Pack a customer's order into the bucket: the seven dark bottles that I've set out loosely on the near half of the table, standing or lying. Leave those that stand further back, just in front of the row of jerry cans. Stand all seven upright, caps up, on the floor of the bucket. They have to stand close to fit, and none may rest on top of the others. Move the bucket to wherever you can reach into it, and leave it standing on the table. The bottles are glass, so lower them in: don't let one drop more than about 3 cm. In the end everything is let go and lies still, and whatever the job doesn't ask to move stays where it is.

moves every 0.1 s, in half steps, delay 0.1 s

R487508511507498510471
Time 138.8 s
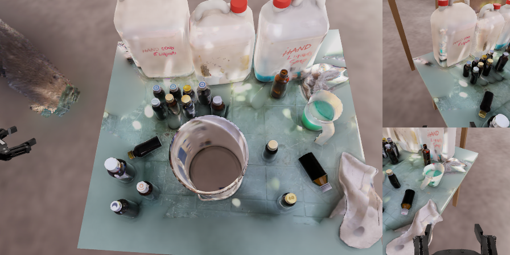C566 R634645272465558574591500542071e605614162 L372643314544558569585499447071e378625198

R471516520513494517471
R448530537520488533481
R431536550527484545500
R415546561527482549500
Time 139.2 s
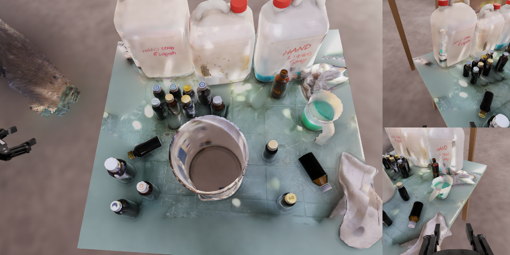C566 R624650279449538577586512550042e607619166 L372643314544558569585499447071e378625198

R408550565527480549500e532530562
R402546570518476541500e540518576
R404552566506474534500
R400538568499474524500
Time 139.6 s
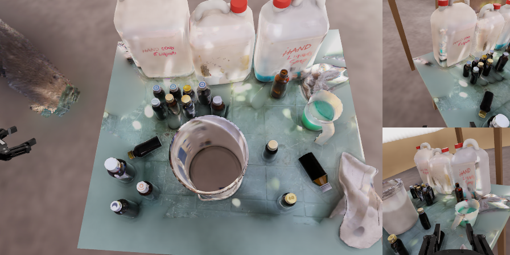C566 R605659292431509572571529565042e613624179 L372643314544558569585499447071e378625198

R398536568491472515500
R394524570482472501500e537480588
R392522568473474490500e533470586
R393514558471474478500
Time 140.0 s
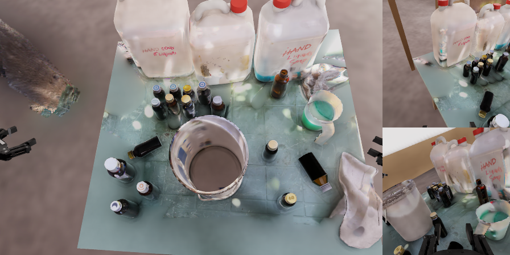C566 R584667305419515557557541571042e619624196 L372643314544558569585499447071e378625198

R399510552470476472500
R409502547474480465500
R412498545476482461500
R414494541481482455500
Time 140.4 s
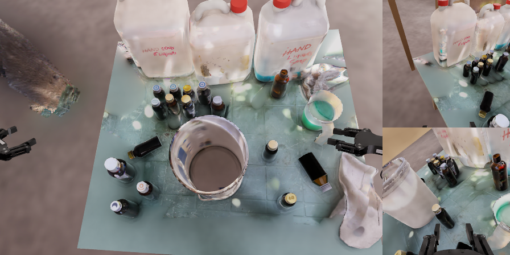C566 R567673312420548537559545568042e620623210 L372643314544558569585499447071e378625198

R412490539487482451500
R412490533495474444500
R411494527499468440500
R417492519505456442500
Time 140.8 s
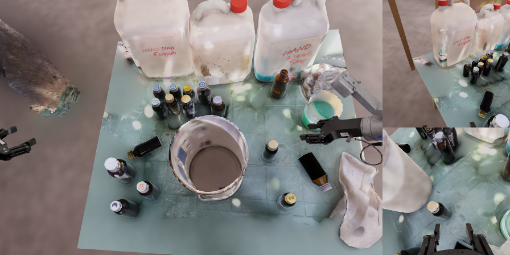C566 R552677317444580520563526573042e616627228 L372643314544558569585499447071e378625198

R425492512509448443500
R442498505511440447500
R450500497513432453500
R467504492512428463500
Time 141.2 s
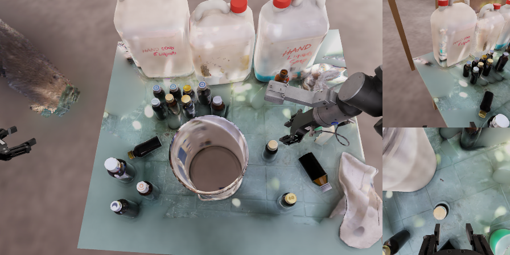C566 R541678317468595508537504593042e610621247 L372643314544558569585499447071e378625198

R473506488508424473500e475436554
R483510487505424482500e478442543
R491508488501424486500
R495506490497438490500
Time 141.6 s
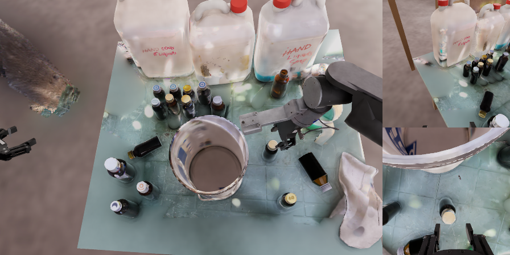C566 R536680313483599499476497597042e605610258 L372643314544558569585499447071e378625198

R496506492496452492500
R500500498498476496500
R500498502500494498500
hold
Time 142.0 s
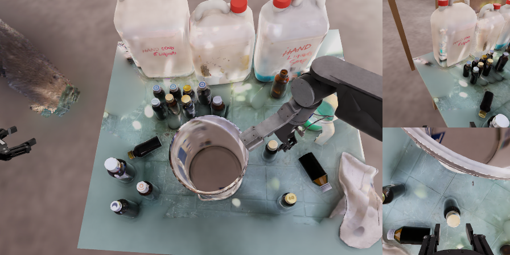C566 R535681312487599494456500590042e602605262 L372643314544558569585499447071e378625198

hold
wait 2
R498522502
R496544502
R498556496
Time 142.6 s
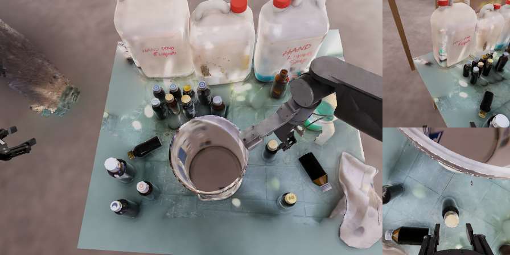C566 R535684313487599494456499590042e601606263 L372643314544558569585499447071e378625198

R500556494e490498509
R500534496e494490506
R506510500
hold
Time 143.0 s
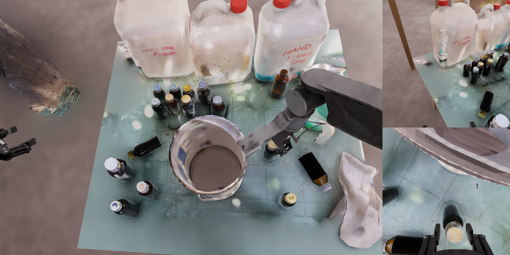C566 R535691312487599493456501590042e600607263 L372643314544558569585499447071e378625198

hold
hold
R500500502502500500473
R500500502502500500473
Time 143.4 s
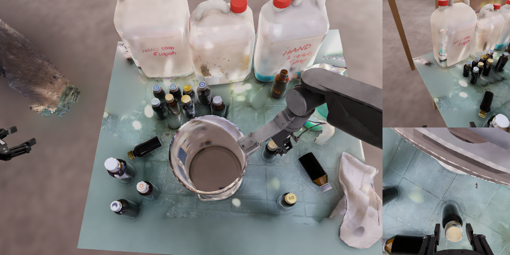C566 R535691313487599494456500590033e600606263 L372643314544558569585499447071e378625198

R500500500500500500482
R500500500500500500488
R500500500500500500488
R500500500500500500488
R500478500
R500456500
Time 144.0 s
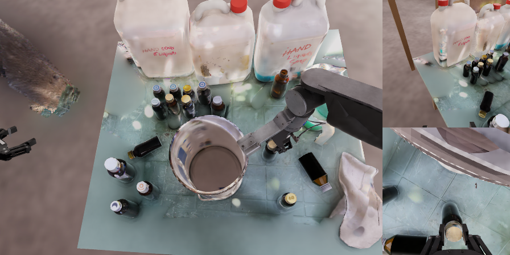C566 R535691312488599493456501590028e601605263 L372643314544558569585499447071e378625198

R494414502502500498490
R490384505e500432502
R478358507508500496490e490396503
R477350509514502491490
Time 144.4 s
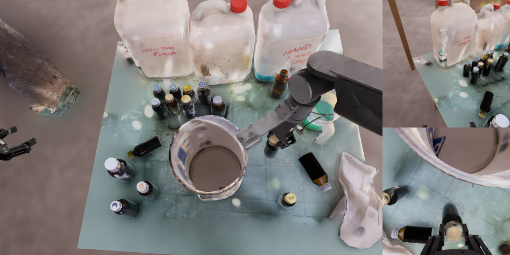C566 R534674311488599493457502590028e600596263 L372643314544558569585499447071e378625198

R468346504515500489490
R466344504517502489490e453348479
R462348502519502487490
R460350502523502487490
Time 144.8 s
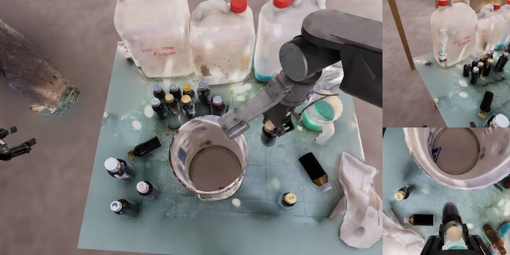C566 R526642311495600502459496591028e593569261 L372643314544558569585499447071e378625198

R448380493516502495490
R443406491512502501490
R435444484501500510490
R425468478495498516490
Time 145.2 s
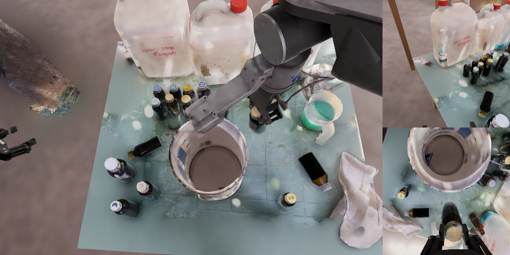C566 R514623308494599508460490591028e583554257 L372643314544558569585499447071e378625198

R423504476491496517490e467490512
R423528476487496515490e463496518
R449538483490496505490
R463540488492498502490
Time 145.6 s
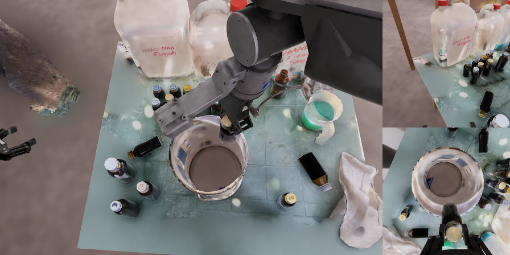C566 R500625304485599501459493591028e578553259 L372643314544558569585499447071e378625198

R479524491
R492510496e490496501
Re494492496
hold
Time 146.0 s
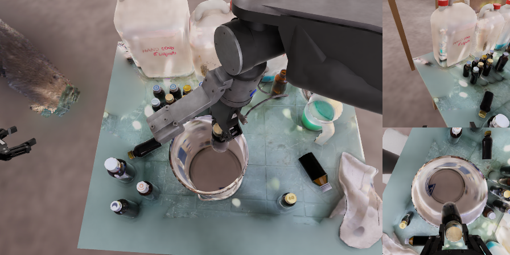C566 R498629302484599498459495591028e576554261 L372643314544558569585499447071e378625198

hold
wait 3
R490518497500498498490
R482538495498498498490
R471580488494496496490
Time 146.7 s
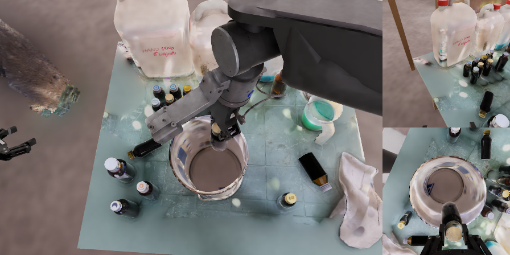C566 R496631303484599499458494591028e573555263 L372643314544558569585499447071e378625198

R463608482492496494490
R471630480490496495490
R479636483492496496490
R493622488494498496490
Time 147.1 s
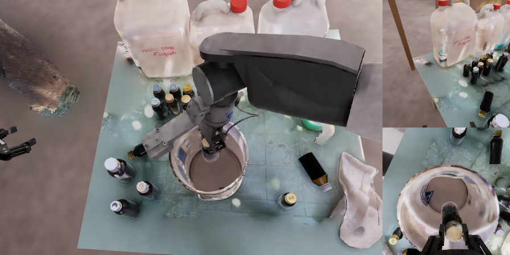C566 R490651302486599496457497590028e568561269 L372643314544558569585499447071e378625198

R499602488
R502588492e502564528
R502586492e504568528
R497586488
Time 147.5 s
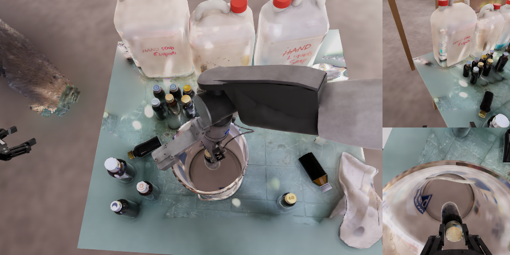C566 R490672301488599495456499590028e565574276 L372643314544558569585499447071e378625198

R500584492
R502572492
R502558492
R502542494e504540508
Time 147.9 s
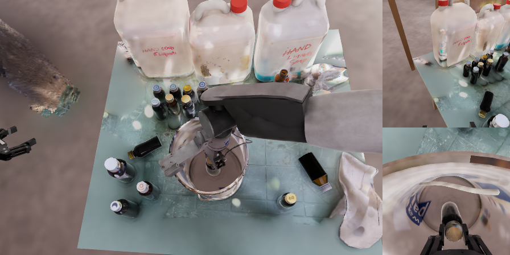C566 R489686301488599494456500590028e565583279 L372643314544558569585499447071e378625198

R502532496e506536506
R498518492
R500506496
hold
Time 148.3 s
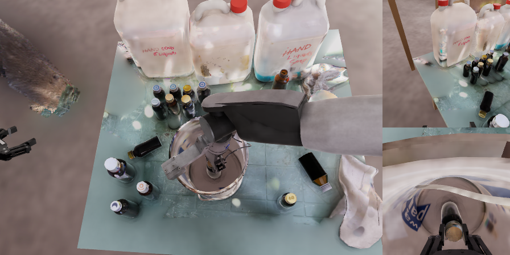C566 R489690300488599494456500590028e565587280 L372643314544558569585499447071e378625198

hold
hold
R500500498500500500514
R500500500500500500514
R500502498500500500511
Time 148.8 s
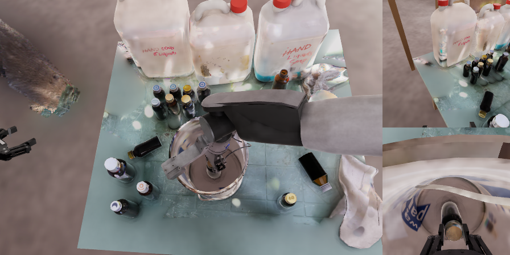C566 R489690300488599494456500590034e565587280 L372643314544558569585499447071e378625198

hold
hold
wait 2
R500480500
R500458500
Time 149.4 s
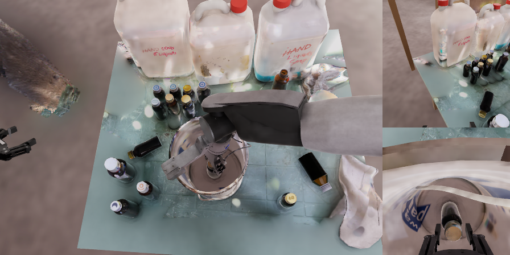C566 R490690300488599494456500590040e565586280 L372643314544558569585499447071e378625198

R502418502500498502500
R506392502502494502500
R522370499504484502500e542438471
R535362490504476502500e552436461
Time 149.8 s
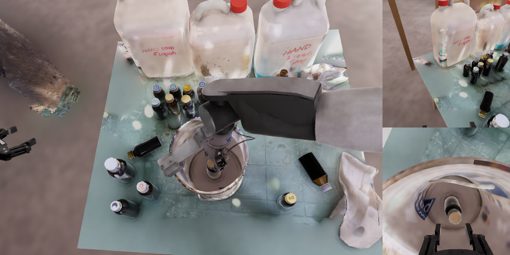C566 R492670298489599492450501587040e570577276 L372643314544558569585499447071e378625198

R547380485504474504500
R555400483506472502500
R565432474506472502500
R570454472506472504500
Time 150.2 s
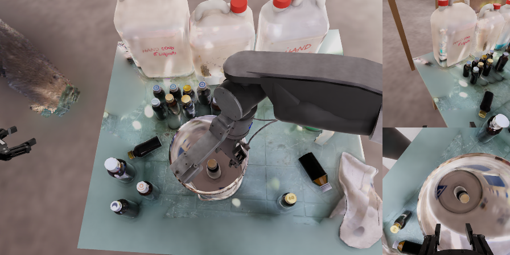C566 R502651294488599492434498575040e582568267 L372643314544558569585499447071e378625198

R582486463504470502500e571480442
R590508459504470502500e573488438
R592538457502468500500
R588560457500466500500
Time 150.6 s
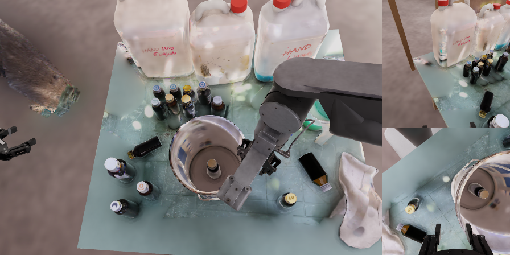C566 R519652286489599493418495557040e595567257 L372643314544558569585499447071e378625198

R583588453496466496500
R579606449494464496500e539536482
R567604452494468496500e529536488
R560592456494472496500
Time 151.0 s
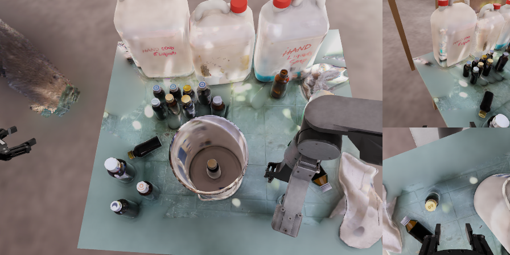C566 R535671278494599490406498534040e604573252 L372643314544558569585499447071e378625198

R542568467494480496500
R529548474494488498500
R513522487498494500500
R506508492e508514498
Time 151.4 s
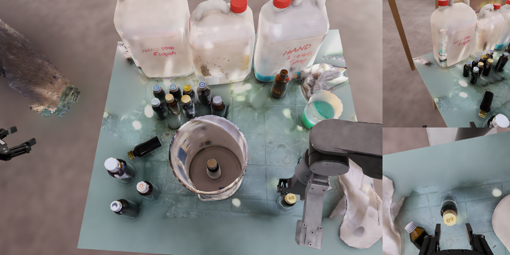C566 R542681274497599487403500524040e607578252 L372643314544558569585499447071e378625198

Re504510500
hold
hold
hold
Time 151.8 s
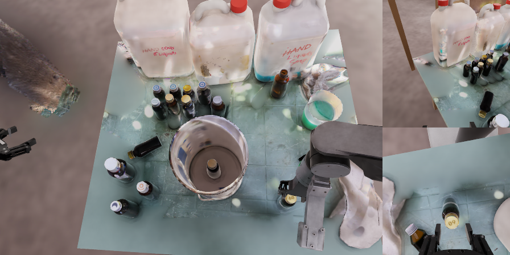C566 R542681274496599487403500524040e608579252 L372643314544558569585499447071e378625198

R500520502
R502540502
R504550498
R502550494e501540516
R500530496e502532508
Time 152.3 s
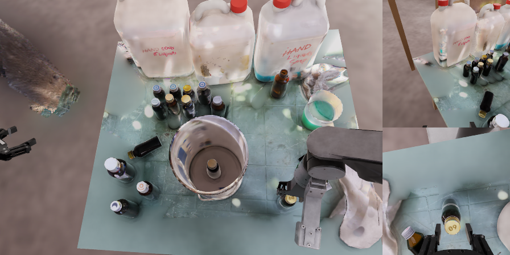C566 R542688274497599488403500524040e607582253 L372643314544558569585499447071e378625198

R498510494
hold
hold
hold
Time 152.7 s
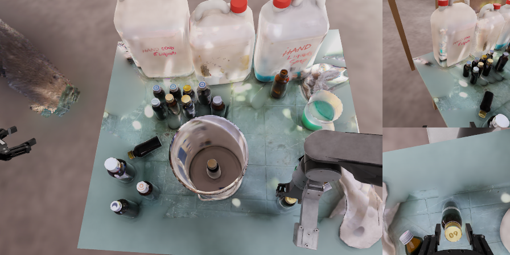C566 R542691274497599487403500524040e608585254 L372643314544558569585499447071e378625198

R500500500500500500473
R500500500500500500473
R502500500500500500482
R500500500500500500488
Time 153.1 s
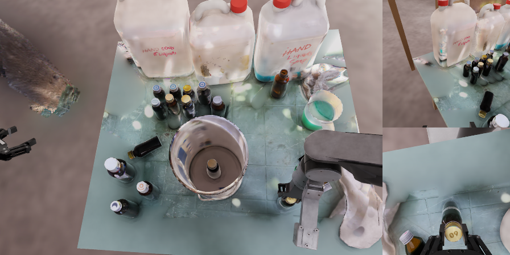C566 R542691274497599487403500524027e608585254 L372643314544558569585499447071e378625198

R500500500500500500488
R500500500500500500488
R500478500
R500456500
R492414508
R487384513506502502490
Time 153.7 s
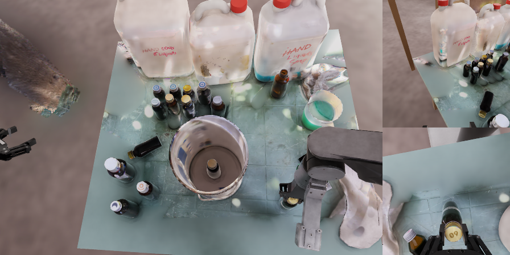C566 R542683272497599484403501524027e609581251 L372643314544558569585499447071e378625198

R473362524512504503490
R463354526514504503490
R458352533516504505490
R454352533518504505490
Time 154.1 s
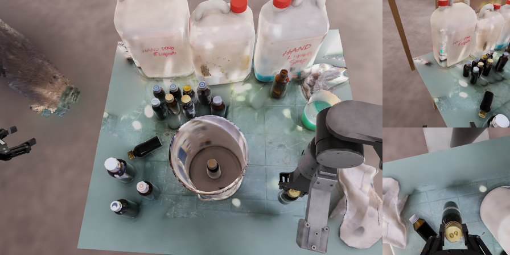C566 R535655275494599490404497528027e608571246 L372643314544558569585499447071e378625198

R448356535518502505490
R442358535516500505490e444394469
R440384540514500507490e441410479
R438408544512500507490
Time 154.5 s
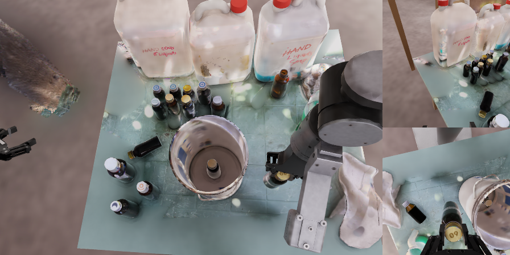C566 R525631280490599498405491528027e602559243 L372643314544558569585499447071e378625198

R426446538507496512490
R416468539503492514490
R416504531497494512490
R418528529494494508490e430482544
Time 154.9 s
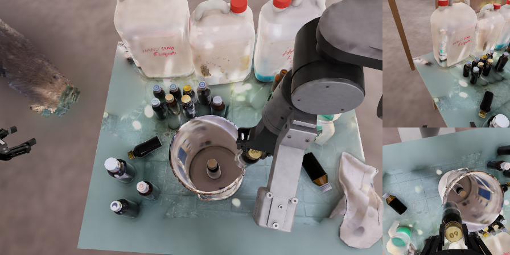C566 R511621288481598501405482525027e592551247 L372643314544558569585499447071e378625198

R439540516494496500490e430480534
R459538512496498494490
R478520505
R492508502
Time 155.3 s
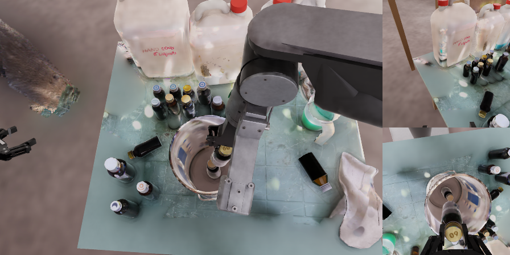C566 R499628291481598497404482523027e580549253 L372643314544558569585499447071e378625198

hold
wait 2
R488520499496500496490
R478538497493500490490
R463576492489500483490
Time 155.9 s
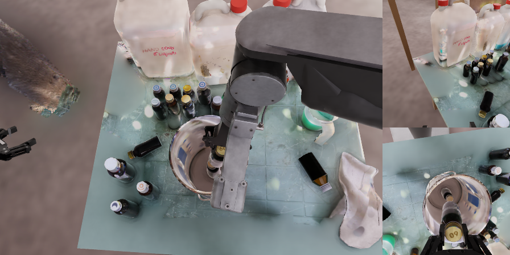C566 R497630291483598496404484523027e576550256 L372643314544558569585499447071e378625198

R451602491487500477490e393518554
R457622488487498481490e401536558
R469628492491498486490
R487616491494500492490
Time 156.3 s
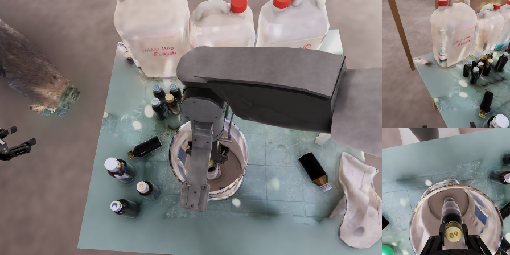C566 R489653290495599488403498524027e560555266 L372643314544558569585499447071e378625198

R495602486
R501590488e500558536
R503586488e506566538
R497584484
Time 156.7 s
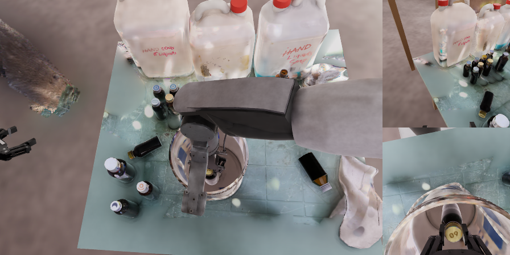C566 R488672289498599488403501524027e555565273 L372643314544558569585499447071e378625198

R497582488
R502570492e503562524
R502556492e511562521
R497540490
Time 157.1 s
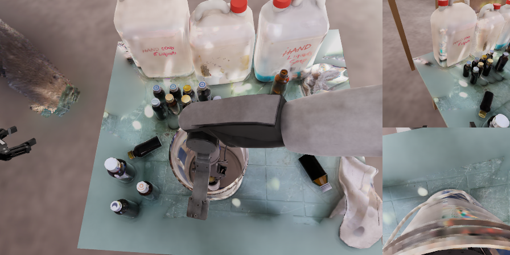C566 R488686288498599487403501524027e555575278 L372643314544558569585499447071e378625198

R498530494
R500516500
R500506498e508516504
Re508512504
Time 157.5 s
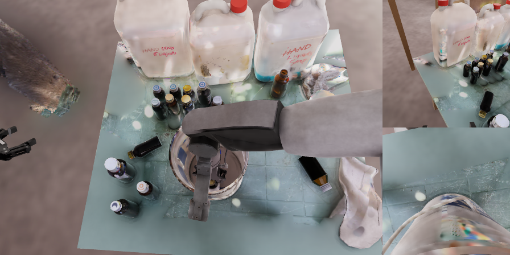C566 R488690288497599487403501524027e555580279 L372643314544558569585499447071e378625198

hold
hold
hold
R500500500500500500514
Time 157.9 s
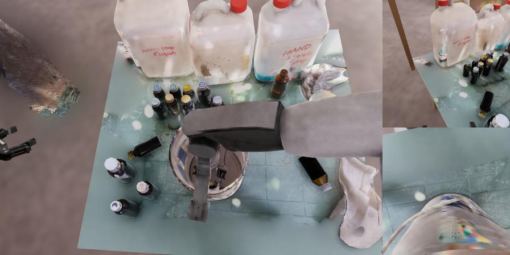C566 R488690287497599486403500524027e556582280 L372643314544558569585499447071e378625198

R500500500500500500514
R500500500500500500511
hold
hold
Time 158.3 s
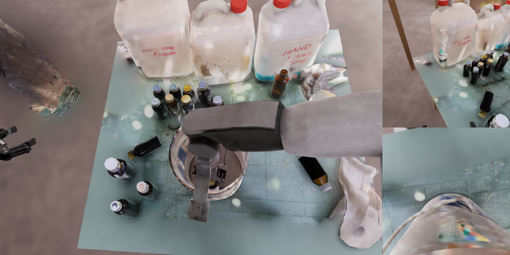C566 R488690287497599486403500524040e556581280 L372643314544558569585499447071e378625198

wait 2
R500478502
R500456502
R503414516504496502500
R509388525506492502500e533452480
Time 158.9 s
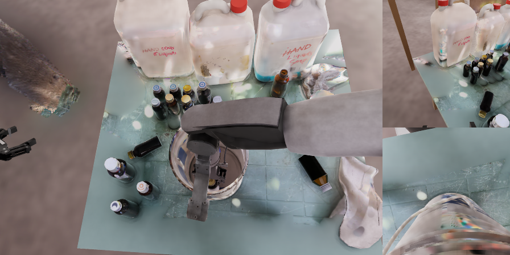C566 R488684287497599486403501524040e558578279 L372643314544558569585499447071e378625198

R522368535514482501500e546438469
R534366532518474503500
R550386525520474505500
R561408518518478505500
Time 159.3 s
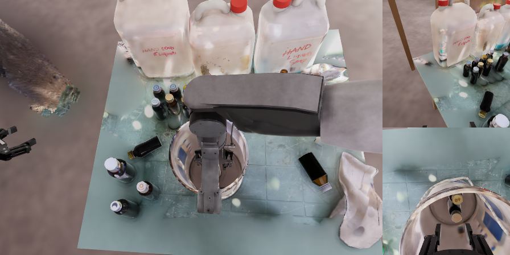C566 R494660292498600494400498510040e567568273 L372643314544558569585499447071e378625198

R578442503514478507500e583454441
R586464499515480509500e594466432
R612496491515482509500
R619518485513480513500
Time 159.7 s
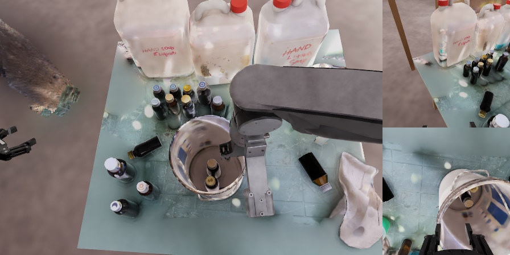C566 R510650293493600504401493493040e585562261 L372643314544558569585499447071e378625198

R621552479511482511500
R615572479511484509500
R607592474506486506500
R601598474506488504500e585612415
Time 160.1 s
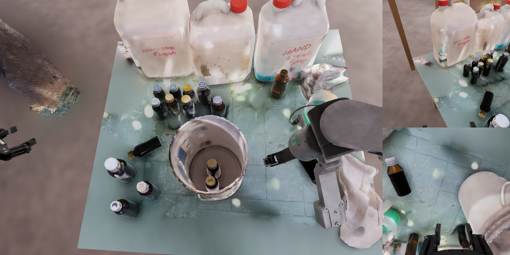C566 R536662292486598515404490475040e611576243 L372643314544558569585499447071e378625198

R595600472506490502500e569610412
R588600471506492502500
R584598471506492500500
R584596469506494498500
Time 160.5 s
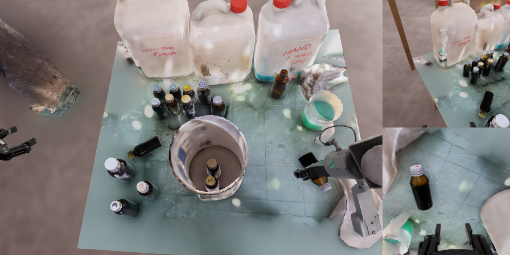C566 R555681290485596522406493466040e622593227 L372643314544558569585499447071e378625198

R580590469508496496500
R574586470508496496500
R557566475504498496500
R543548477502500498500
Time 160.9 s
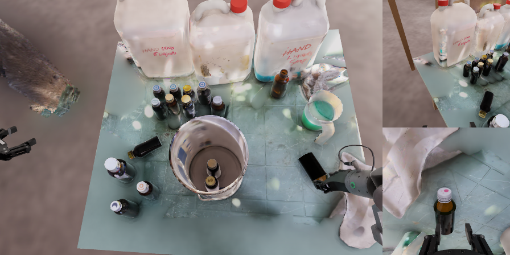C566 R570697286488595528408500462040e625600214 L372643314544558569585499447071e378625198

R519524489
R507510490
hold
hold
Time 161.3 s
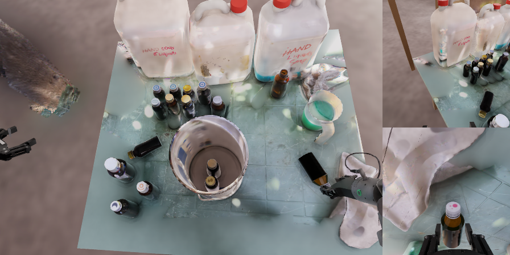C566 R573700284488595529408500462040e625601210 L372643314544558569585499447071e378625198

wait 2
R498524500
R498548498
R502560492
R502560492
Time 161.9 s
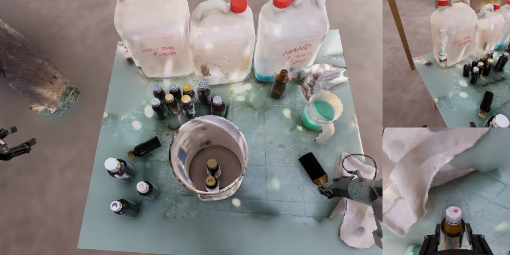C566 R573705285488595530407500462040e625600213 L372643314544558569585499447071e378625198

R500538494
R500516494e498510508
Re500510498
hold
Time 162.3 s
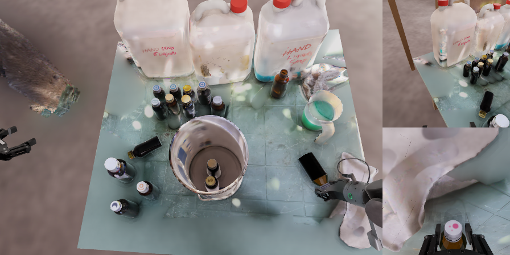C566 R572711285488595530408500461040e624601218 L372643314544558569585499447071e378625198

R502502496
hold
hold
hold
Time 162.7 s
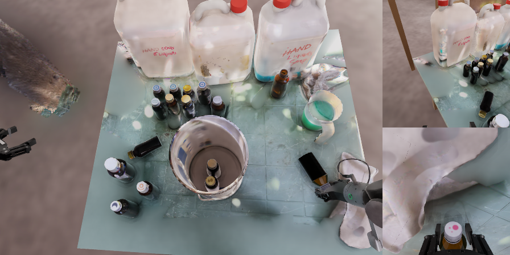C566 R572711284488595529408500462040e624601217 L372643314544558569585499447071e378625198

hold
hold
hold
R500500500500500500495
R500500500500500500495
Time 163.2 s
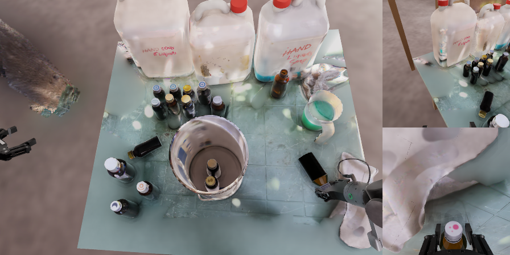C566 R573711284488595529408500462039e624601217 L372643314544558569585499447071e378625198

R500500500500500500495
R500500500500500500495
R500500500500500500495
R500500500500500500495
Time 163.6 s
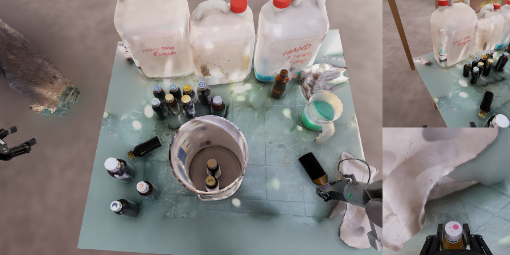C566 R573711284488595529408500462031e624601217 L372643314544558569585499447071e378625198

R500500500500500500495
R500500500500500500495
R500500500500500500495
R500500500500500500495
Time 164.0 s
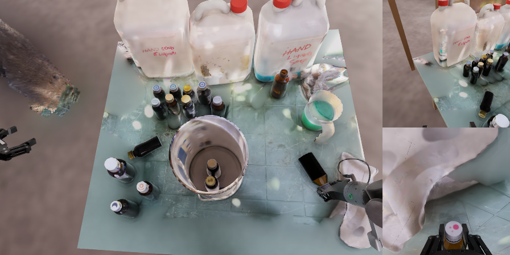C566 R573711284488595529408500462028e624601217 L372643314544558569585499447071e378625198

R500500500500500500495
R500500500500500500509
hold
hold
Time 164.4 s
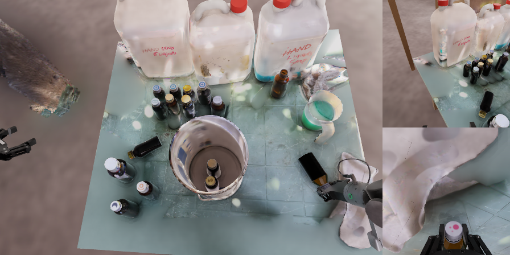C566 R573711284488595529408500462028e624601217 L372643314544558569585499447071e378625198

hold
R496484506
R495466512
R490450527
R488442535
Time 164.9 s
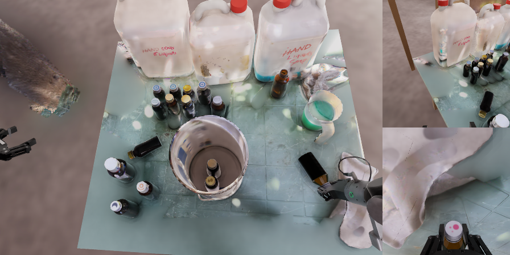C566 R572706285488595527408499462029e624601217 L372643314544558569585499447071e378625198

R484442543
R481446547
R483456545
R486466541
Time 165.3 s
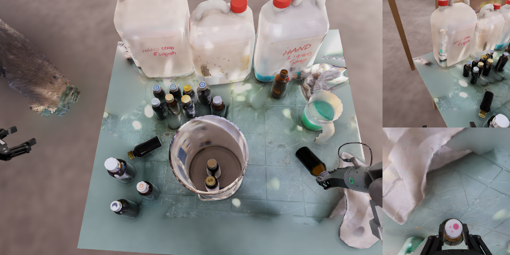C566 R569698291488595528407499462029e624600219 L372643314544558569585499447071e378625198

R491480525
R495490512
R498498504
R498498504
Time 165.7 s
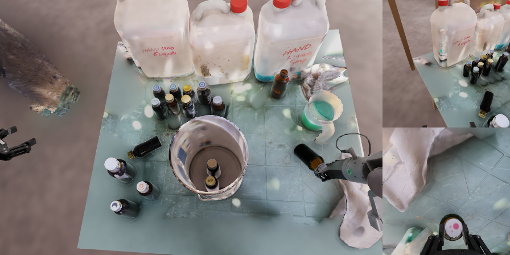C566 R568695295488595529408500462028e624599222 L372643314544558569585499447071e378625198

R498498504
hold
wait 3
R500486502498494496490
R498472504496488494490
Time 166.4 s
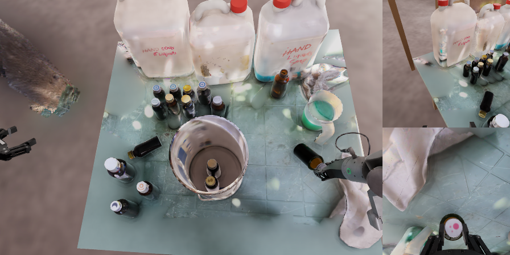C566 R568694295488595528408500461028e624599223 L372643314544558569585499447071e378625198

R493468514491464484490
R491472523485444477490
R490478527482438473490
R490482527484442471490
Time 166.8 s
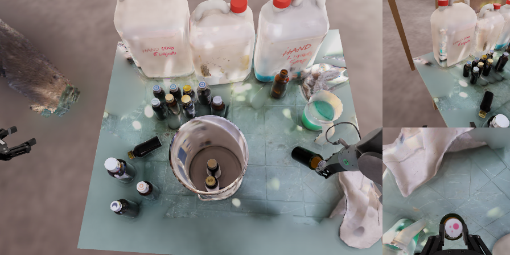C566 R567689297495599514427507432028e619593236 L372643314544558569585499447071e378625198

R489486525482442467490
R489488523482440463490e412412611
R492486527481440457490e382400613
R498486528481438451490
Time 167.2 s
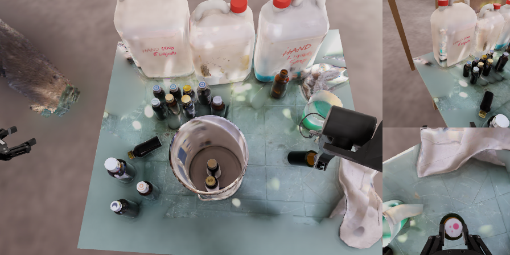C566 R565687300513599503459508409028e606583253 L372643314544558569585499447071e378625198

R496488528483440447490
R497492522485442443490
R499502518489454447490
R501510514493466452490
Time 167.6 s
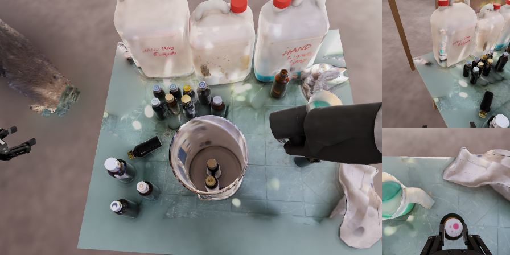C566 R564685306550587505504503400028e576570271 L372643314544558569585499447071e378625198

R502520504494480472490
R500524498497492488490
R504516498
R502508498
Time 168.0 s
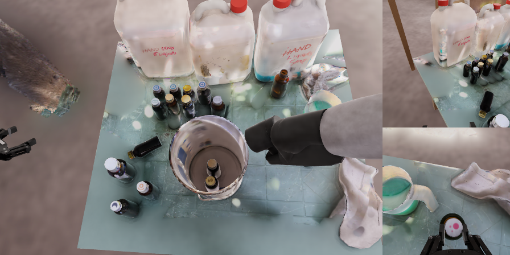C566 R564688306560580508513501401028e563572276 L372643314544558569585499447071e378625198

R502504498
R502504498
R502506498
R502504498
R502504498
R502504496
R502504496
R502504498
R502504498
R502504498
R502504496
R500504496498498500517
R500504498498500500517
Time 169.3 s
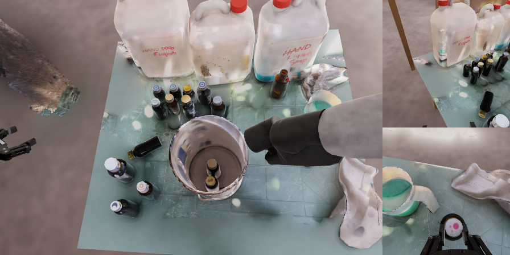C566 R564689307560580508513501401029e562572276 L372643314544558569585499447071e378625198

R502504498498500500514
hold
hold
hold
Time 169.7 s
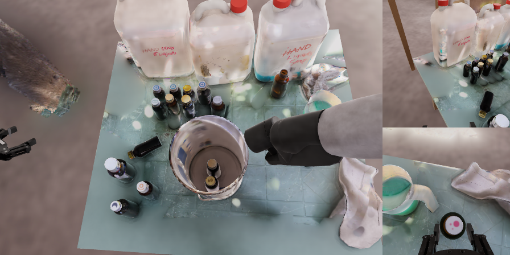C566 R564689306560580508513500401044e565572275 L372643314544558569585499447071e378625198

hold
R502500500499500516500
R504500500496500530500
R508494504495502550500
R506492508494502562500
R512490507495506554500
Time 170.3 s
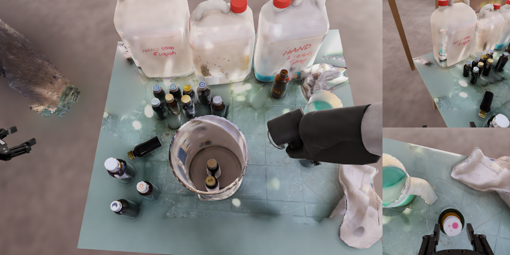C566 R564690306531595504515499401044e580570269 L372643314544558569585499447071e378625198

R512494503496506540500
R506496504499502520500
R504496504500502506500
R500496502
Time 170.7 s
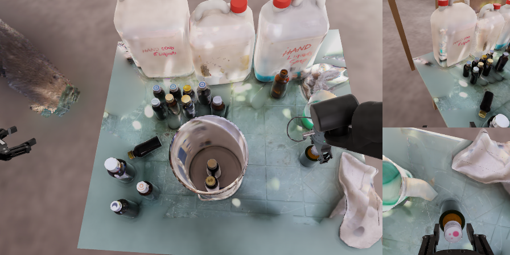C566 R565689306514599501514499401044e594570261 L372643314544558569585499447071e378625198

R500496502
R500498504
R498498502
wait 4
R500500500500500500471
R500500500500500500471
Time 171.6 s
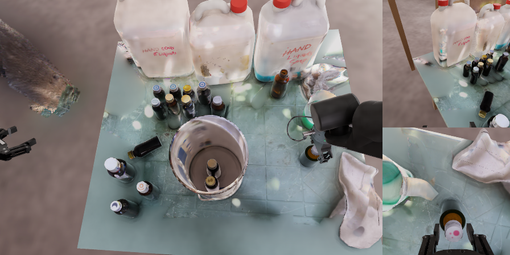C566 R565689307514599502513500401040e594570261 L372643314544558569585499447071e378625198

R500500500500500500481
R500500500500500500488
R500500500500500500488
R500500500500500500488
R500478500
R500456500
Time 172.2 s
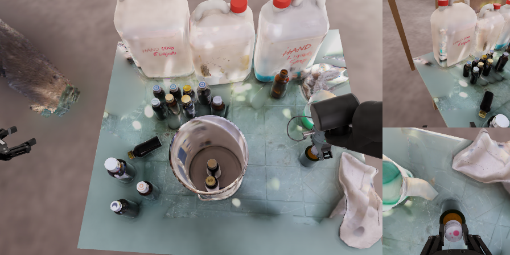C566 R565688306514599501513499401028e595569260 L372643314544558569585499447071e378625198

R492430504500506502490
R484416505500510502490
R458396508502512502490e501468476
R438384508502514502490e489464481
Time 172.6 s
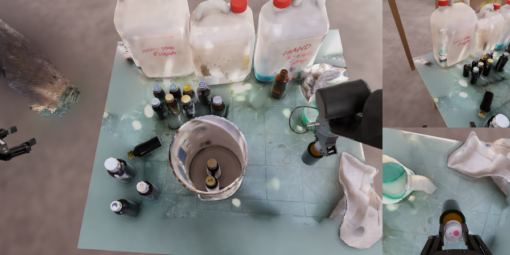C566 R562672305514599498506497400028e594562256 L372643314544558569585499447071e378625198

R422376507504506506490
R422372507506498502490
R420370505510494501490
R418372503512492501490
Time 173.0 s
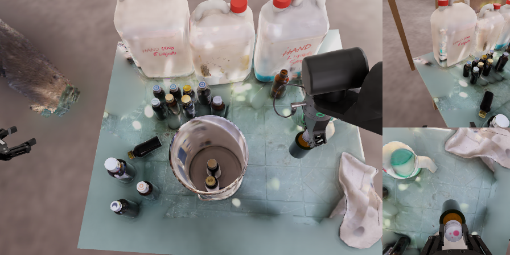C566 R548651305511599499504499400028e590555252 L372643314544558569585499447071e378625198

R414374501512490505490
R410376501514490507490e450442463
R408398497513490513490e456454468
R410418497509490516490
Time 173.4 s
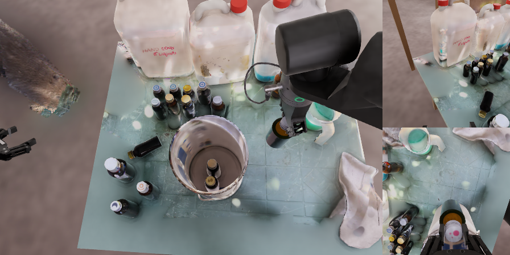C566 R531628304506600506509506401028e582545247 L372643314544558569585499447071e378625198

R410454495501488518490
R405478493495488518490
R415514493491488515490
R426534494489488511490
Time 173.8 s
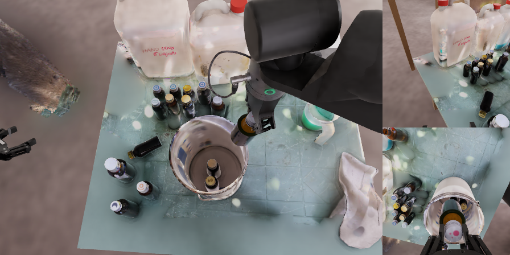C566 R511620303492599506517507402028e576543248 L372643314544558569585499447071e378625198

R446544495490490503490e454504529
R462544498494492498490e451498519
R486526503
R496508502
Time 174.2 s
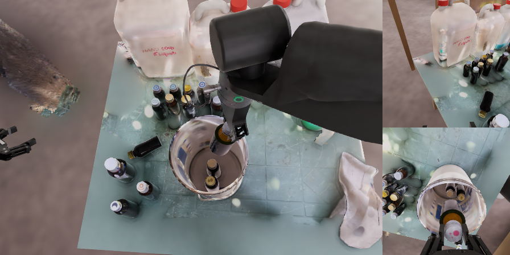C566 R503627302490600500522502403028e569544253 L372643314544558569585499447071e378625198

hold
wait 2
R496522502500498494490
R494542504501496488490
R494578506503494478490
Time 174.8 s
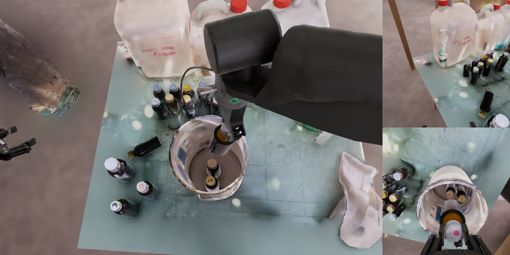C566 R502631302494600501524502403028e565545256 L372643314544558569585499447071e378625198

R497604510504494470490
R502626506502494472490
R508632504503494478490
R512616499499498488490
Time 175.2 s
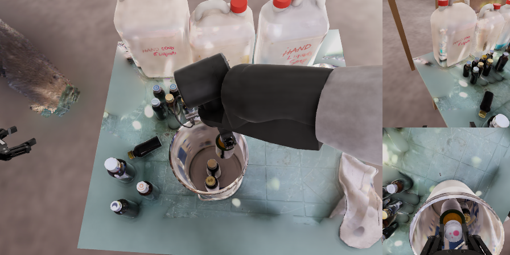C566 R502649305510599505527502404028e555550262 L372643314544558569585499447071e378625198

R510598493e509568552
R508586496e521570549
R501586490
R502582492
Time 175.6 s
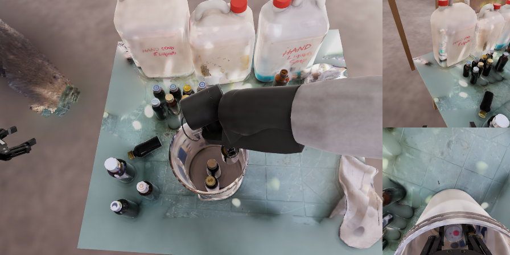C566 R503671305513599505528501404028e554563272 L372643314544558569585499447071e378625198

R504582496
R504568496e508560528
R504554496e511554521
R500540494
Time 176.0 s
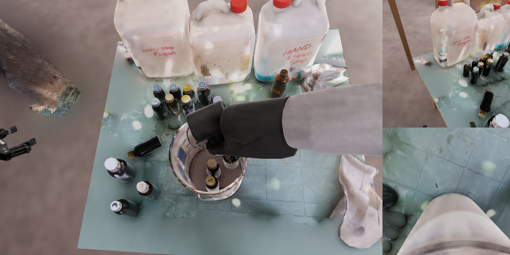C566 R504684305514599504528500404028e554572277 L372643314544558569585499447071e378625198

R500530498
R502514500
R502506500
hold
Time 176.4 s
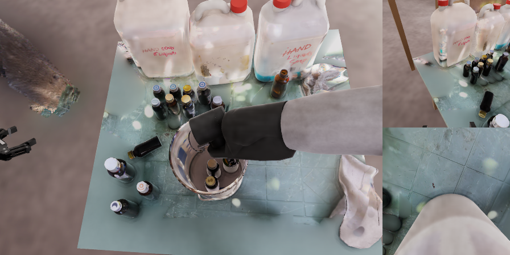C566 R504687305513599504527500404028e555576278 L372643314544558569585499447071e379625198

hold
R502500500500500500514 L509512512498492504484
R502500500500500500514 L515524525496484508484
R500480500500500500511 L536542540493476514488
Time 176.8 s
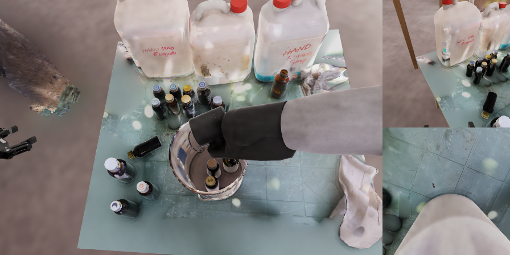C566 R504688305513599504527500404039e555575278 L372645317537560571588501453057e379626198

R498458500 L545554551489470519500e504514508
R486420499 L559558555489474523500e498510526
R476396495 L559560557487478525500
R474384494500504504500 L562558559488486527500
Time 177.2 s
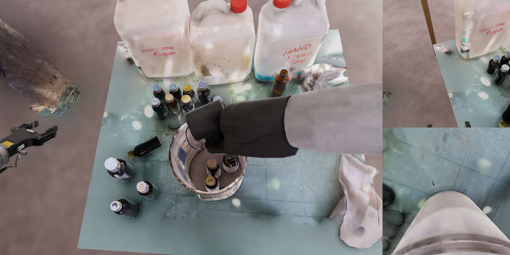C566 R503677304514599503527499404041e555570276 L378656326513569571595511472055e379628201

R477386491498506506500 L560554559488492529500
R500398496496508506500 L555548555488500529500
R518410501496508508500 L553544551488508529500e483464583
R546428501498508508500 L543540546488514529500e480448577
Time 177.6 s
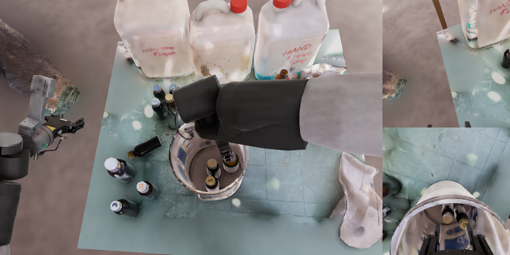C566 R502655302510600499522496403041e560558268 L390668338493577564592530474055e377628217

R566442496498506508500 L534540538488520529500
R600460490498504508500 L532536534486524529500
R626470489500502508500e608470430 L532532532486528529500
R627480487502502508500e606480426 L530526528482532531500
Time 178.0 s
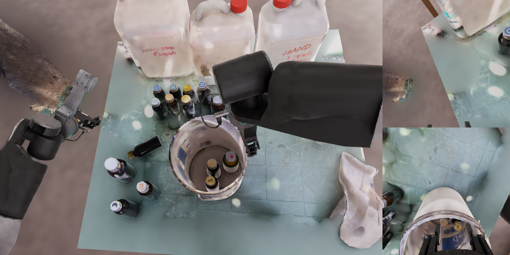C566 R520647300504600497521496402041e576553259 L396677344487581557578545455055e376622231

R620484489504504506500 L529526522480534531500
R588492491504502506500 L529520516476534535500
R560496491 L529518510472538540500
R528498494 L528512500471542546500
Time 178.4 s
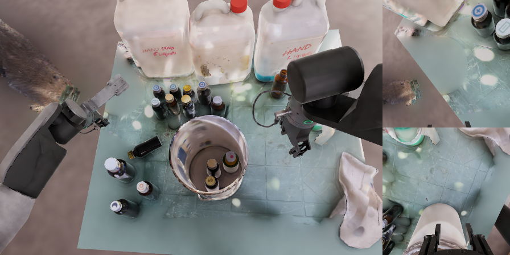C566 R538645299500600500520500402041e591552248 L401683346478586546550550429055e379618244

R510498497 L524508495469544550500
L523504485469552546500
L521500479468556544500
L514496469470560538500
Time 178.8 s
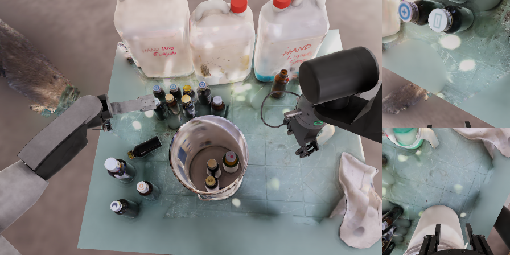C566 R539645298500600500520500402041e593552247 L405685343465586537510543410055e382612253

L518496465470566530500
L512492457469568522500
L509490453469568516500e478464469
L507486452470564508500e476464461
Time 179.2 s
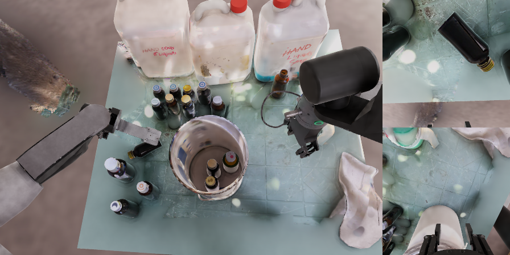C566 R539645298500600500520500402041e593552247 L409685334467588534453516413055e380606250

L507484450470562502500
L509482447472560496500
L509482445472558494500
L507480444469554490500
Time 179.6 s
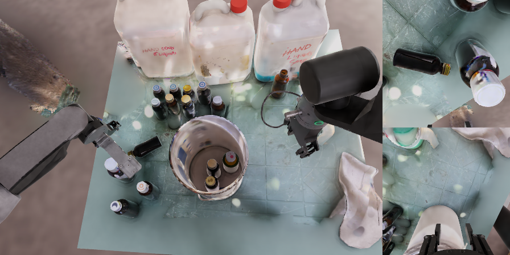C566 R539645298500600500520500402041e593552247 L411682323482595525419500441055e376601243

L507476444469554488500
L503472444469552488500
L503472442467550488500
L501476456475538491500
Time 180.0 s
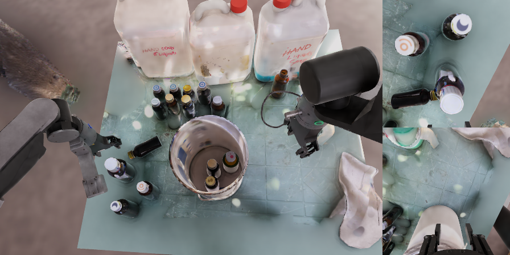C566 R539645298500600500520500402041e593552247 L413678311496600507404498473055e375600239

L500482470484526493500
L499490486492514496500
L496494500
hold
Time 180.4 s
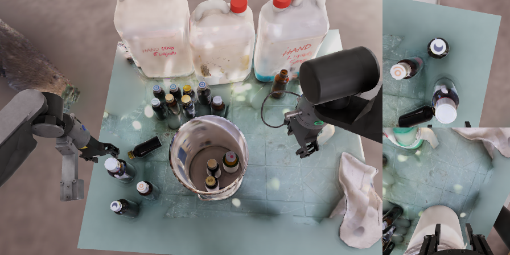C566 R539645298500600500520500402041e593552247 L413675305501600497401500489055e375597240

hold
hold
L503520490
L509540479
L509552477
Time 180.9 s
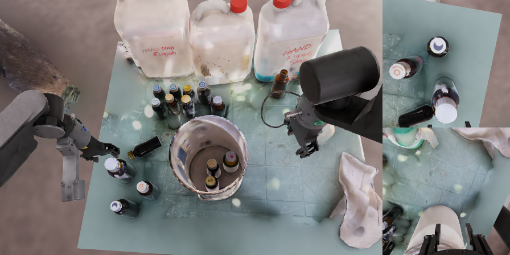C566 R539645298500600500520500402041e593552247 L414679304501600498401500489055e375597240

L505552486
L502530492
L500512494
hold
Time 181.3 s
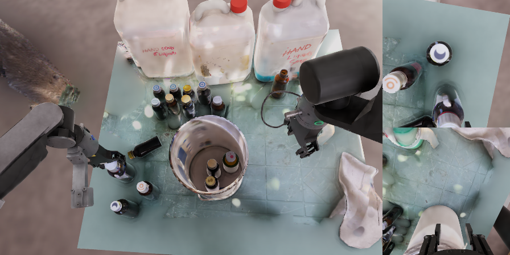C566 R539645298500600500520500402041e593552247 L415685302501600497401501490055e375599240

hold
L498502500498498500473
L498502500498498500473
L500500500500500500482
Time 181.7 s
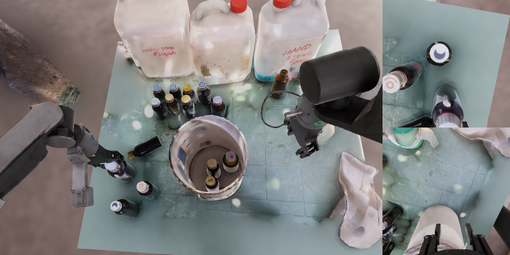C566 R539645298500600500520500402041e593552247 L415685303501600496401501489043e375599240

L500500498500500500485
L500500498500500502485
L500500500500500500485
L500480500
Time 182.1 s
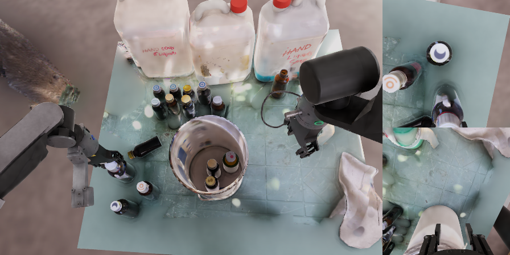C566 R539645298500600500520500402041e593552247 L415685303501600497401500489043e375599240

L500458500
L504436506
L511428511504504498490
L521426517508510498490
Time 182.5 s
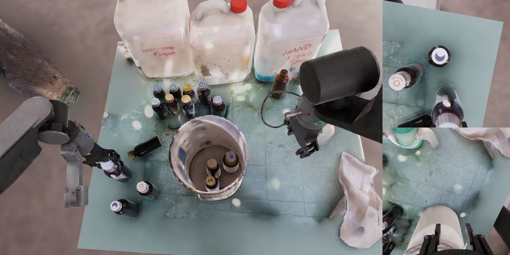C566 R539645298500600500520500402041e593552247 L415677301501600495401500489043e375597239

L527428518508512498490
L547410523512518495490
L558396529514524495490
L572380530514526497490
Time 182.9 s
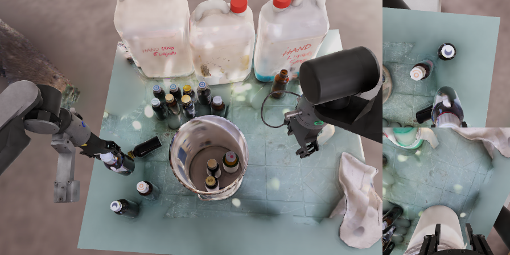C566 R539645298500600500520500402041e593552247 L422663304504600499400504499043e376587241

L578374528514526499490
L579370523516522503490
L579370521516516505490
L583374515514512505490
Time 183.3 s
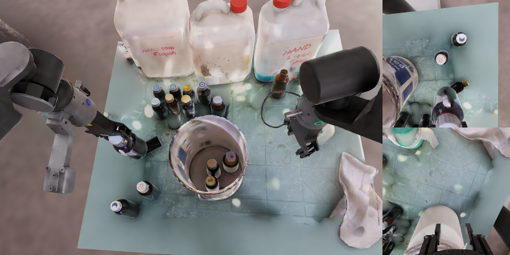C566 R539645298500600500520500402041e593552247 L440636308505600506402504517043e385568245

L585376511514508503490
L586402503506502498490
L586426499498498494490
L592460495489498489490
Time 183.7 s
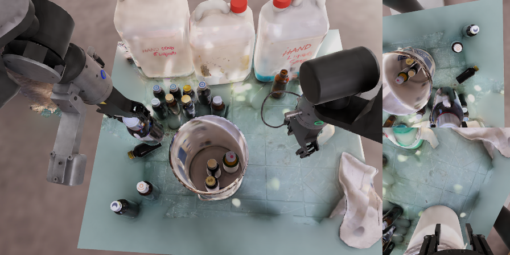C566 R539645298500600500520500402041e593552247 L458618308508599508402506520043e397553248

L600482492485496487490
L594514493481494489490
L586532495482494495490
L562538498486496499490
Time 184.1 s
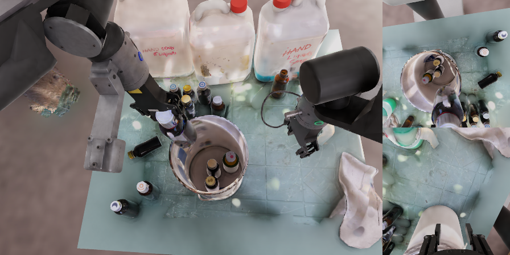C566 R539645298500600500520500402041e593552247 L474618306514599498402514515043e407548254

L546534501490498501490
L522518503e529490510
L510504501e518488497
L500494502
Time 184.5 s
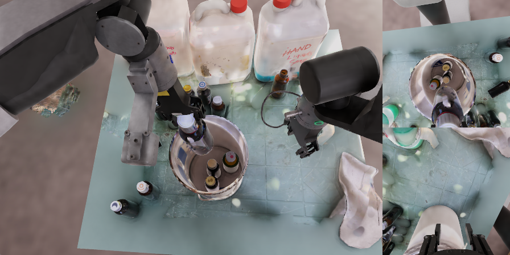C566 R539645298500600500520500402041e593552247 L482624306514599491402515513043e414548259

L500494502
L502494502
L502494500
L502496500
hold
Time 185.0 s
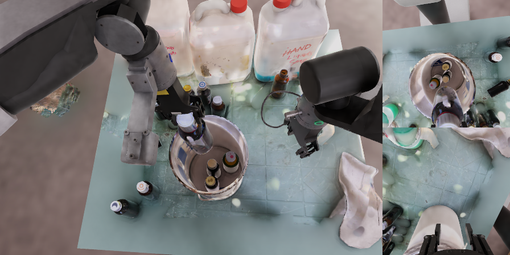C566 R539645298500600500520500402041e593552247 L482623306514599492402515512043e415547259

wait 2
L510518505500498506490
L521538511501496510490
L535576520503494516490
L546602527503492520490
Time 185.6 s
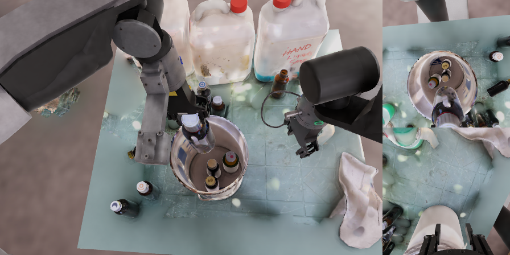C566 R539645298500600500520500402041e593552247 L486630309509599494401509509043e421548263

L541616522503494518490
L529620518503496512490
L509612512500498506490e515558551
L500604504e497566548
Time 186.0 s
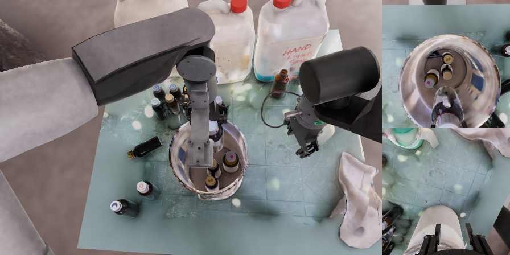C566 R539645298500600500520500402041e593552247 L492652314500600498400500506043e431555273

L502594500
L502588498
L498586500
L496586500e492572533
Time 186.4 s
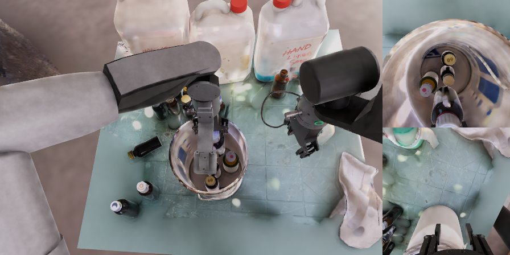C566 R539645298500600500520500402041e593552247 L492670314501600497400501506043e431566280

L496574500e486570529
L502560500
L502542500
L500532500
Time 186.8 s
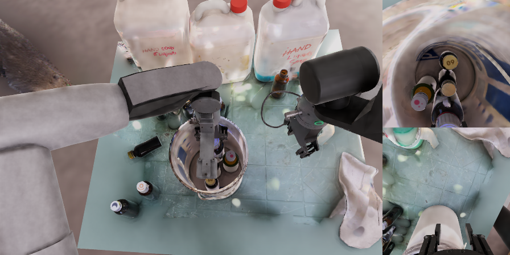C566 R539645298500600500520500402041e593552247 L492681315500600496400500506043e430575284

L498518500e494524506
L498508500e494518504
hold
hold
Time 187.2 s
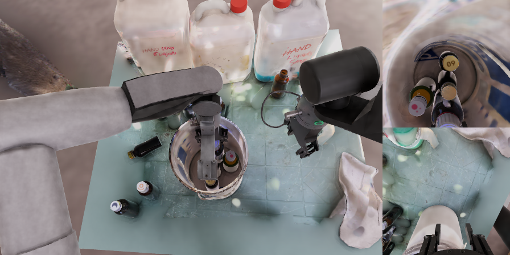C566 R539645298500600500520500402041e593552247 L492684315500600496400500506043e430578285

hold
L500502500500500500514
L500502500500500500511
L500502500500500500508
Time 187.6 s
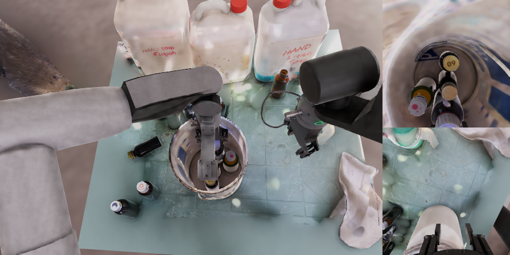C566 R539645298500600500520500402041e593552247 L492684315500600496400500506048e430578285

hold
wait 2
L498478500
L500456498
L497416488502506498500
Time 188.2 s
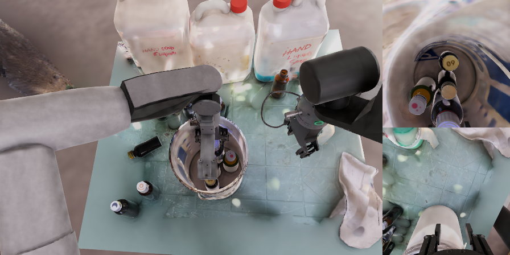C566 R539645298500600500520500402041e593552247 L492682315500600496400500506053e429576284

L493390476506510498500
L475380477512520493500
L461382478515528487500
L441406489515530485500
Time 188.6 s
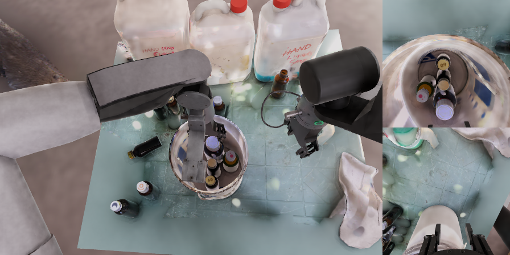C566 R539645298500600500520500402041e593552247 L487659310504600502402504518053e417567275

L434426498515530485500
L418458507513528483500
L409478511511528481500
L403508514509522485500
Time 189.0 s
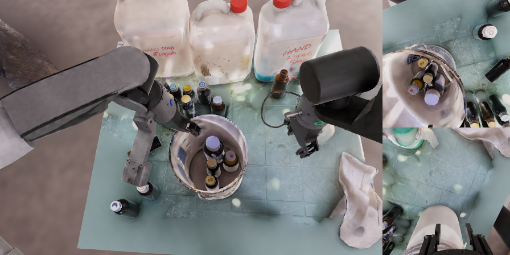C566 R539645298500600500520500402041e593552247 L473649312515598510408510538053e399568264

L407528513507520488500
L422544507506518492500e438596460
L434552506504516494500e458560464
L450558503504514496500
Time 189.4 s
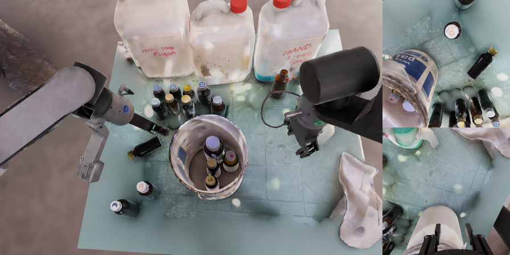C566 R539645298500600500520500402041e593552247 L456654316523596514416513553053e384583255

L450558501504514498500
L456560499504514498500
L458562496504514500500
L454570499506516500500
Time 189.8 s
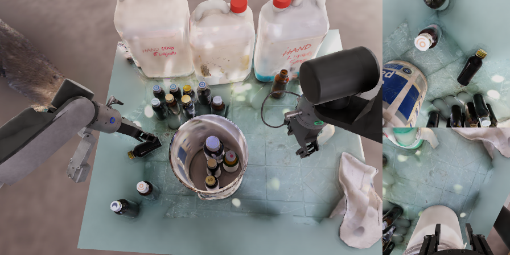C566 R539645298500600500520500402041e593552247 L446666318526595516423510562053e379590249

L450576499506518498500
L436594498508526498500
L424608496510534497500
L421608493508534498500
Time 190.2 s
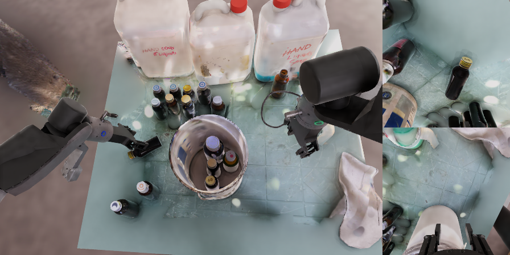C566 R539645298500600500520500402041e593552247 L433684320532593519439505579053e377595244

L425600492508534500500
L443574491506526500500
L459552490504516500500
L482526495502508500500
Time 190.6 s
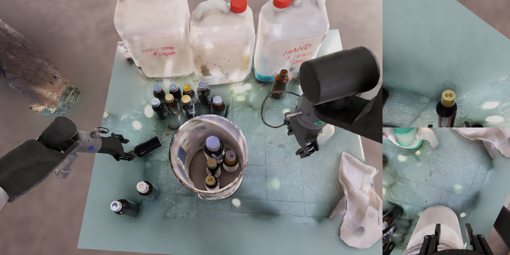C566 R539645298500600500520500402041e593552247 L422699319537591518455500589053e376597244

L494512496
hold
hold
hold
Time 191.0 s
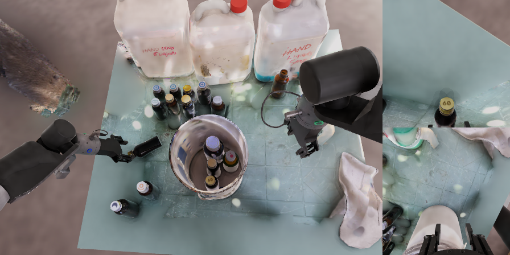C566 R539645298500600500520500402041e593552247 L421700319536591518456500590053e376597244

hold
L498524496500504500489
L496548494500510500489
L494562492498508500492
L496562494
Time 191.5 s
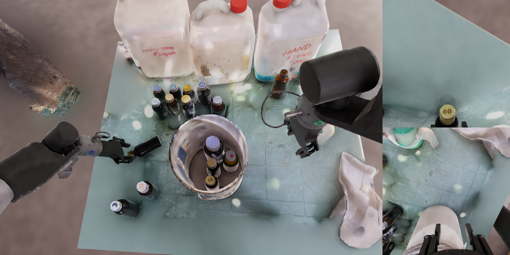C566 R539645298500600500520500402041e593552247 L421706319538591517460500592043e377598246

L498538496
L500514494
hold
hold
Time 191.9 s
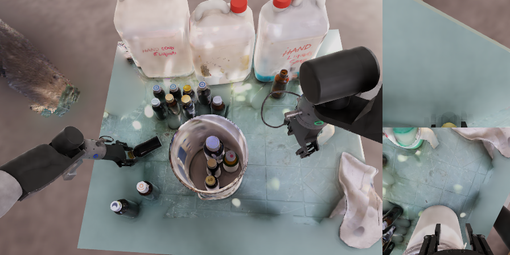C566 R539645298500600500520500402041e593552247 L420712318537591516461500592043e379600250

hold
L500500500500500500495
L500500500500500500495
L500500500500500500495
L500500500500500500495
L500500500500500500495
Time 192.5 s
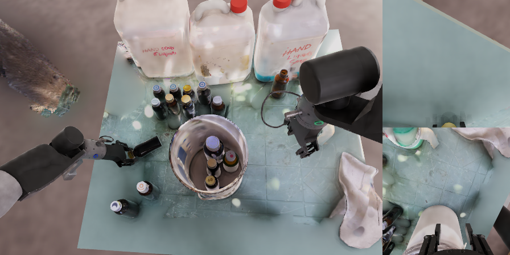C566 R539645298500600500520500402041e593552247 L420712318537591516461500592036e379600250

L500500500500500500495
L500500500500500500495
L500500500500500500495
L500500500500500500495
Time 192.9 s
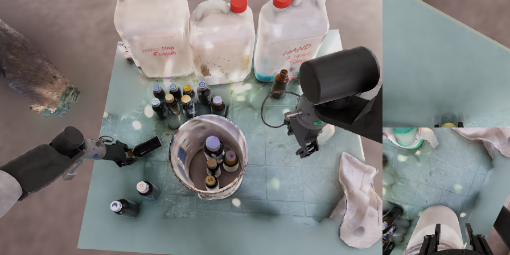C566 R539645298500600500520500402041e593552247 L420712318537591516461500592030e379600250

L500500500500500500495
L500500500500500500495
L500500500500500500495
L500500500500500500495
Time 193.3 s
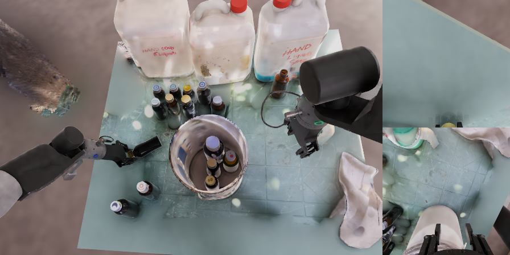C566 R539645298500600500520500402041e593552247 L420712318537591516461500592028e379600250

L500500500500500500509
hold
hold
hold
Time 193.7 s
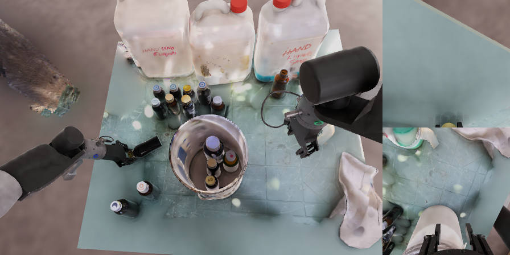C566 R539645298500600500520500402041e593552247 L420712318537591516461500592028e379600249

L506482504
L512466505
L521450513
L527442518
L533442522
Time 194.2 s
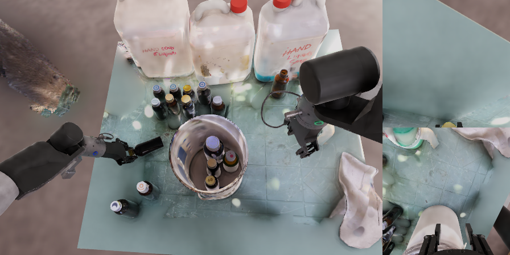C566 R539645298500600500520500402041e593552247 L424705319537592515460501592029e378598249

L537444524
L537454522
L537462522
L521480513
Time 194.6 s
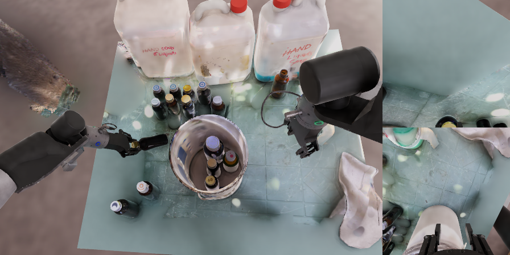C566 R539645298500600500520500402041e593552247 L430696322537592515460501592029e379596249

L508490508
L502496502
L502496502
L502496502
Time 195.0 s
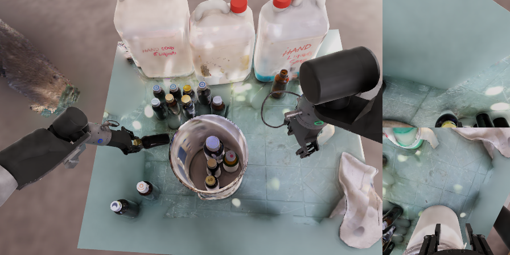C566 R539645298500600500520500402041e593552247 L431695323537591516461500592029e379595250

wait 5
L500486502498502506490
L502474504497504510490
L517468511490512529490
L523470515481518547490
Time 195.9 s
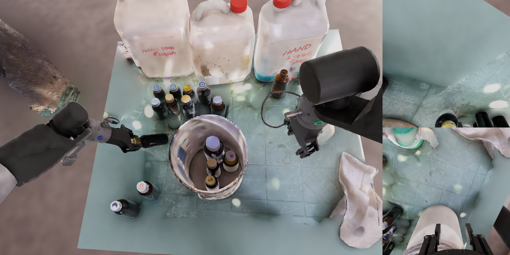C566 R539645298500600500520500402041e593552247 L431692323528595510463501593028e384592256

L533472522481524559490
L531478524482524567490
L533486520484522569490
L533490524488522569490
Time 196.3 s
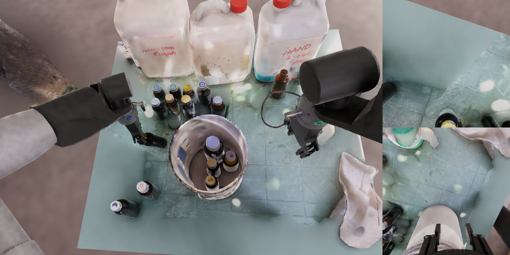C566 R539645298500600500520500402041e593552247 L437687325490599496475502597028e402584274

L523502519491516555490e666478562
L517510515496512540490e634494536
L501516510499506524490
L500520504501502510490
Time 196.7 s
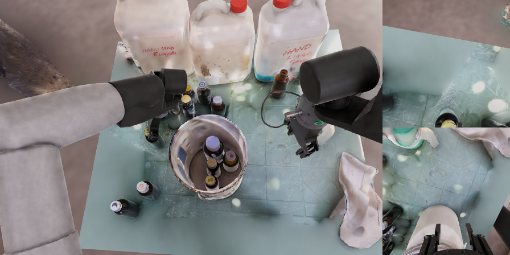C566 R539645298500600500520500402041e593552247 L442688329456590494486500599028e431580286

L496516500
L496508500
L498506498
L498506498
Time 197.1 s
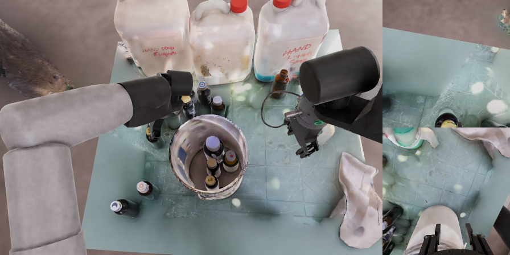C566 R539645298500600500520500402041e593552247 L442689329455589494485499599028e434582287

L498506498
L498506498
L498506498
L498506498
L498506498
L498506498
L498506498
L496506498
L496506498
L498506498498502500517
L498506498498502500517
L496506498500500502513
hold
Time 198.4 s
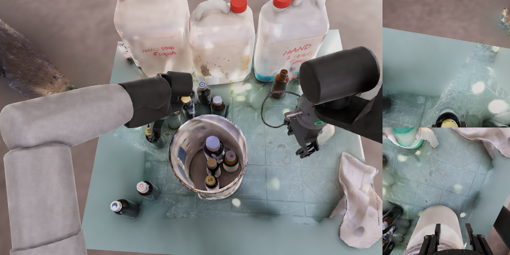C566 R539645298500600500520500402041e593552247 L442690329455589494485500599043e433582287

hold
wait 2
L502498502503500480500
L504496502506500460500
L502492502505498454500
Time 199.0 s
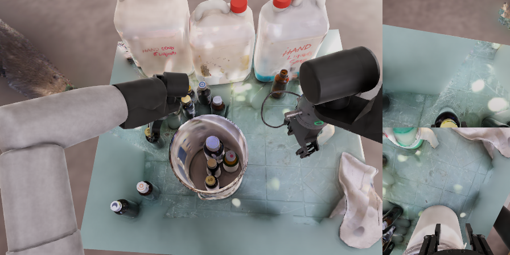C566 R539645298500600500520500402041e593552247 L442690329463593495486500599043e429582285

L506492500505500454500
L504494500504500472500
L500494498502498492500
L506496500
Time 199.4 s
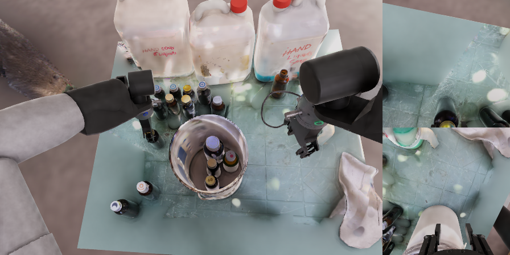C566 R539645298500600500520500402041e593552247 L441690329486599498485500599043e412581280

L506496500
L504496500
L504496500
hold
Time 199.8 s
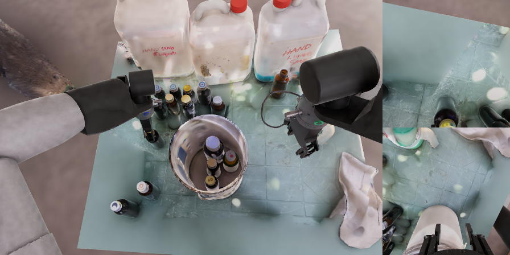C566 R539645298500600500520500402041e593552247 L442689329486599498486500599043e412581280

hold
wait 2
L500500500500500500472
L500500500500500500472
L500500500500500500480
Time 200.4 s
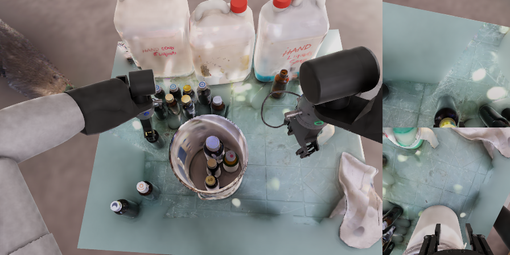C566 R539645298500600500520500402041e593552247 L442689329486599498486500599028e412580279

L500500500500500500488
L500500500500500500488
L500500500500500500488
L500478500
L500456500
L504416502
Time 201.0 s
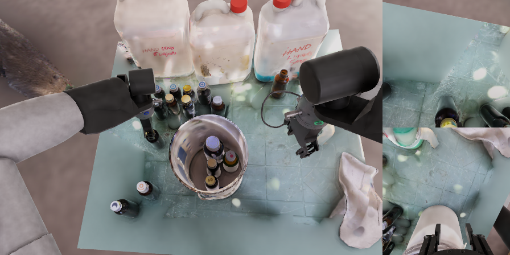C566 R539645298500600500520500402041e593552247 L443686328486599497486501599028e412578279

L508388498504498502490
L520364495508494502490
L529356486510492503490
L539352482512494503490
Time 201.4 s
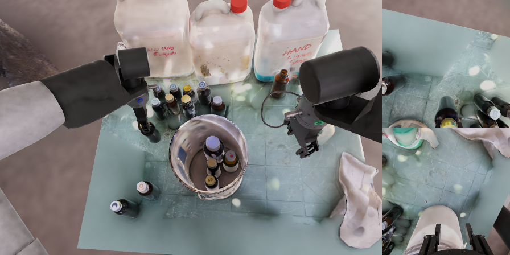C566 R539645298500600500520500402041e593552247 L446661326485599499481498598028e412565272

L545352477514494503490
L547356473518494501490
L550358471518494501490e536410428
L556380467514494497490e540420432
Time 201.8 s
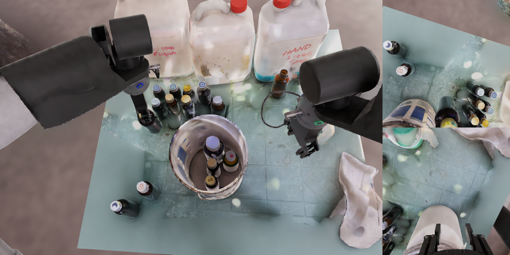C566 R539645298500600500520500402041e593552247 L455636320484599506476491597028e414552263

L552400469512494495490
L558442461503496486490
L568466456497498480490
L565500454489500481490e506494494
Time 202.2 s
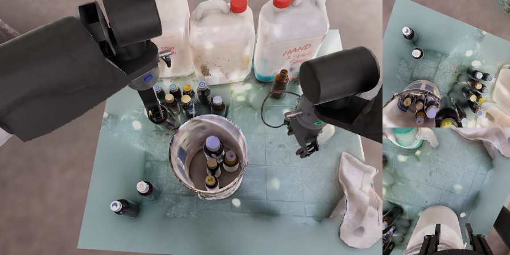C566 R539645298500600500520500402041e593552247 L468619311493599508471490595028e419542254

L561522454487502485490e512498503
L540534466490502495490
L529538474492500496490
L515524487
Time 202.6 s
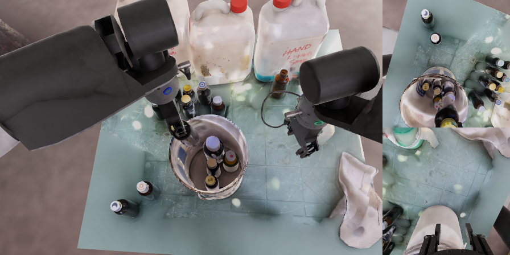C566 R539645298500600500520500402041e593552247 L478625303500600501471499596028e420542255

L504510494e510492495
Le512488491
L496500504
hold
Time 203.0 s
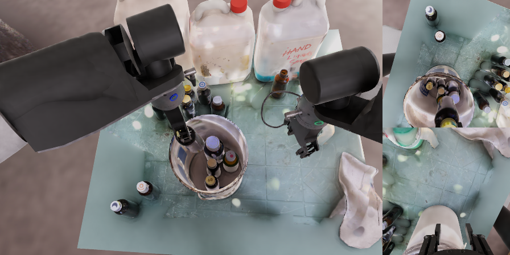C566 R539645298500600500520500402041e593552247 L479626302501600500471501596028e421542256

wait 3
L502520496498502504490
L505542488496504506490
L508580473493504512490
L510604465493502516490e550512537
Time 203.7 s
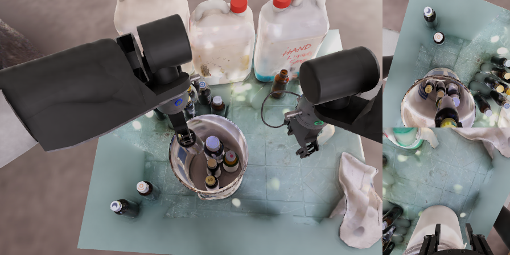C566 R539645298500600500520500402041e593552247 L479631302497600500472500596028e423544259

L506624466493500516490e559518543
L499630476497500516490
L493618482497500510490
L493600484496500504490
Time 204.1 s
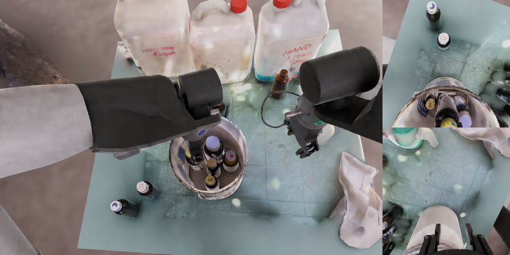C566 R539645298500600500520500402041e593552247 L481658297487599497472499596028e432549268

L491586490
L491584488
L493582490
L495582490
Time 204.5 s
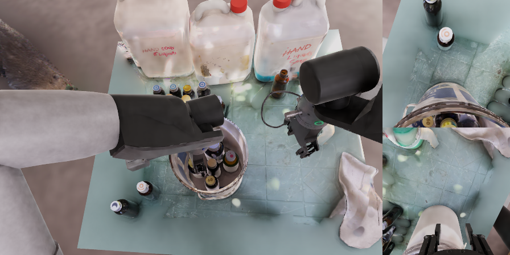C566 R539645298500600500520500402041e593552247 L480672296487599497472499596028e436555274

L496570492e494556536
L496556494e484556533
L502540494
L502530496
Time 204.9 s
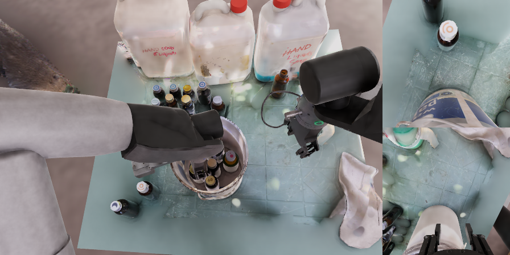C566 R539645298500600500520500402041e593552247 L479685295486599497472499596028e436564280

L500514500
L498506500e494512504
Le494508502
hold
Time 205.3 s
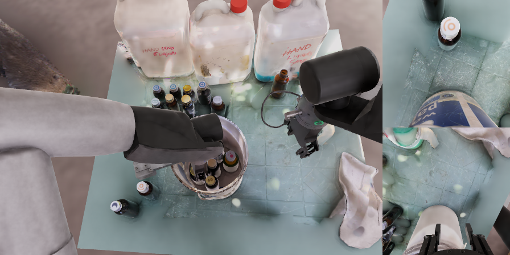C566 R539645298500600500520500402041e593552247 L479688295486599496472500596028e436566281

hold
hold
L502500500500500500514
L502500500500500500514
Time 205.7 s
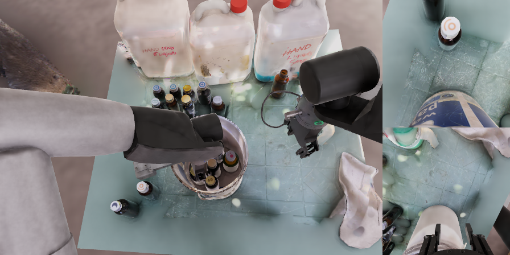C566 R539645298500600500520500402041e593552247 L479688295487599496472500596028e435567281

L500500500500500500511
hold
hold
hold
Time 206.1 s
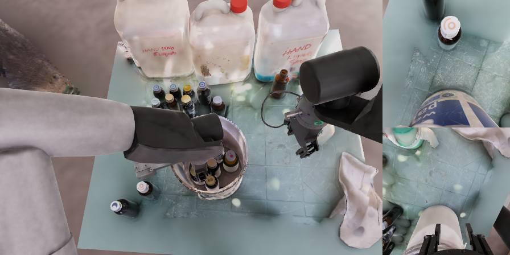C566 R539645298500600500520500402041e593552247 L479688295487599496472500596040e435566281

hold
L500478500
L502456500
L508418508
L511392511502502496500
L501372518505504490500
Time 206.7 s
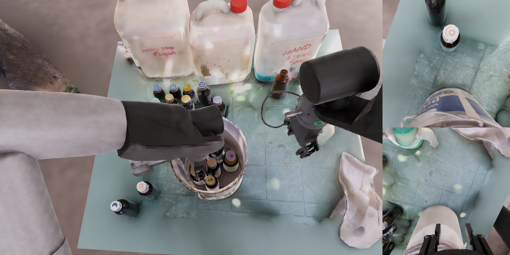C566 R539645298500600500520500402041e593552247 L479677295486599495472501596040e432561277

L489366513507504486500
L472392506507502486500
L462418498505504488500e438454427
L445454489504504492500e444464431
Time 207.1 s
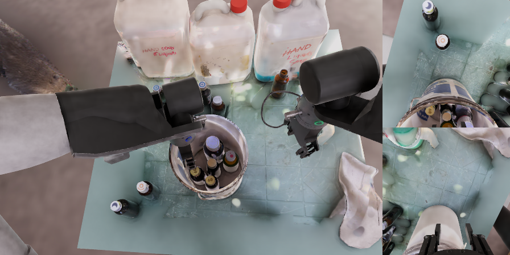C566 R539645298500600500520500402041e593552247 L475653296496600498475501597040e417552265

L433474490506504494500
L427508478500506496500
L426530476498508498500
L422568468496510498500
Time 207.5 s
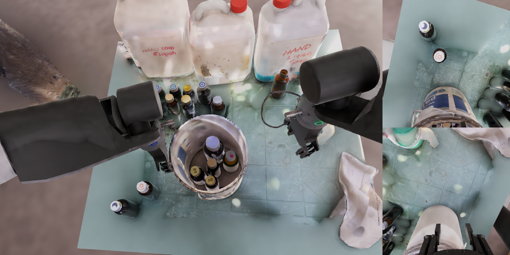C566 R539645298500600500520500402041e593552247 L461653294498600500480499598040e405552256

L418596465496512500500e419572491
L424606460496510502500e424584500
L441602455494506500500
L458576466496504500500
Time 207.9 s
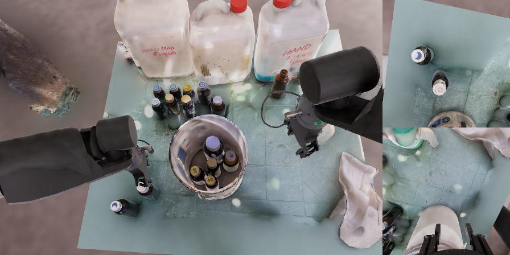C566 R539645298500600500520500402041e593552247 L446671289497600501488499599040e393563254

L472554474496502500500e464556494
L487526485
L499510490
hold
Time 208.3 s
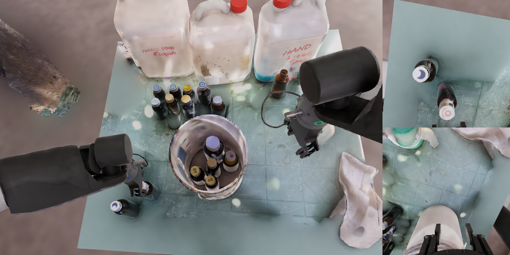C566 R539645298500600500520500402041e593552247 L442678286497600499488500599040e387571253

hold
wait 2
L490518499
L478538495
L479548491e480548499
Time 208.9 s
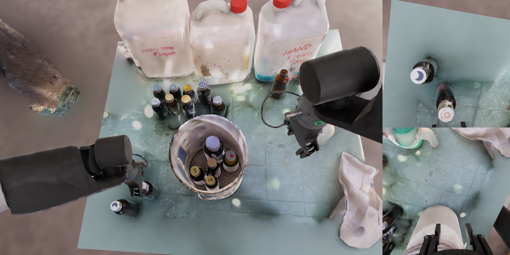C566 R539645298500600500520500402041e593552247 L440681286496600501490499599040e386574253

L492550492
L500530496
L500512496
hold
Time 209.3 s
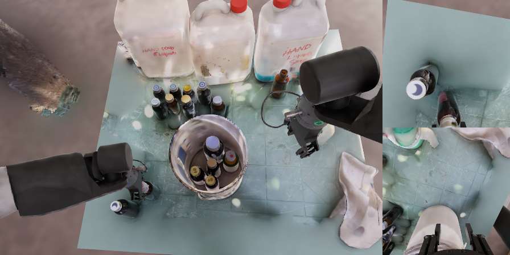C566 R539645298500600500520500402041e593552247 L439687285496600499489500599040e384579254

hold
hold
L500500500500500500478
L500500500500500500478
L500500500500500500484
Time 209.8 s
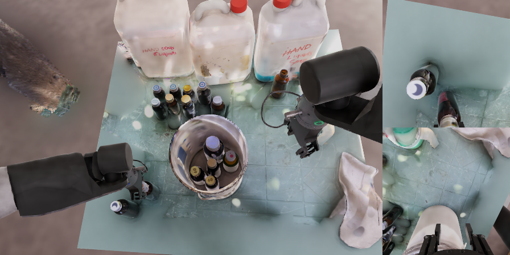C566 R539645298500600500520500402041e593552247 L439688285497600499489500599031e384579254

L500500500500500500487
L500500500500500500487
L500500500500500500487
L500478500
L500456500
L505416512502504500490
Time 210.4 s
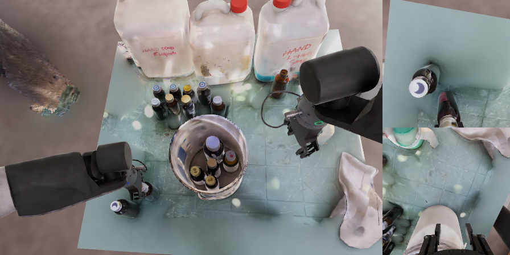C566 R539645298500600500520500402041e593552247 L439684285497600498489501599031e384576252

L507388518504506502490e496460464
L518364535510506503490e510446471
L529356542512506505490
L533352552519508509490
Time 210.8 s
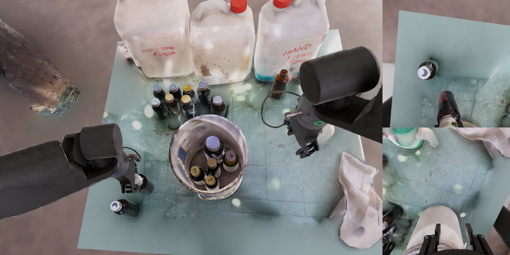C566 R539645298500600500520500402041e593552247 L442660288495600500493500600031e387566247

L535352554523508509490
L541356550525506509490
L547358549527506508490
L556380541522508501490
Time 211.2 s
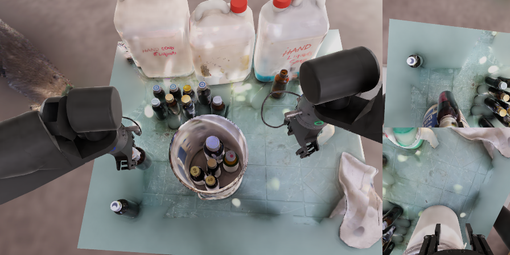C566 R539645298500600500520500402041e593552247 L450632297489598514498485599031e396552244

L564402532518510491490e539456480
L571438520503516482490e522480499
L575462516495522478490
L577498510485526477490
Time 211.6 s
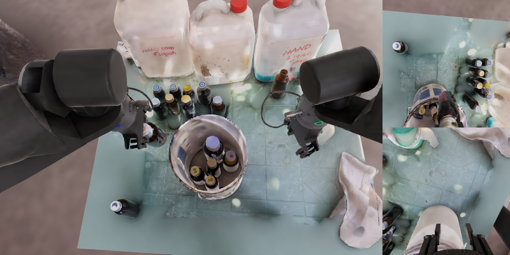C566 R539645298500600500520500402041e593552247 L462619301499598520505480598031e402546243

L575520508481528479490
L554534507483522487490
L536536506488516495490
L518522503494508498490
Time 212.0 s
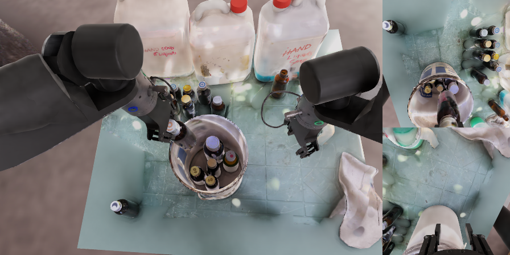C566 R539645298500600500520500402041e593552247 L475622303513599507521490597031e404549251

L508508502
hold
hold
hold
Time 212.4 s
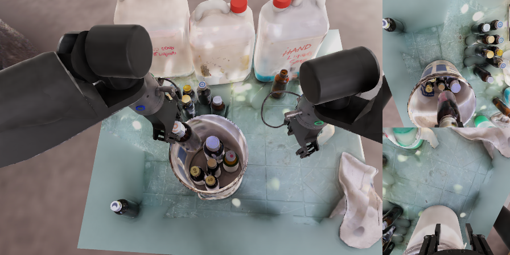C566 R539645298500600500520500402041e593552247 L476624303514599505523492597031e406549255

L506518504498506504490
L510538507496510508490
L515576513495518516490
L515604517495524522490
L511630511495520522490e572518564
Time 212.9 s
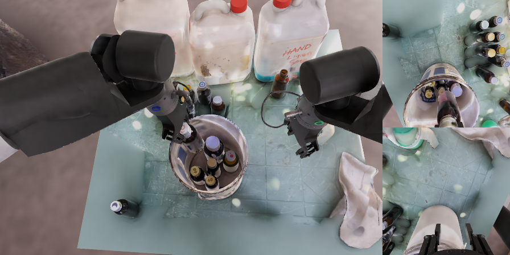C566 R539645298500600500520500402041e593552247 L479634305507600503533495594031e412550261

L504638508497512518490e562532561
L494620502497506510490
L490600499
L488588497
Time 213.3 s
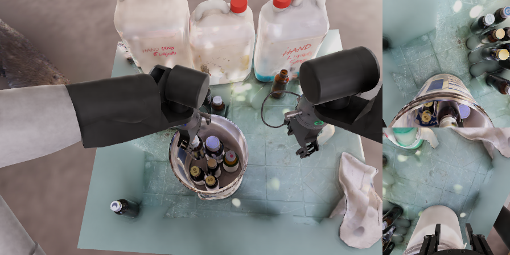C566 R539645298500600500520500402041e593552247 L480660308498600502540499592031e422557272

L490586495
L492584494
L494582496
L492570498
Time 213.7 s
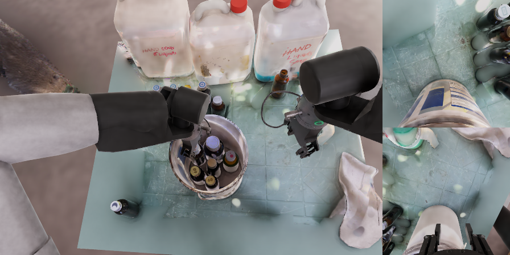C566 R539645298500600500520500402041e593552247 L480676308498600502541499591031e424565278

L492556498
L494540498
L496530498
L496516500e496518506
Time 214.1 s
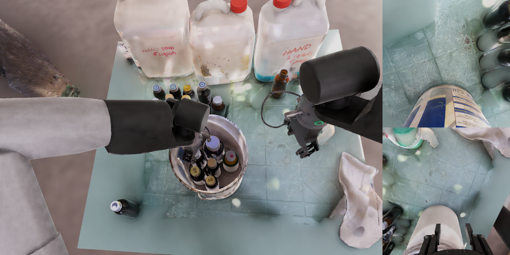C566 R539645298500600500520500402041e593552247 L479684308498600501540500592031e424570281

L496506500e494512504
hold
hold
hold
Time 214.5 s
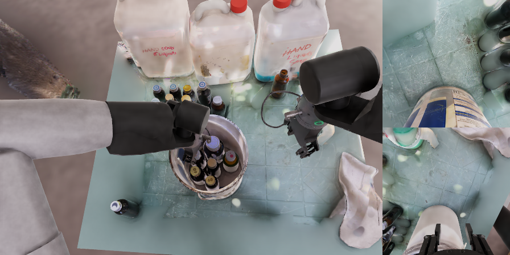C566 R539645298500600500520500402041e593552247 L479686308497600501540500591031e424572281

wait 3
L500500500500500500514
L500500500500500500513
L500500500500500500511
hold
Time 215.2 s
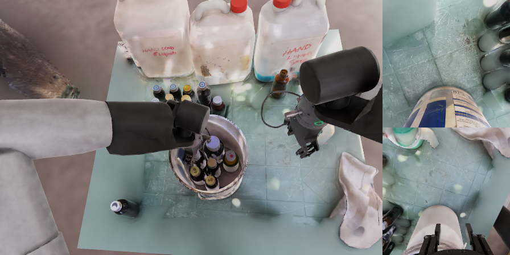C566 R539645298500600500520500402041e593552247 L479686308497600501540500591042e424572281

hold
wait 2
L500480498
L502460498
L510426495504490498500
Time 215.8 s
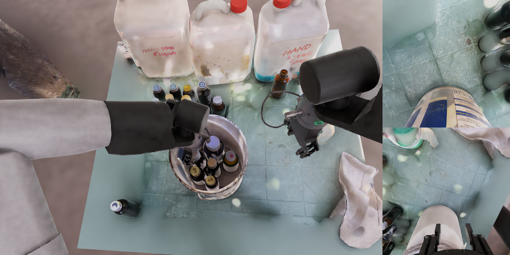C566 R539645298500600500520500402041e593552247 L478684307497600501540501592043e423571280

L515404489506482496500
L513400479511460487500
L504406474515440481500
L494428472511442481500
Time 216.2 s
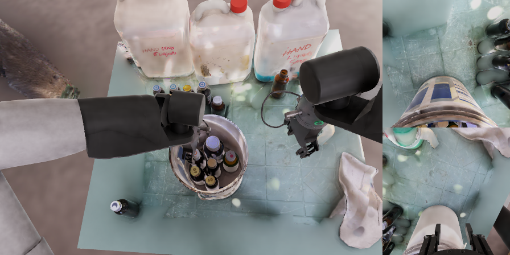C566 R539645298500600500520500402041e593552247 L480664304502600507511492599043e414566274

L493444478509454481500
L491460480505462484500e446510467
L491468482503466486500e466484462
L485470491505466490500
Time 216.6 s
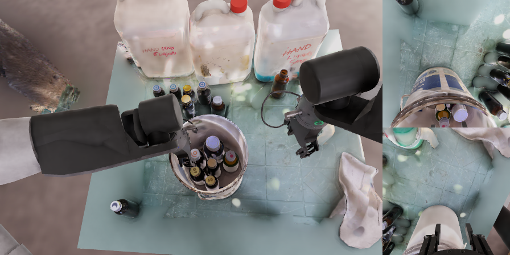C566 R539645298500600500520500402041e593552247 L478656300510599513483489598043e402568268

L481472491503466490500
L475476487499464486500
L473476488499460484500e468464436
L457484484495446480500e453478421
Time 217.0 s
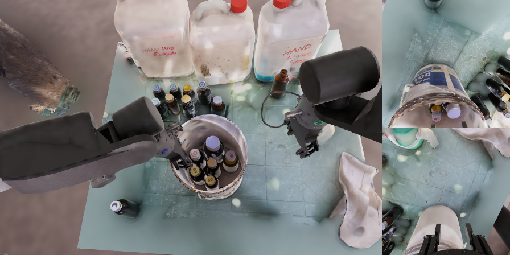C566 R539645298500600500520500402041e593552247 L474650297517597516453494588043e393566257

L439486484491434477500
L429504478483430475500
L424518476479430475500
L426530476477438479500e427614424
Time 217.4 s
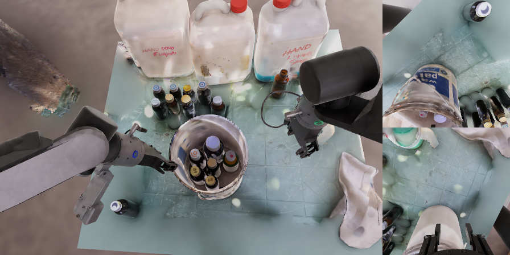C566 R539645298500600500520500402041e593552247 L463650293523596516421509561043e383569242

L434534476477444483500e440630433
L442538471475446485500
L440542471475444489500
L446536475480450493500
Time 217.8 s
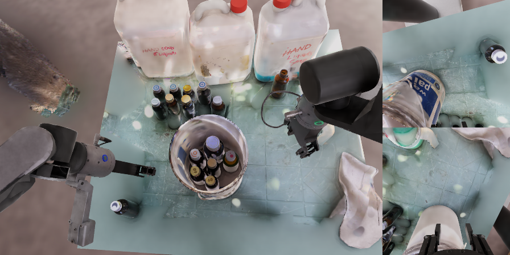C566 R539645298500600500520500402041e593552247 L448658288527596510405524521043e373590229

L457530476482456495500
L469522482486466497500
L475518485488474499500e500508474
L473518486486476501500
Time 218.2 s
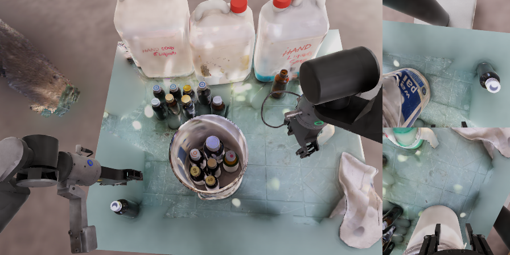C566 R539645298500600500520500402041e593552247 L439663285526596507404527489043e371604219

L473520482484476501500
L469522482484472503500
L467524480482470505500
L465526478480470505500
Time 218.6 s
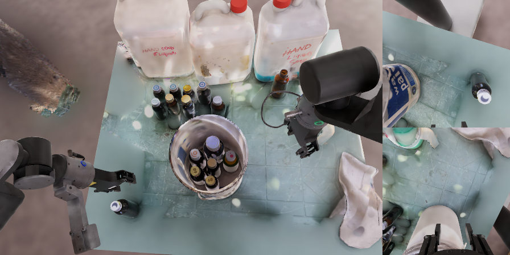C566 R539645298500600500520500402041e593552247 L434666282524597503407524471043e371602216

L463526476480468505500
L461526476478468505500
L463526478478468507500
L463526478476468507500
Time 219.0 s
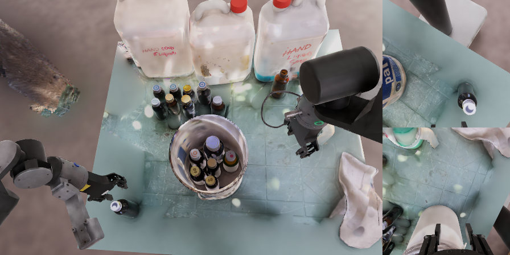C566 R539645298500600500520500402041e593552247 L426671278520598495417514446043e371596214

L465524478476470507500
L467522480478472507500
L471520480480476507500
L483512487488486505500
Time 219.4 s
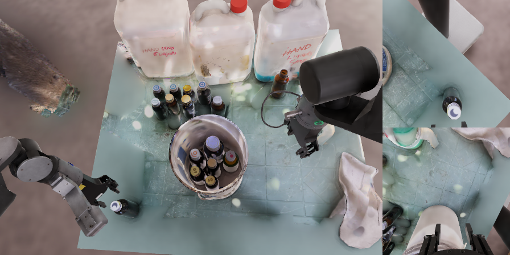C566 R539645298500600500520500402041e593552247 L420674275518597486428503431043e371591215

L494506494496496502500
hold
hold
hold
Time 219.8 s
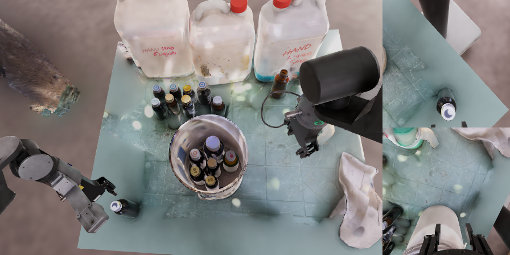C566 R539645298500600500520500402041e593552247 L418676274517597483431500428043e372590216

L508510494
L513522487
L515532479
L515536479
L511536485
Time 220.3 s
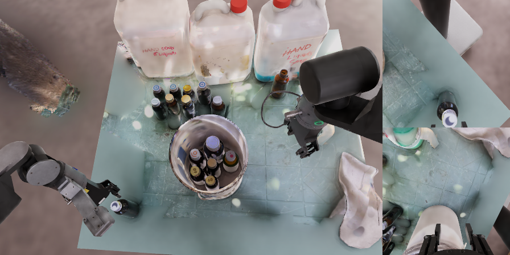C566 R539645298500600500520500402041e593552247 L420681272517597484431500428043e372590217

L508534492
L504520496e501496510
L500508496e500492506
L498502496
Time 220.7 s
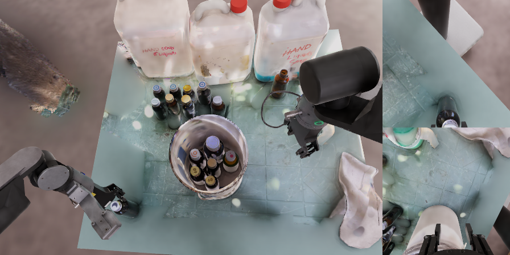C566 R539645298500600500520500402041e593552247 L422685272517597484430500428043e371591218

hold
hold
hold
L500500500498498500472
L500500500500498500472
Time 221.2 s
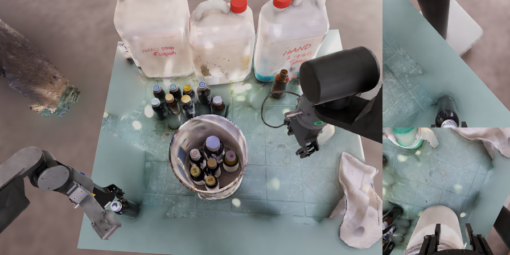C566 R539645298500600500520500402041e593552247 L421685271517597483431500428039e372590218

L500500500500500500480
L500500500500500500488
L500500500500500500488
L502500500500500500488
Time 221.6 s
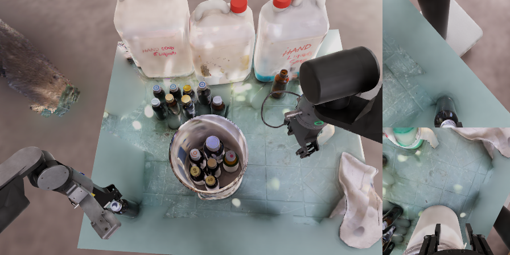C566 R539645298500600500520500402041e593552247 L421685271517597483431500428028e372590218

L502478500
L500458500
L505440510504496498490
L509434516508490496490
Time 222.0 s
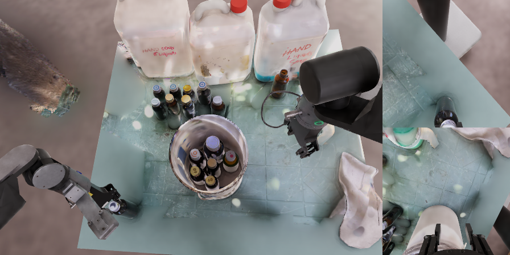C566 R539645298500600500520500402041e593552247 L422678271519597483432500427028e372587216

L528438534514474491490e511450479
L543444552519458487490e513448479
L560448569517446485490
L573446582515438481490
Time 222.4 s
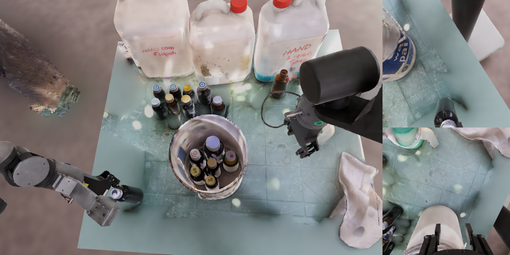C566 R539645298500600500520500402041e593552247 L430667281529596500457513411028e373583214

L577438588511448485490
L571436578506460492490
L562438565506476494490e492604571
L545444551504486496490
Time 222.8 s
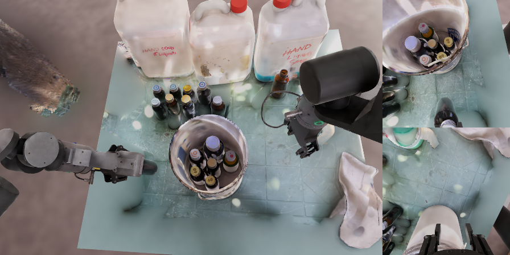C566 R539645298500600500520500402041e593552247 L443656296532594514487519403028e372594221

L530458534504494498490
L521468523504498498490e506528536
L511478515502498500490
L507480516502498502490
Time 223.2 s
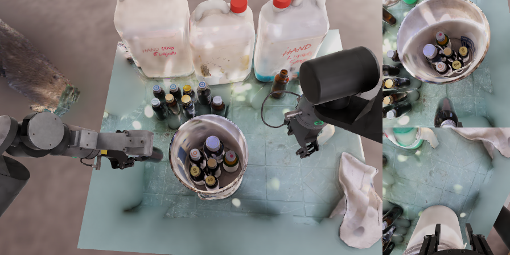C566 R539645298500600500520500402041e593552247 L447651300532593516490520403028e372604230

L507478516
L507474516502498502490
L507472516502498504490
L509470516
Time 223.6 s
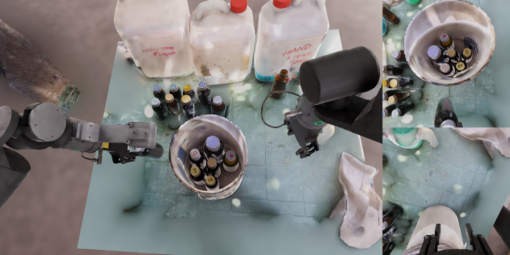C566 R539645298500600500520500402041e593552247 L449647302531594516491520402028e373600234

L509464518502500506490
L509460520502500508490
L513446525503500510490
L516434527503500512490
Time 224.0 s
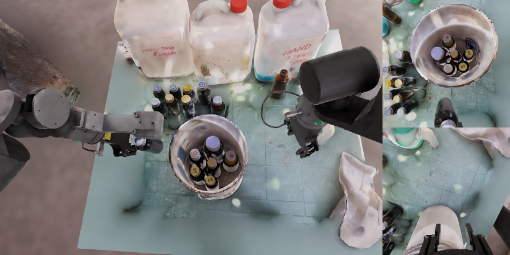C566 R539645298500600500520500402041e593552247 L452640305526595515490518402028e376589240

L526410533507504516490
L538392532507508518490
L549400521507512512490
L555416513506514506490
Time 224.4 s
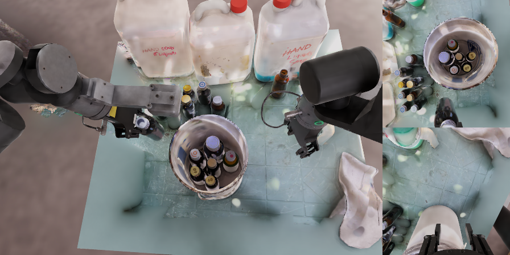C566 R539645298500600500520500402041e593552247 L459623309518597516483519403028e384570247

L566448494500520498490
L573468484496526494490
L578498471488530493490e540470526
L580518465484532495490e546472533
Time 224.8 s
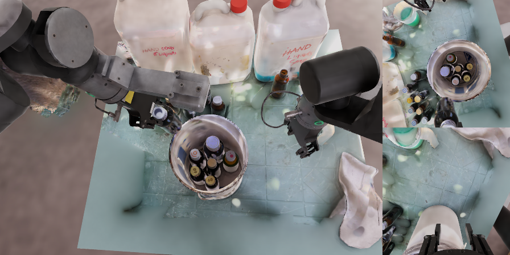C566 R539645298500600500520500402041e593552247 L474616306524597509466517407028e393560251

L557528473488524501490
L541526482492516500490
L521514491496508500490
L508504498e510490499
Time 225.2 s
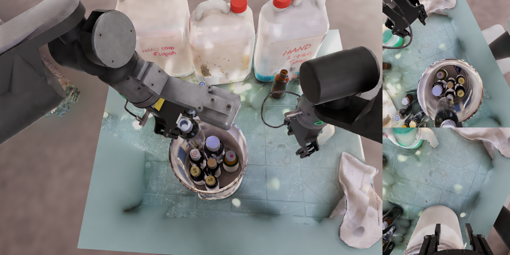C566 R539645298500600500520500402041e593552247 L482621301524597499454510412028e399557255

Le506490496
hold
hold
hold
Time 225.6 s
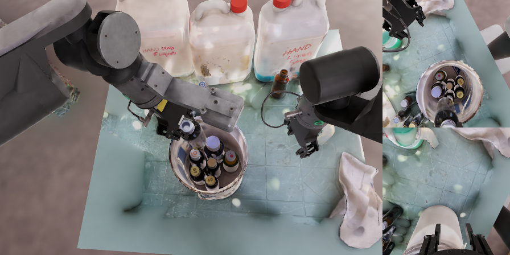C566 R539645298500600500520500402041e593552247 L483621301524597499454511412028e400556256

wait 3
L514514493498506500490
L525530487498512500490
L545558473494520502490
L558578465490528505490e551498545
L560598458486532507490e565504558
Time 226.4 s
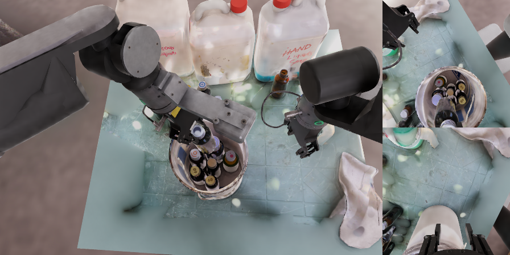C566 R539645298500600500520500402041e593552247 L489628299524597496446509417028e404556260

L552610463484532509490
L533612474488520507490
L517610485492510504490
L505598488496504502490
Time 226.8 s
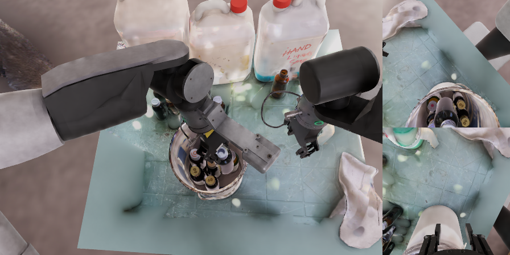C566 R539645298500600500520500402041e593552247 L499648294519597485432502427028e415560271

L503590486
L499582488
L497582488
L497582490e506554528
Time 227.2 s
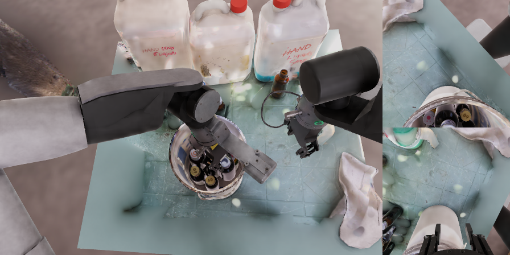C566 R539645298500600500520500402041e593552247 L500667293518597484431501428028e418568277

L497582490e504558528
L501566488
L502550492
L500538494
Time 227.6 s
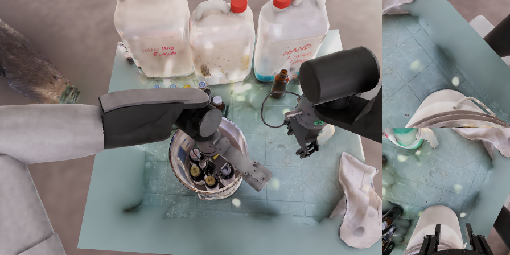C566 R539645298500600500520500402041e593552247 L500679292518597484431501428028e420575281

L498530496
L498518498
L498508498
hold
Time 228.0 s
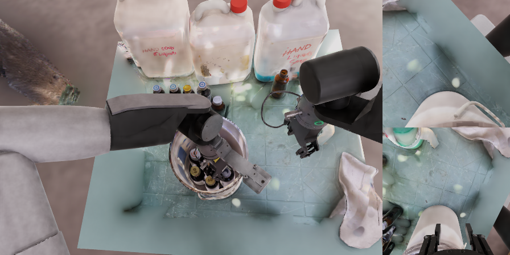C566 R539645298500600500520500402041e593552247 L500683291518597483431500428028e421577282

hold
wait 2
L498502498500500500514
L500502500500500500514
L500502498498500500511
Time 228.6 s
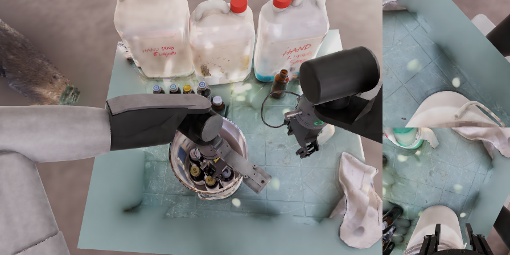C566 R539645298500600500520500402041e593552247 L500683291518597484431501428034e421578282

hold
hold
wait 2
L500478500
L498458502
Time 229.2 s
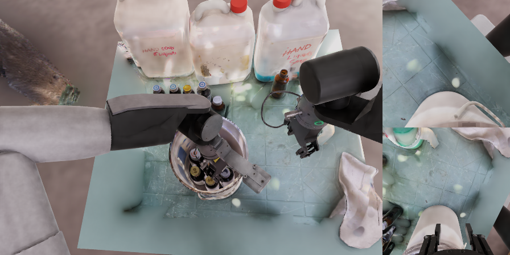C566 R539645298500600500520500402041e593552247 L500683291517597483431500428040e420577282

L491426513504504500500
L481408519504506500500
L460396534508520502500e460460464
L439392546512532505500e458460458
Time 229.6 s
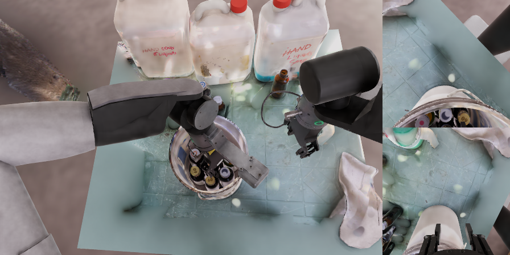C566 R539645298500600500520500402041e593552247 L495667293514597482425499434040e415570277

L419398559516538505500
L407406561518544505500
L395432560518546505500
L389452561516544503500e451488455
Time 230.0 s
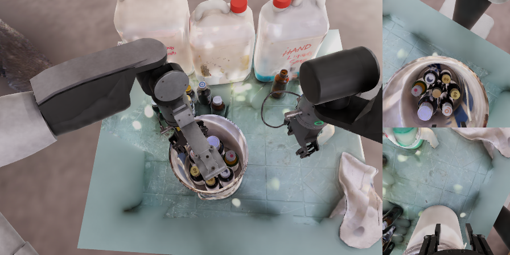C566 R539645298500600500520500402041e593552247 L479651303506599489410501457040e407565270

L377470557512544503500e449498457
L369480558512544503500
L383488549510538501500
L396492542508532502500
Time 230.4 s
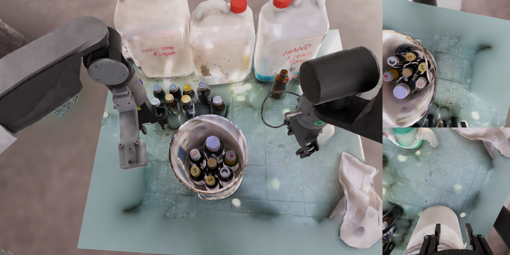C566 R539645298500600500520500402041e593552247 L455645314501600496400501490040e398565262

L426494530506522502500
L449496521504514502500e493492486
L477500509500508500500e504486494
L488496505
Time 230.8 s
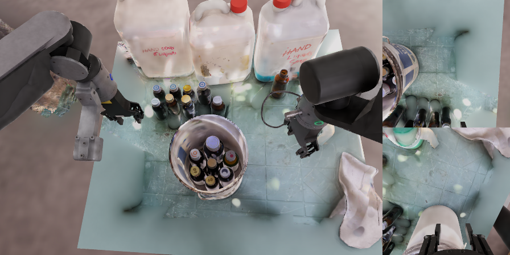C566 R539645298500600500520500402041e593552247 L441645319500600500400500507040e393567258

hold
hold
hold
hold
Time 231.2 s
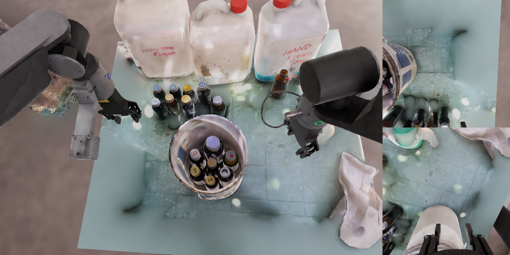C566 R539645298500600500520500402041e593552247 L440644320500600499400500507040e394566258

hold
hold
hold
hold
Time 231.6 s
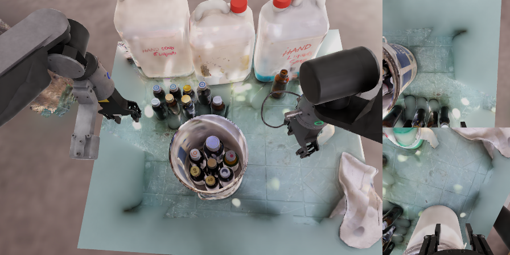C566 R539645298500600500520500402041e593552247 L440644320500600499400500507040e394566258

hold
hold
hold
hold
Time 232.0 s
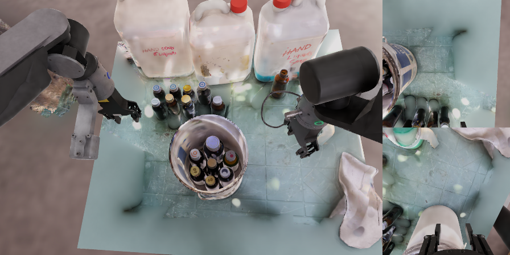C566 R539645298500600500520500402041e593552247 L440644320500600499400500507040e394566258

hold
hold
hold
hold
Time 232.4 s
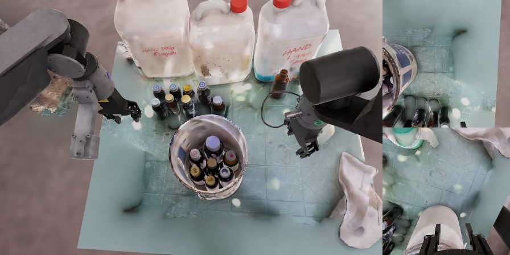C566 R539645298500600500520500402041e593552247 L440644320500600499400500507040e394566258

done
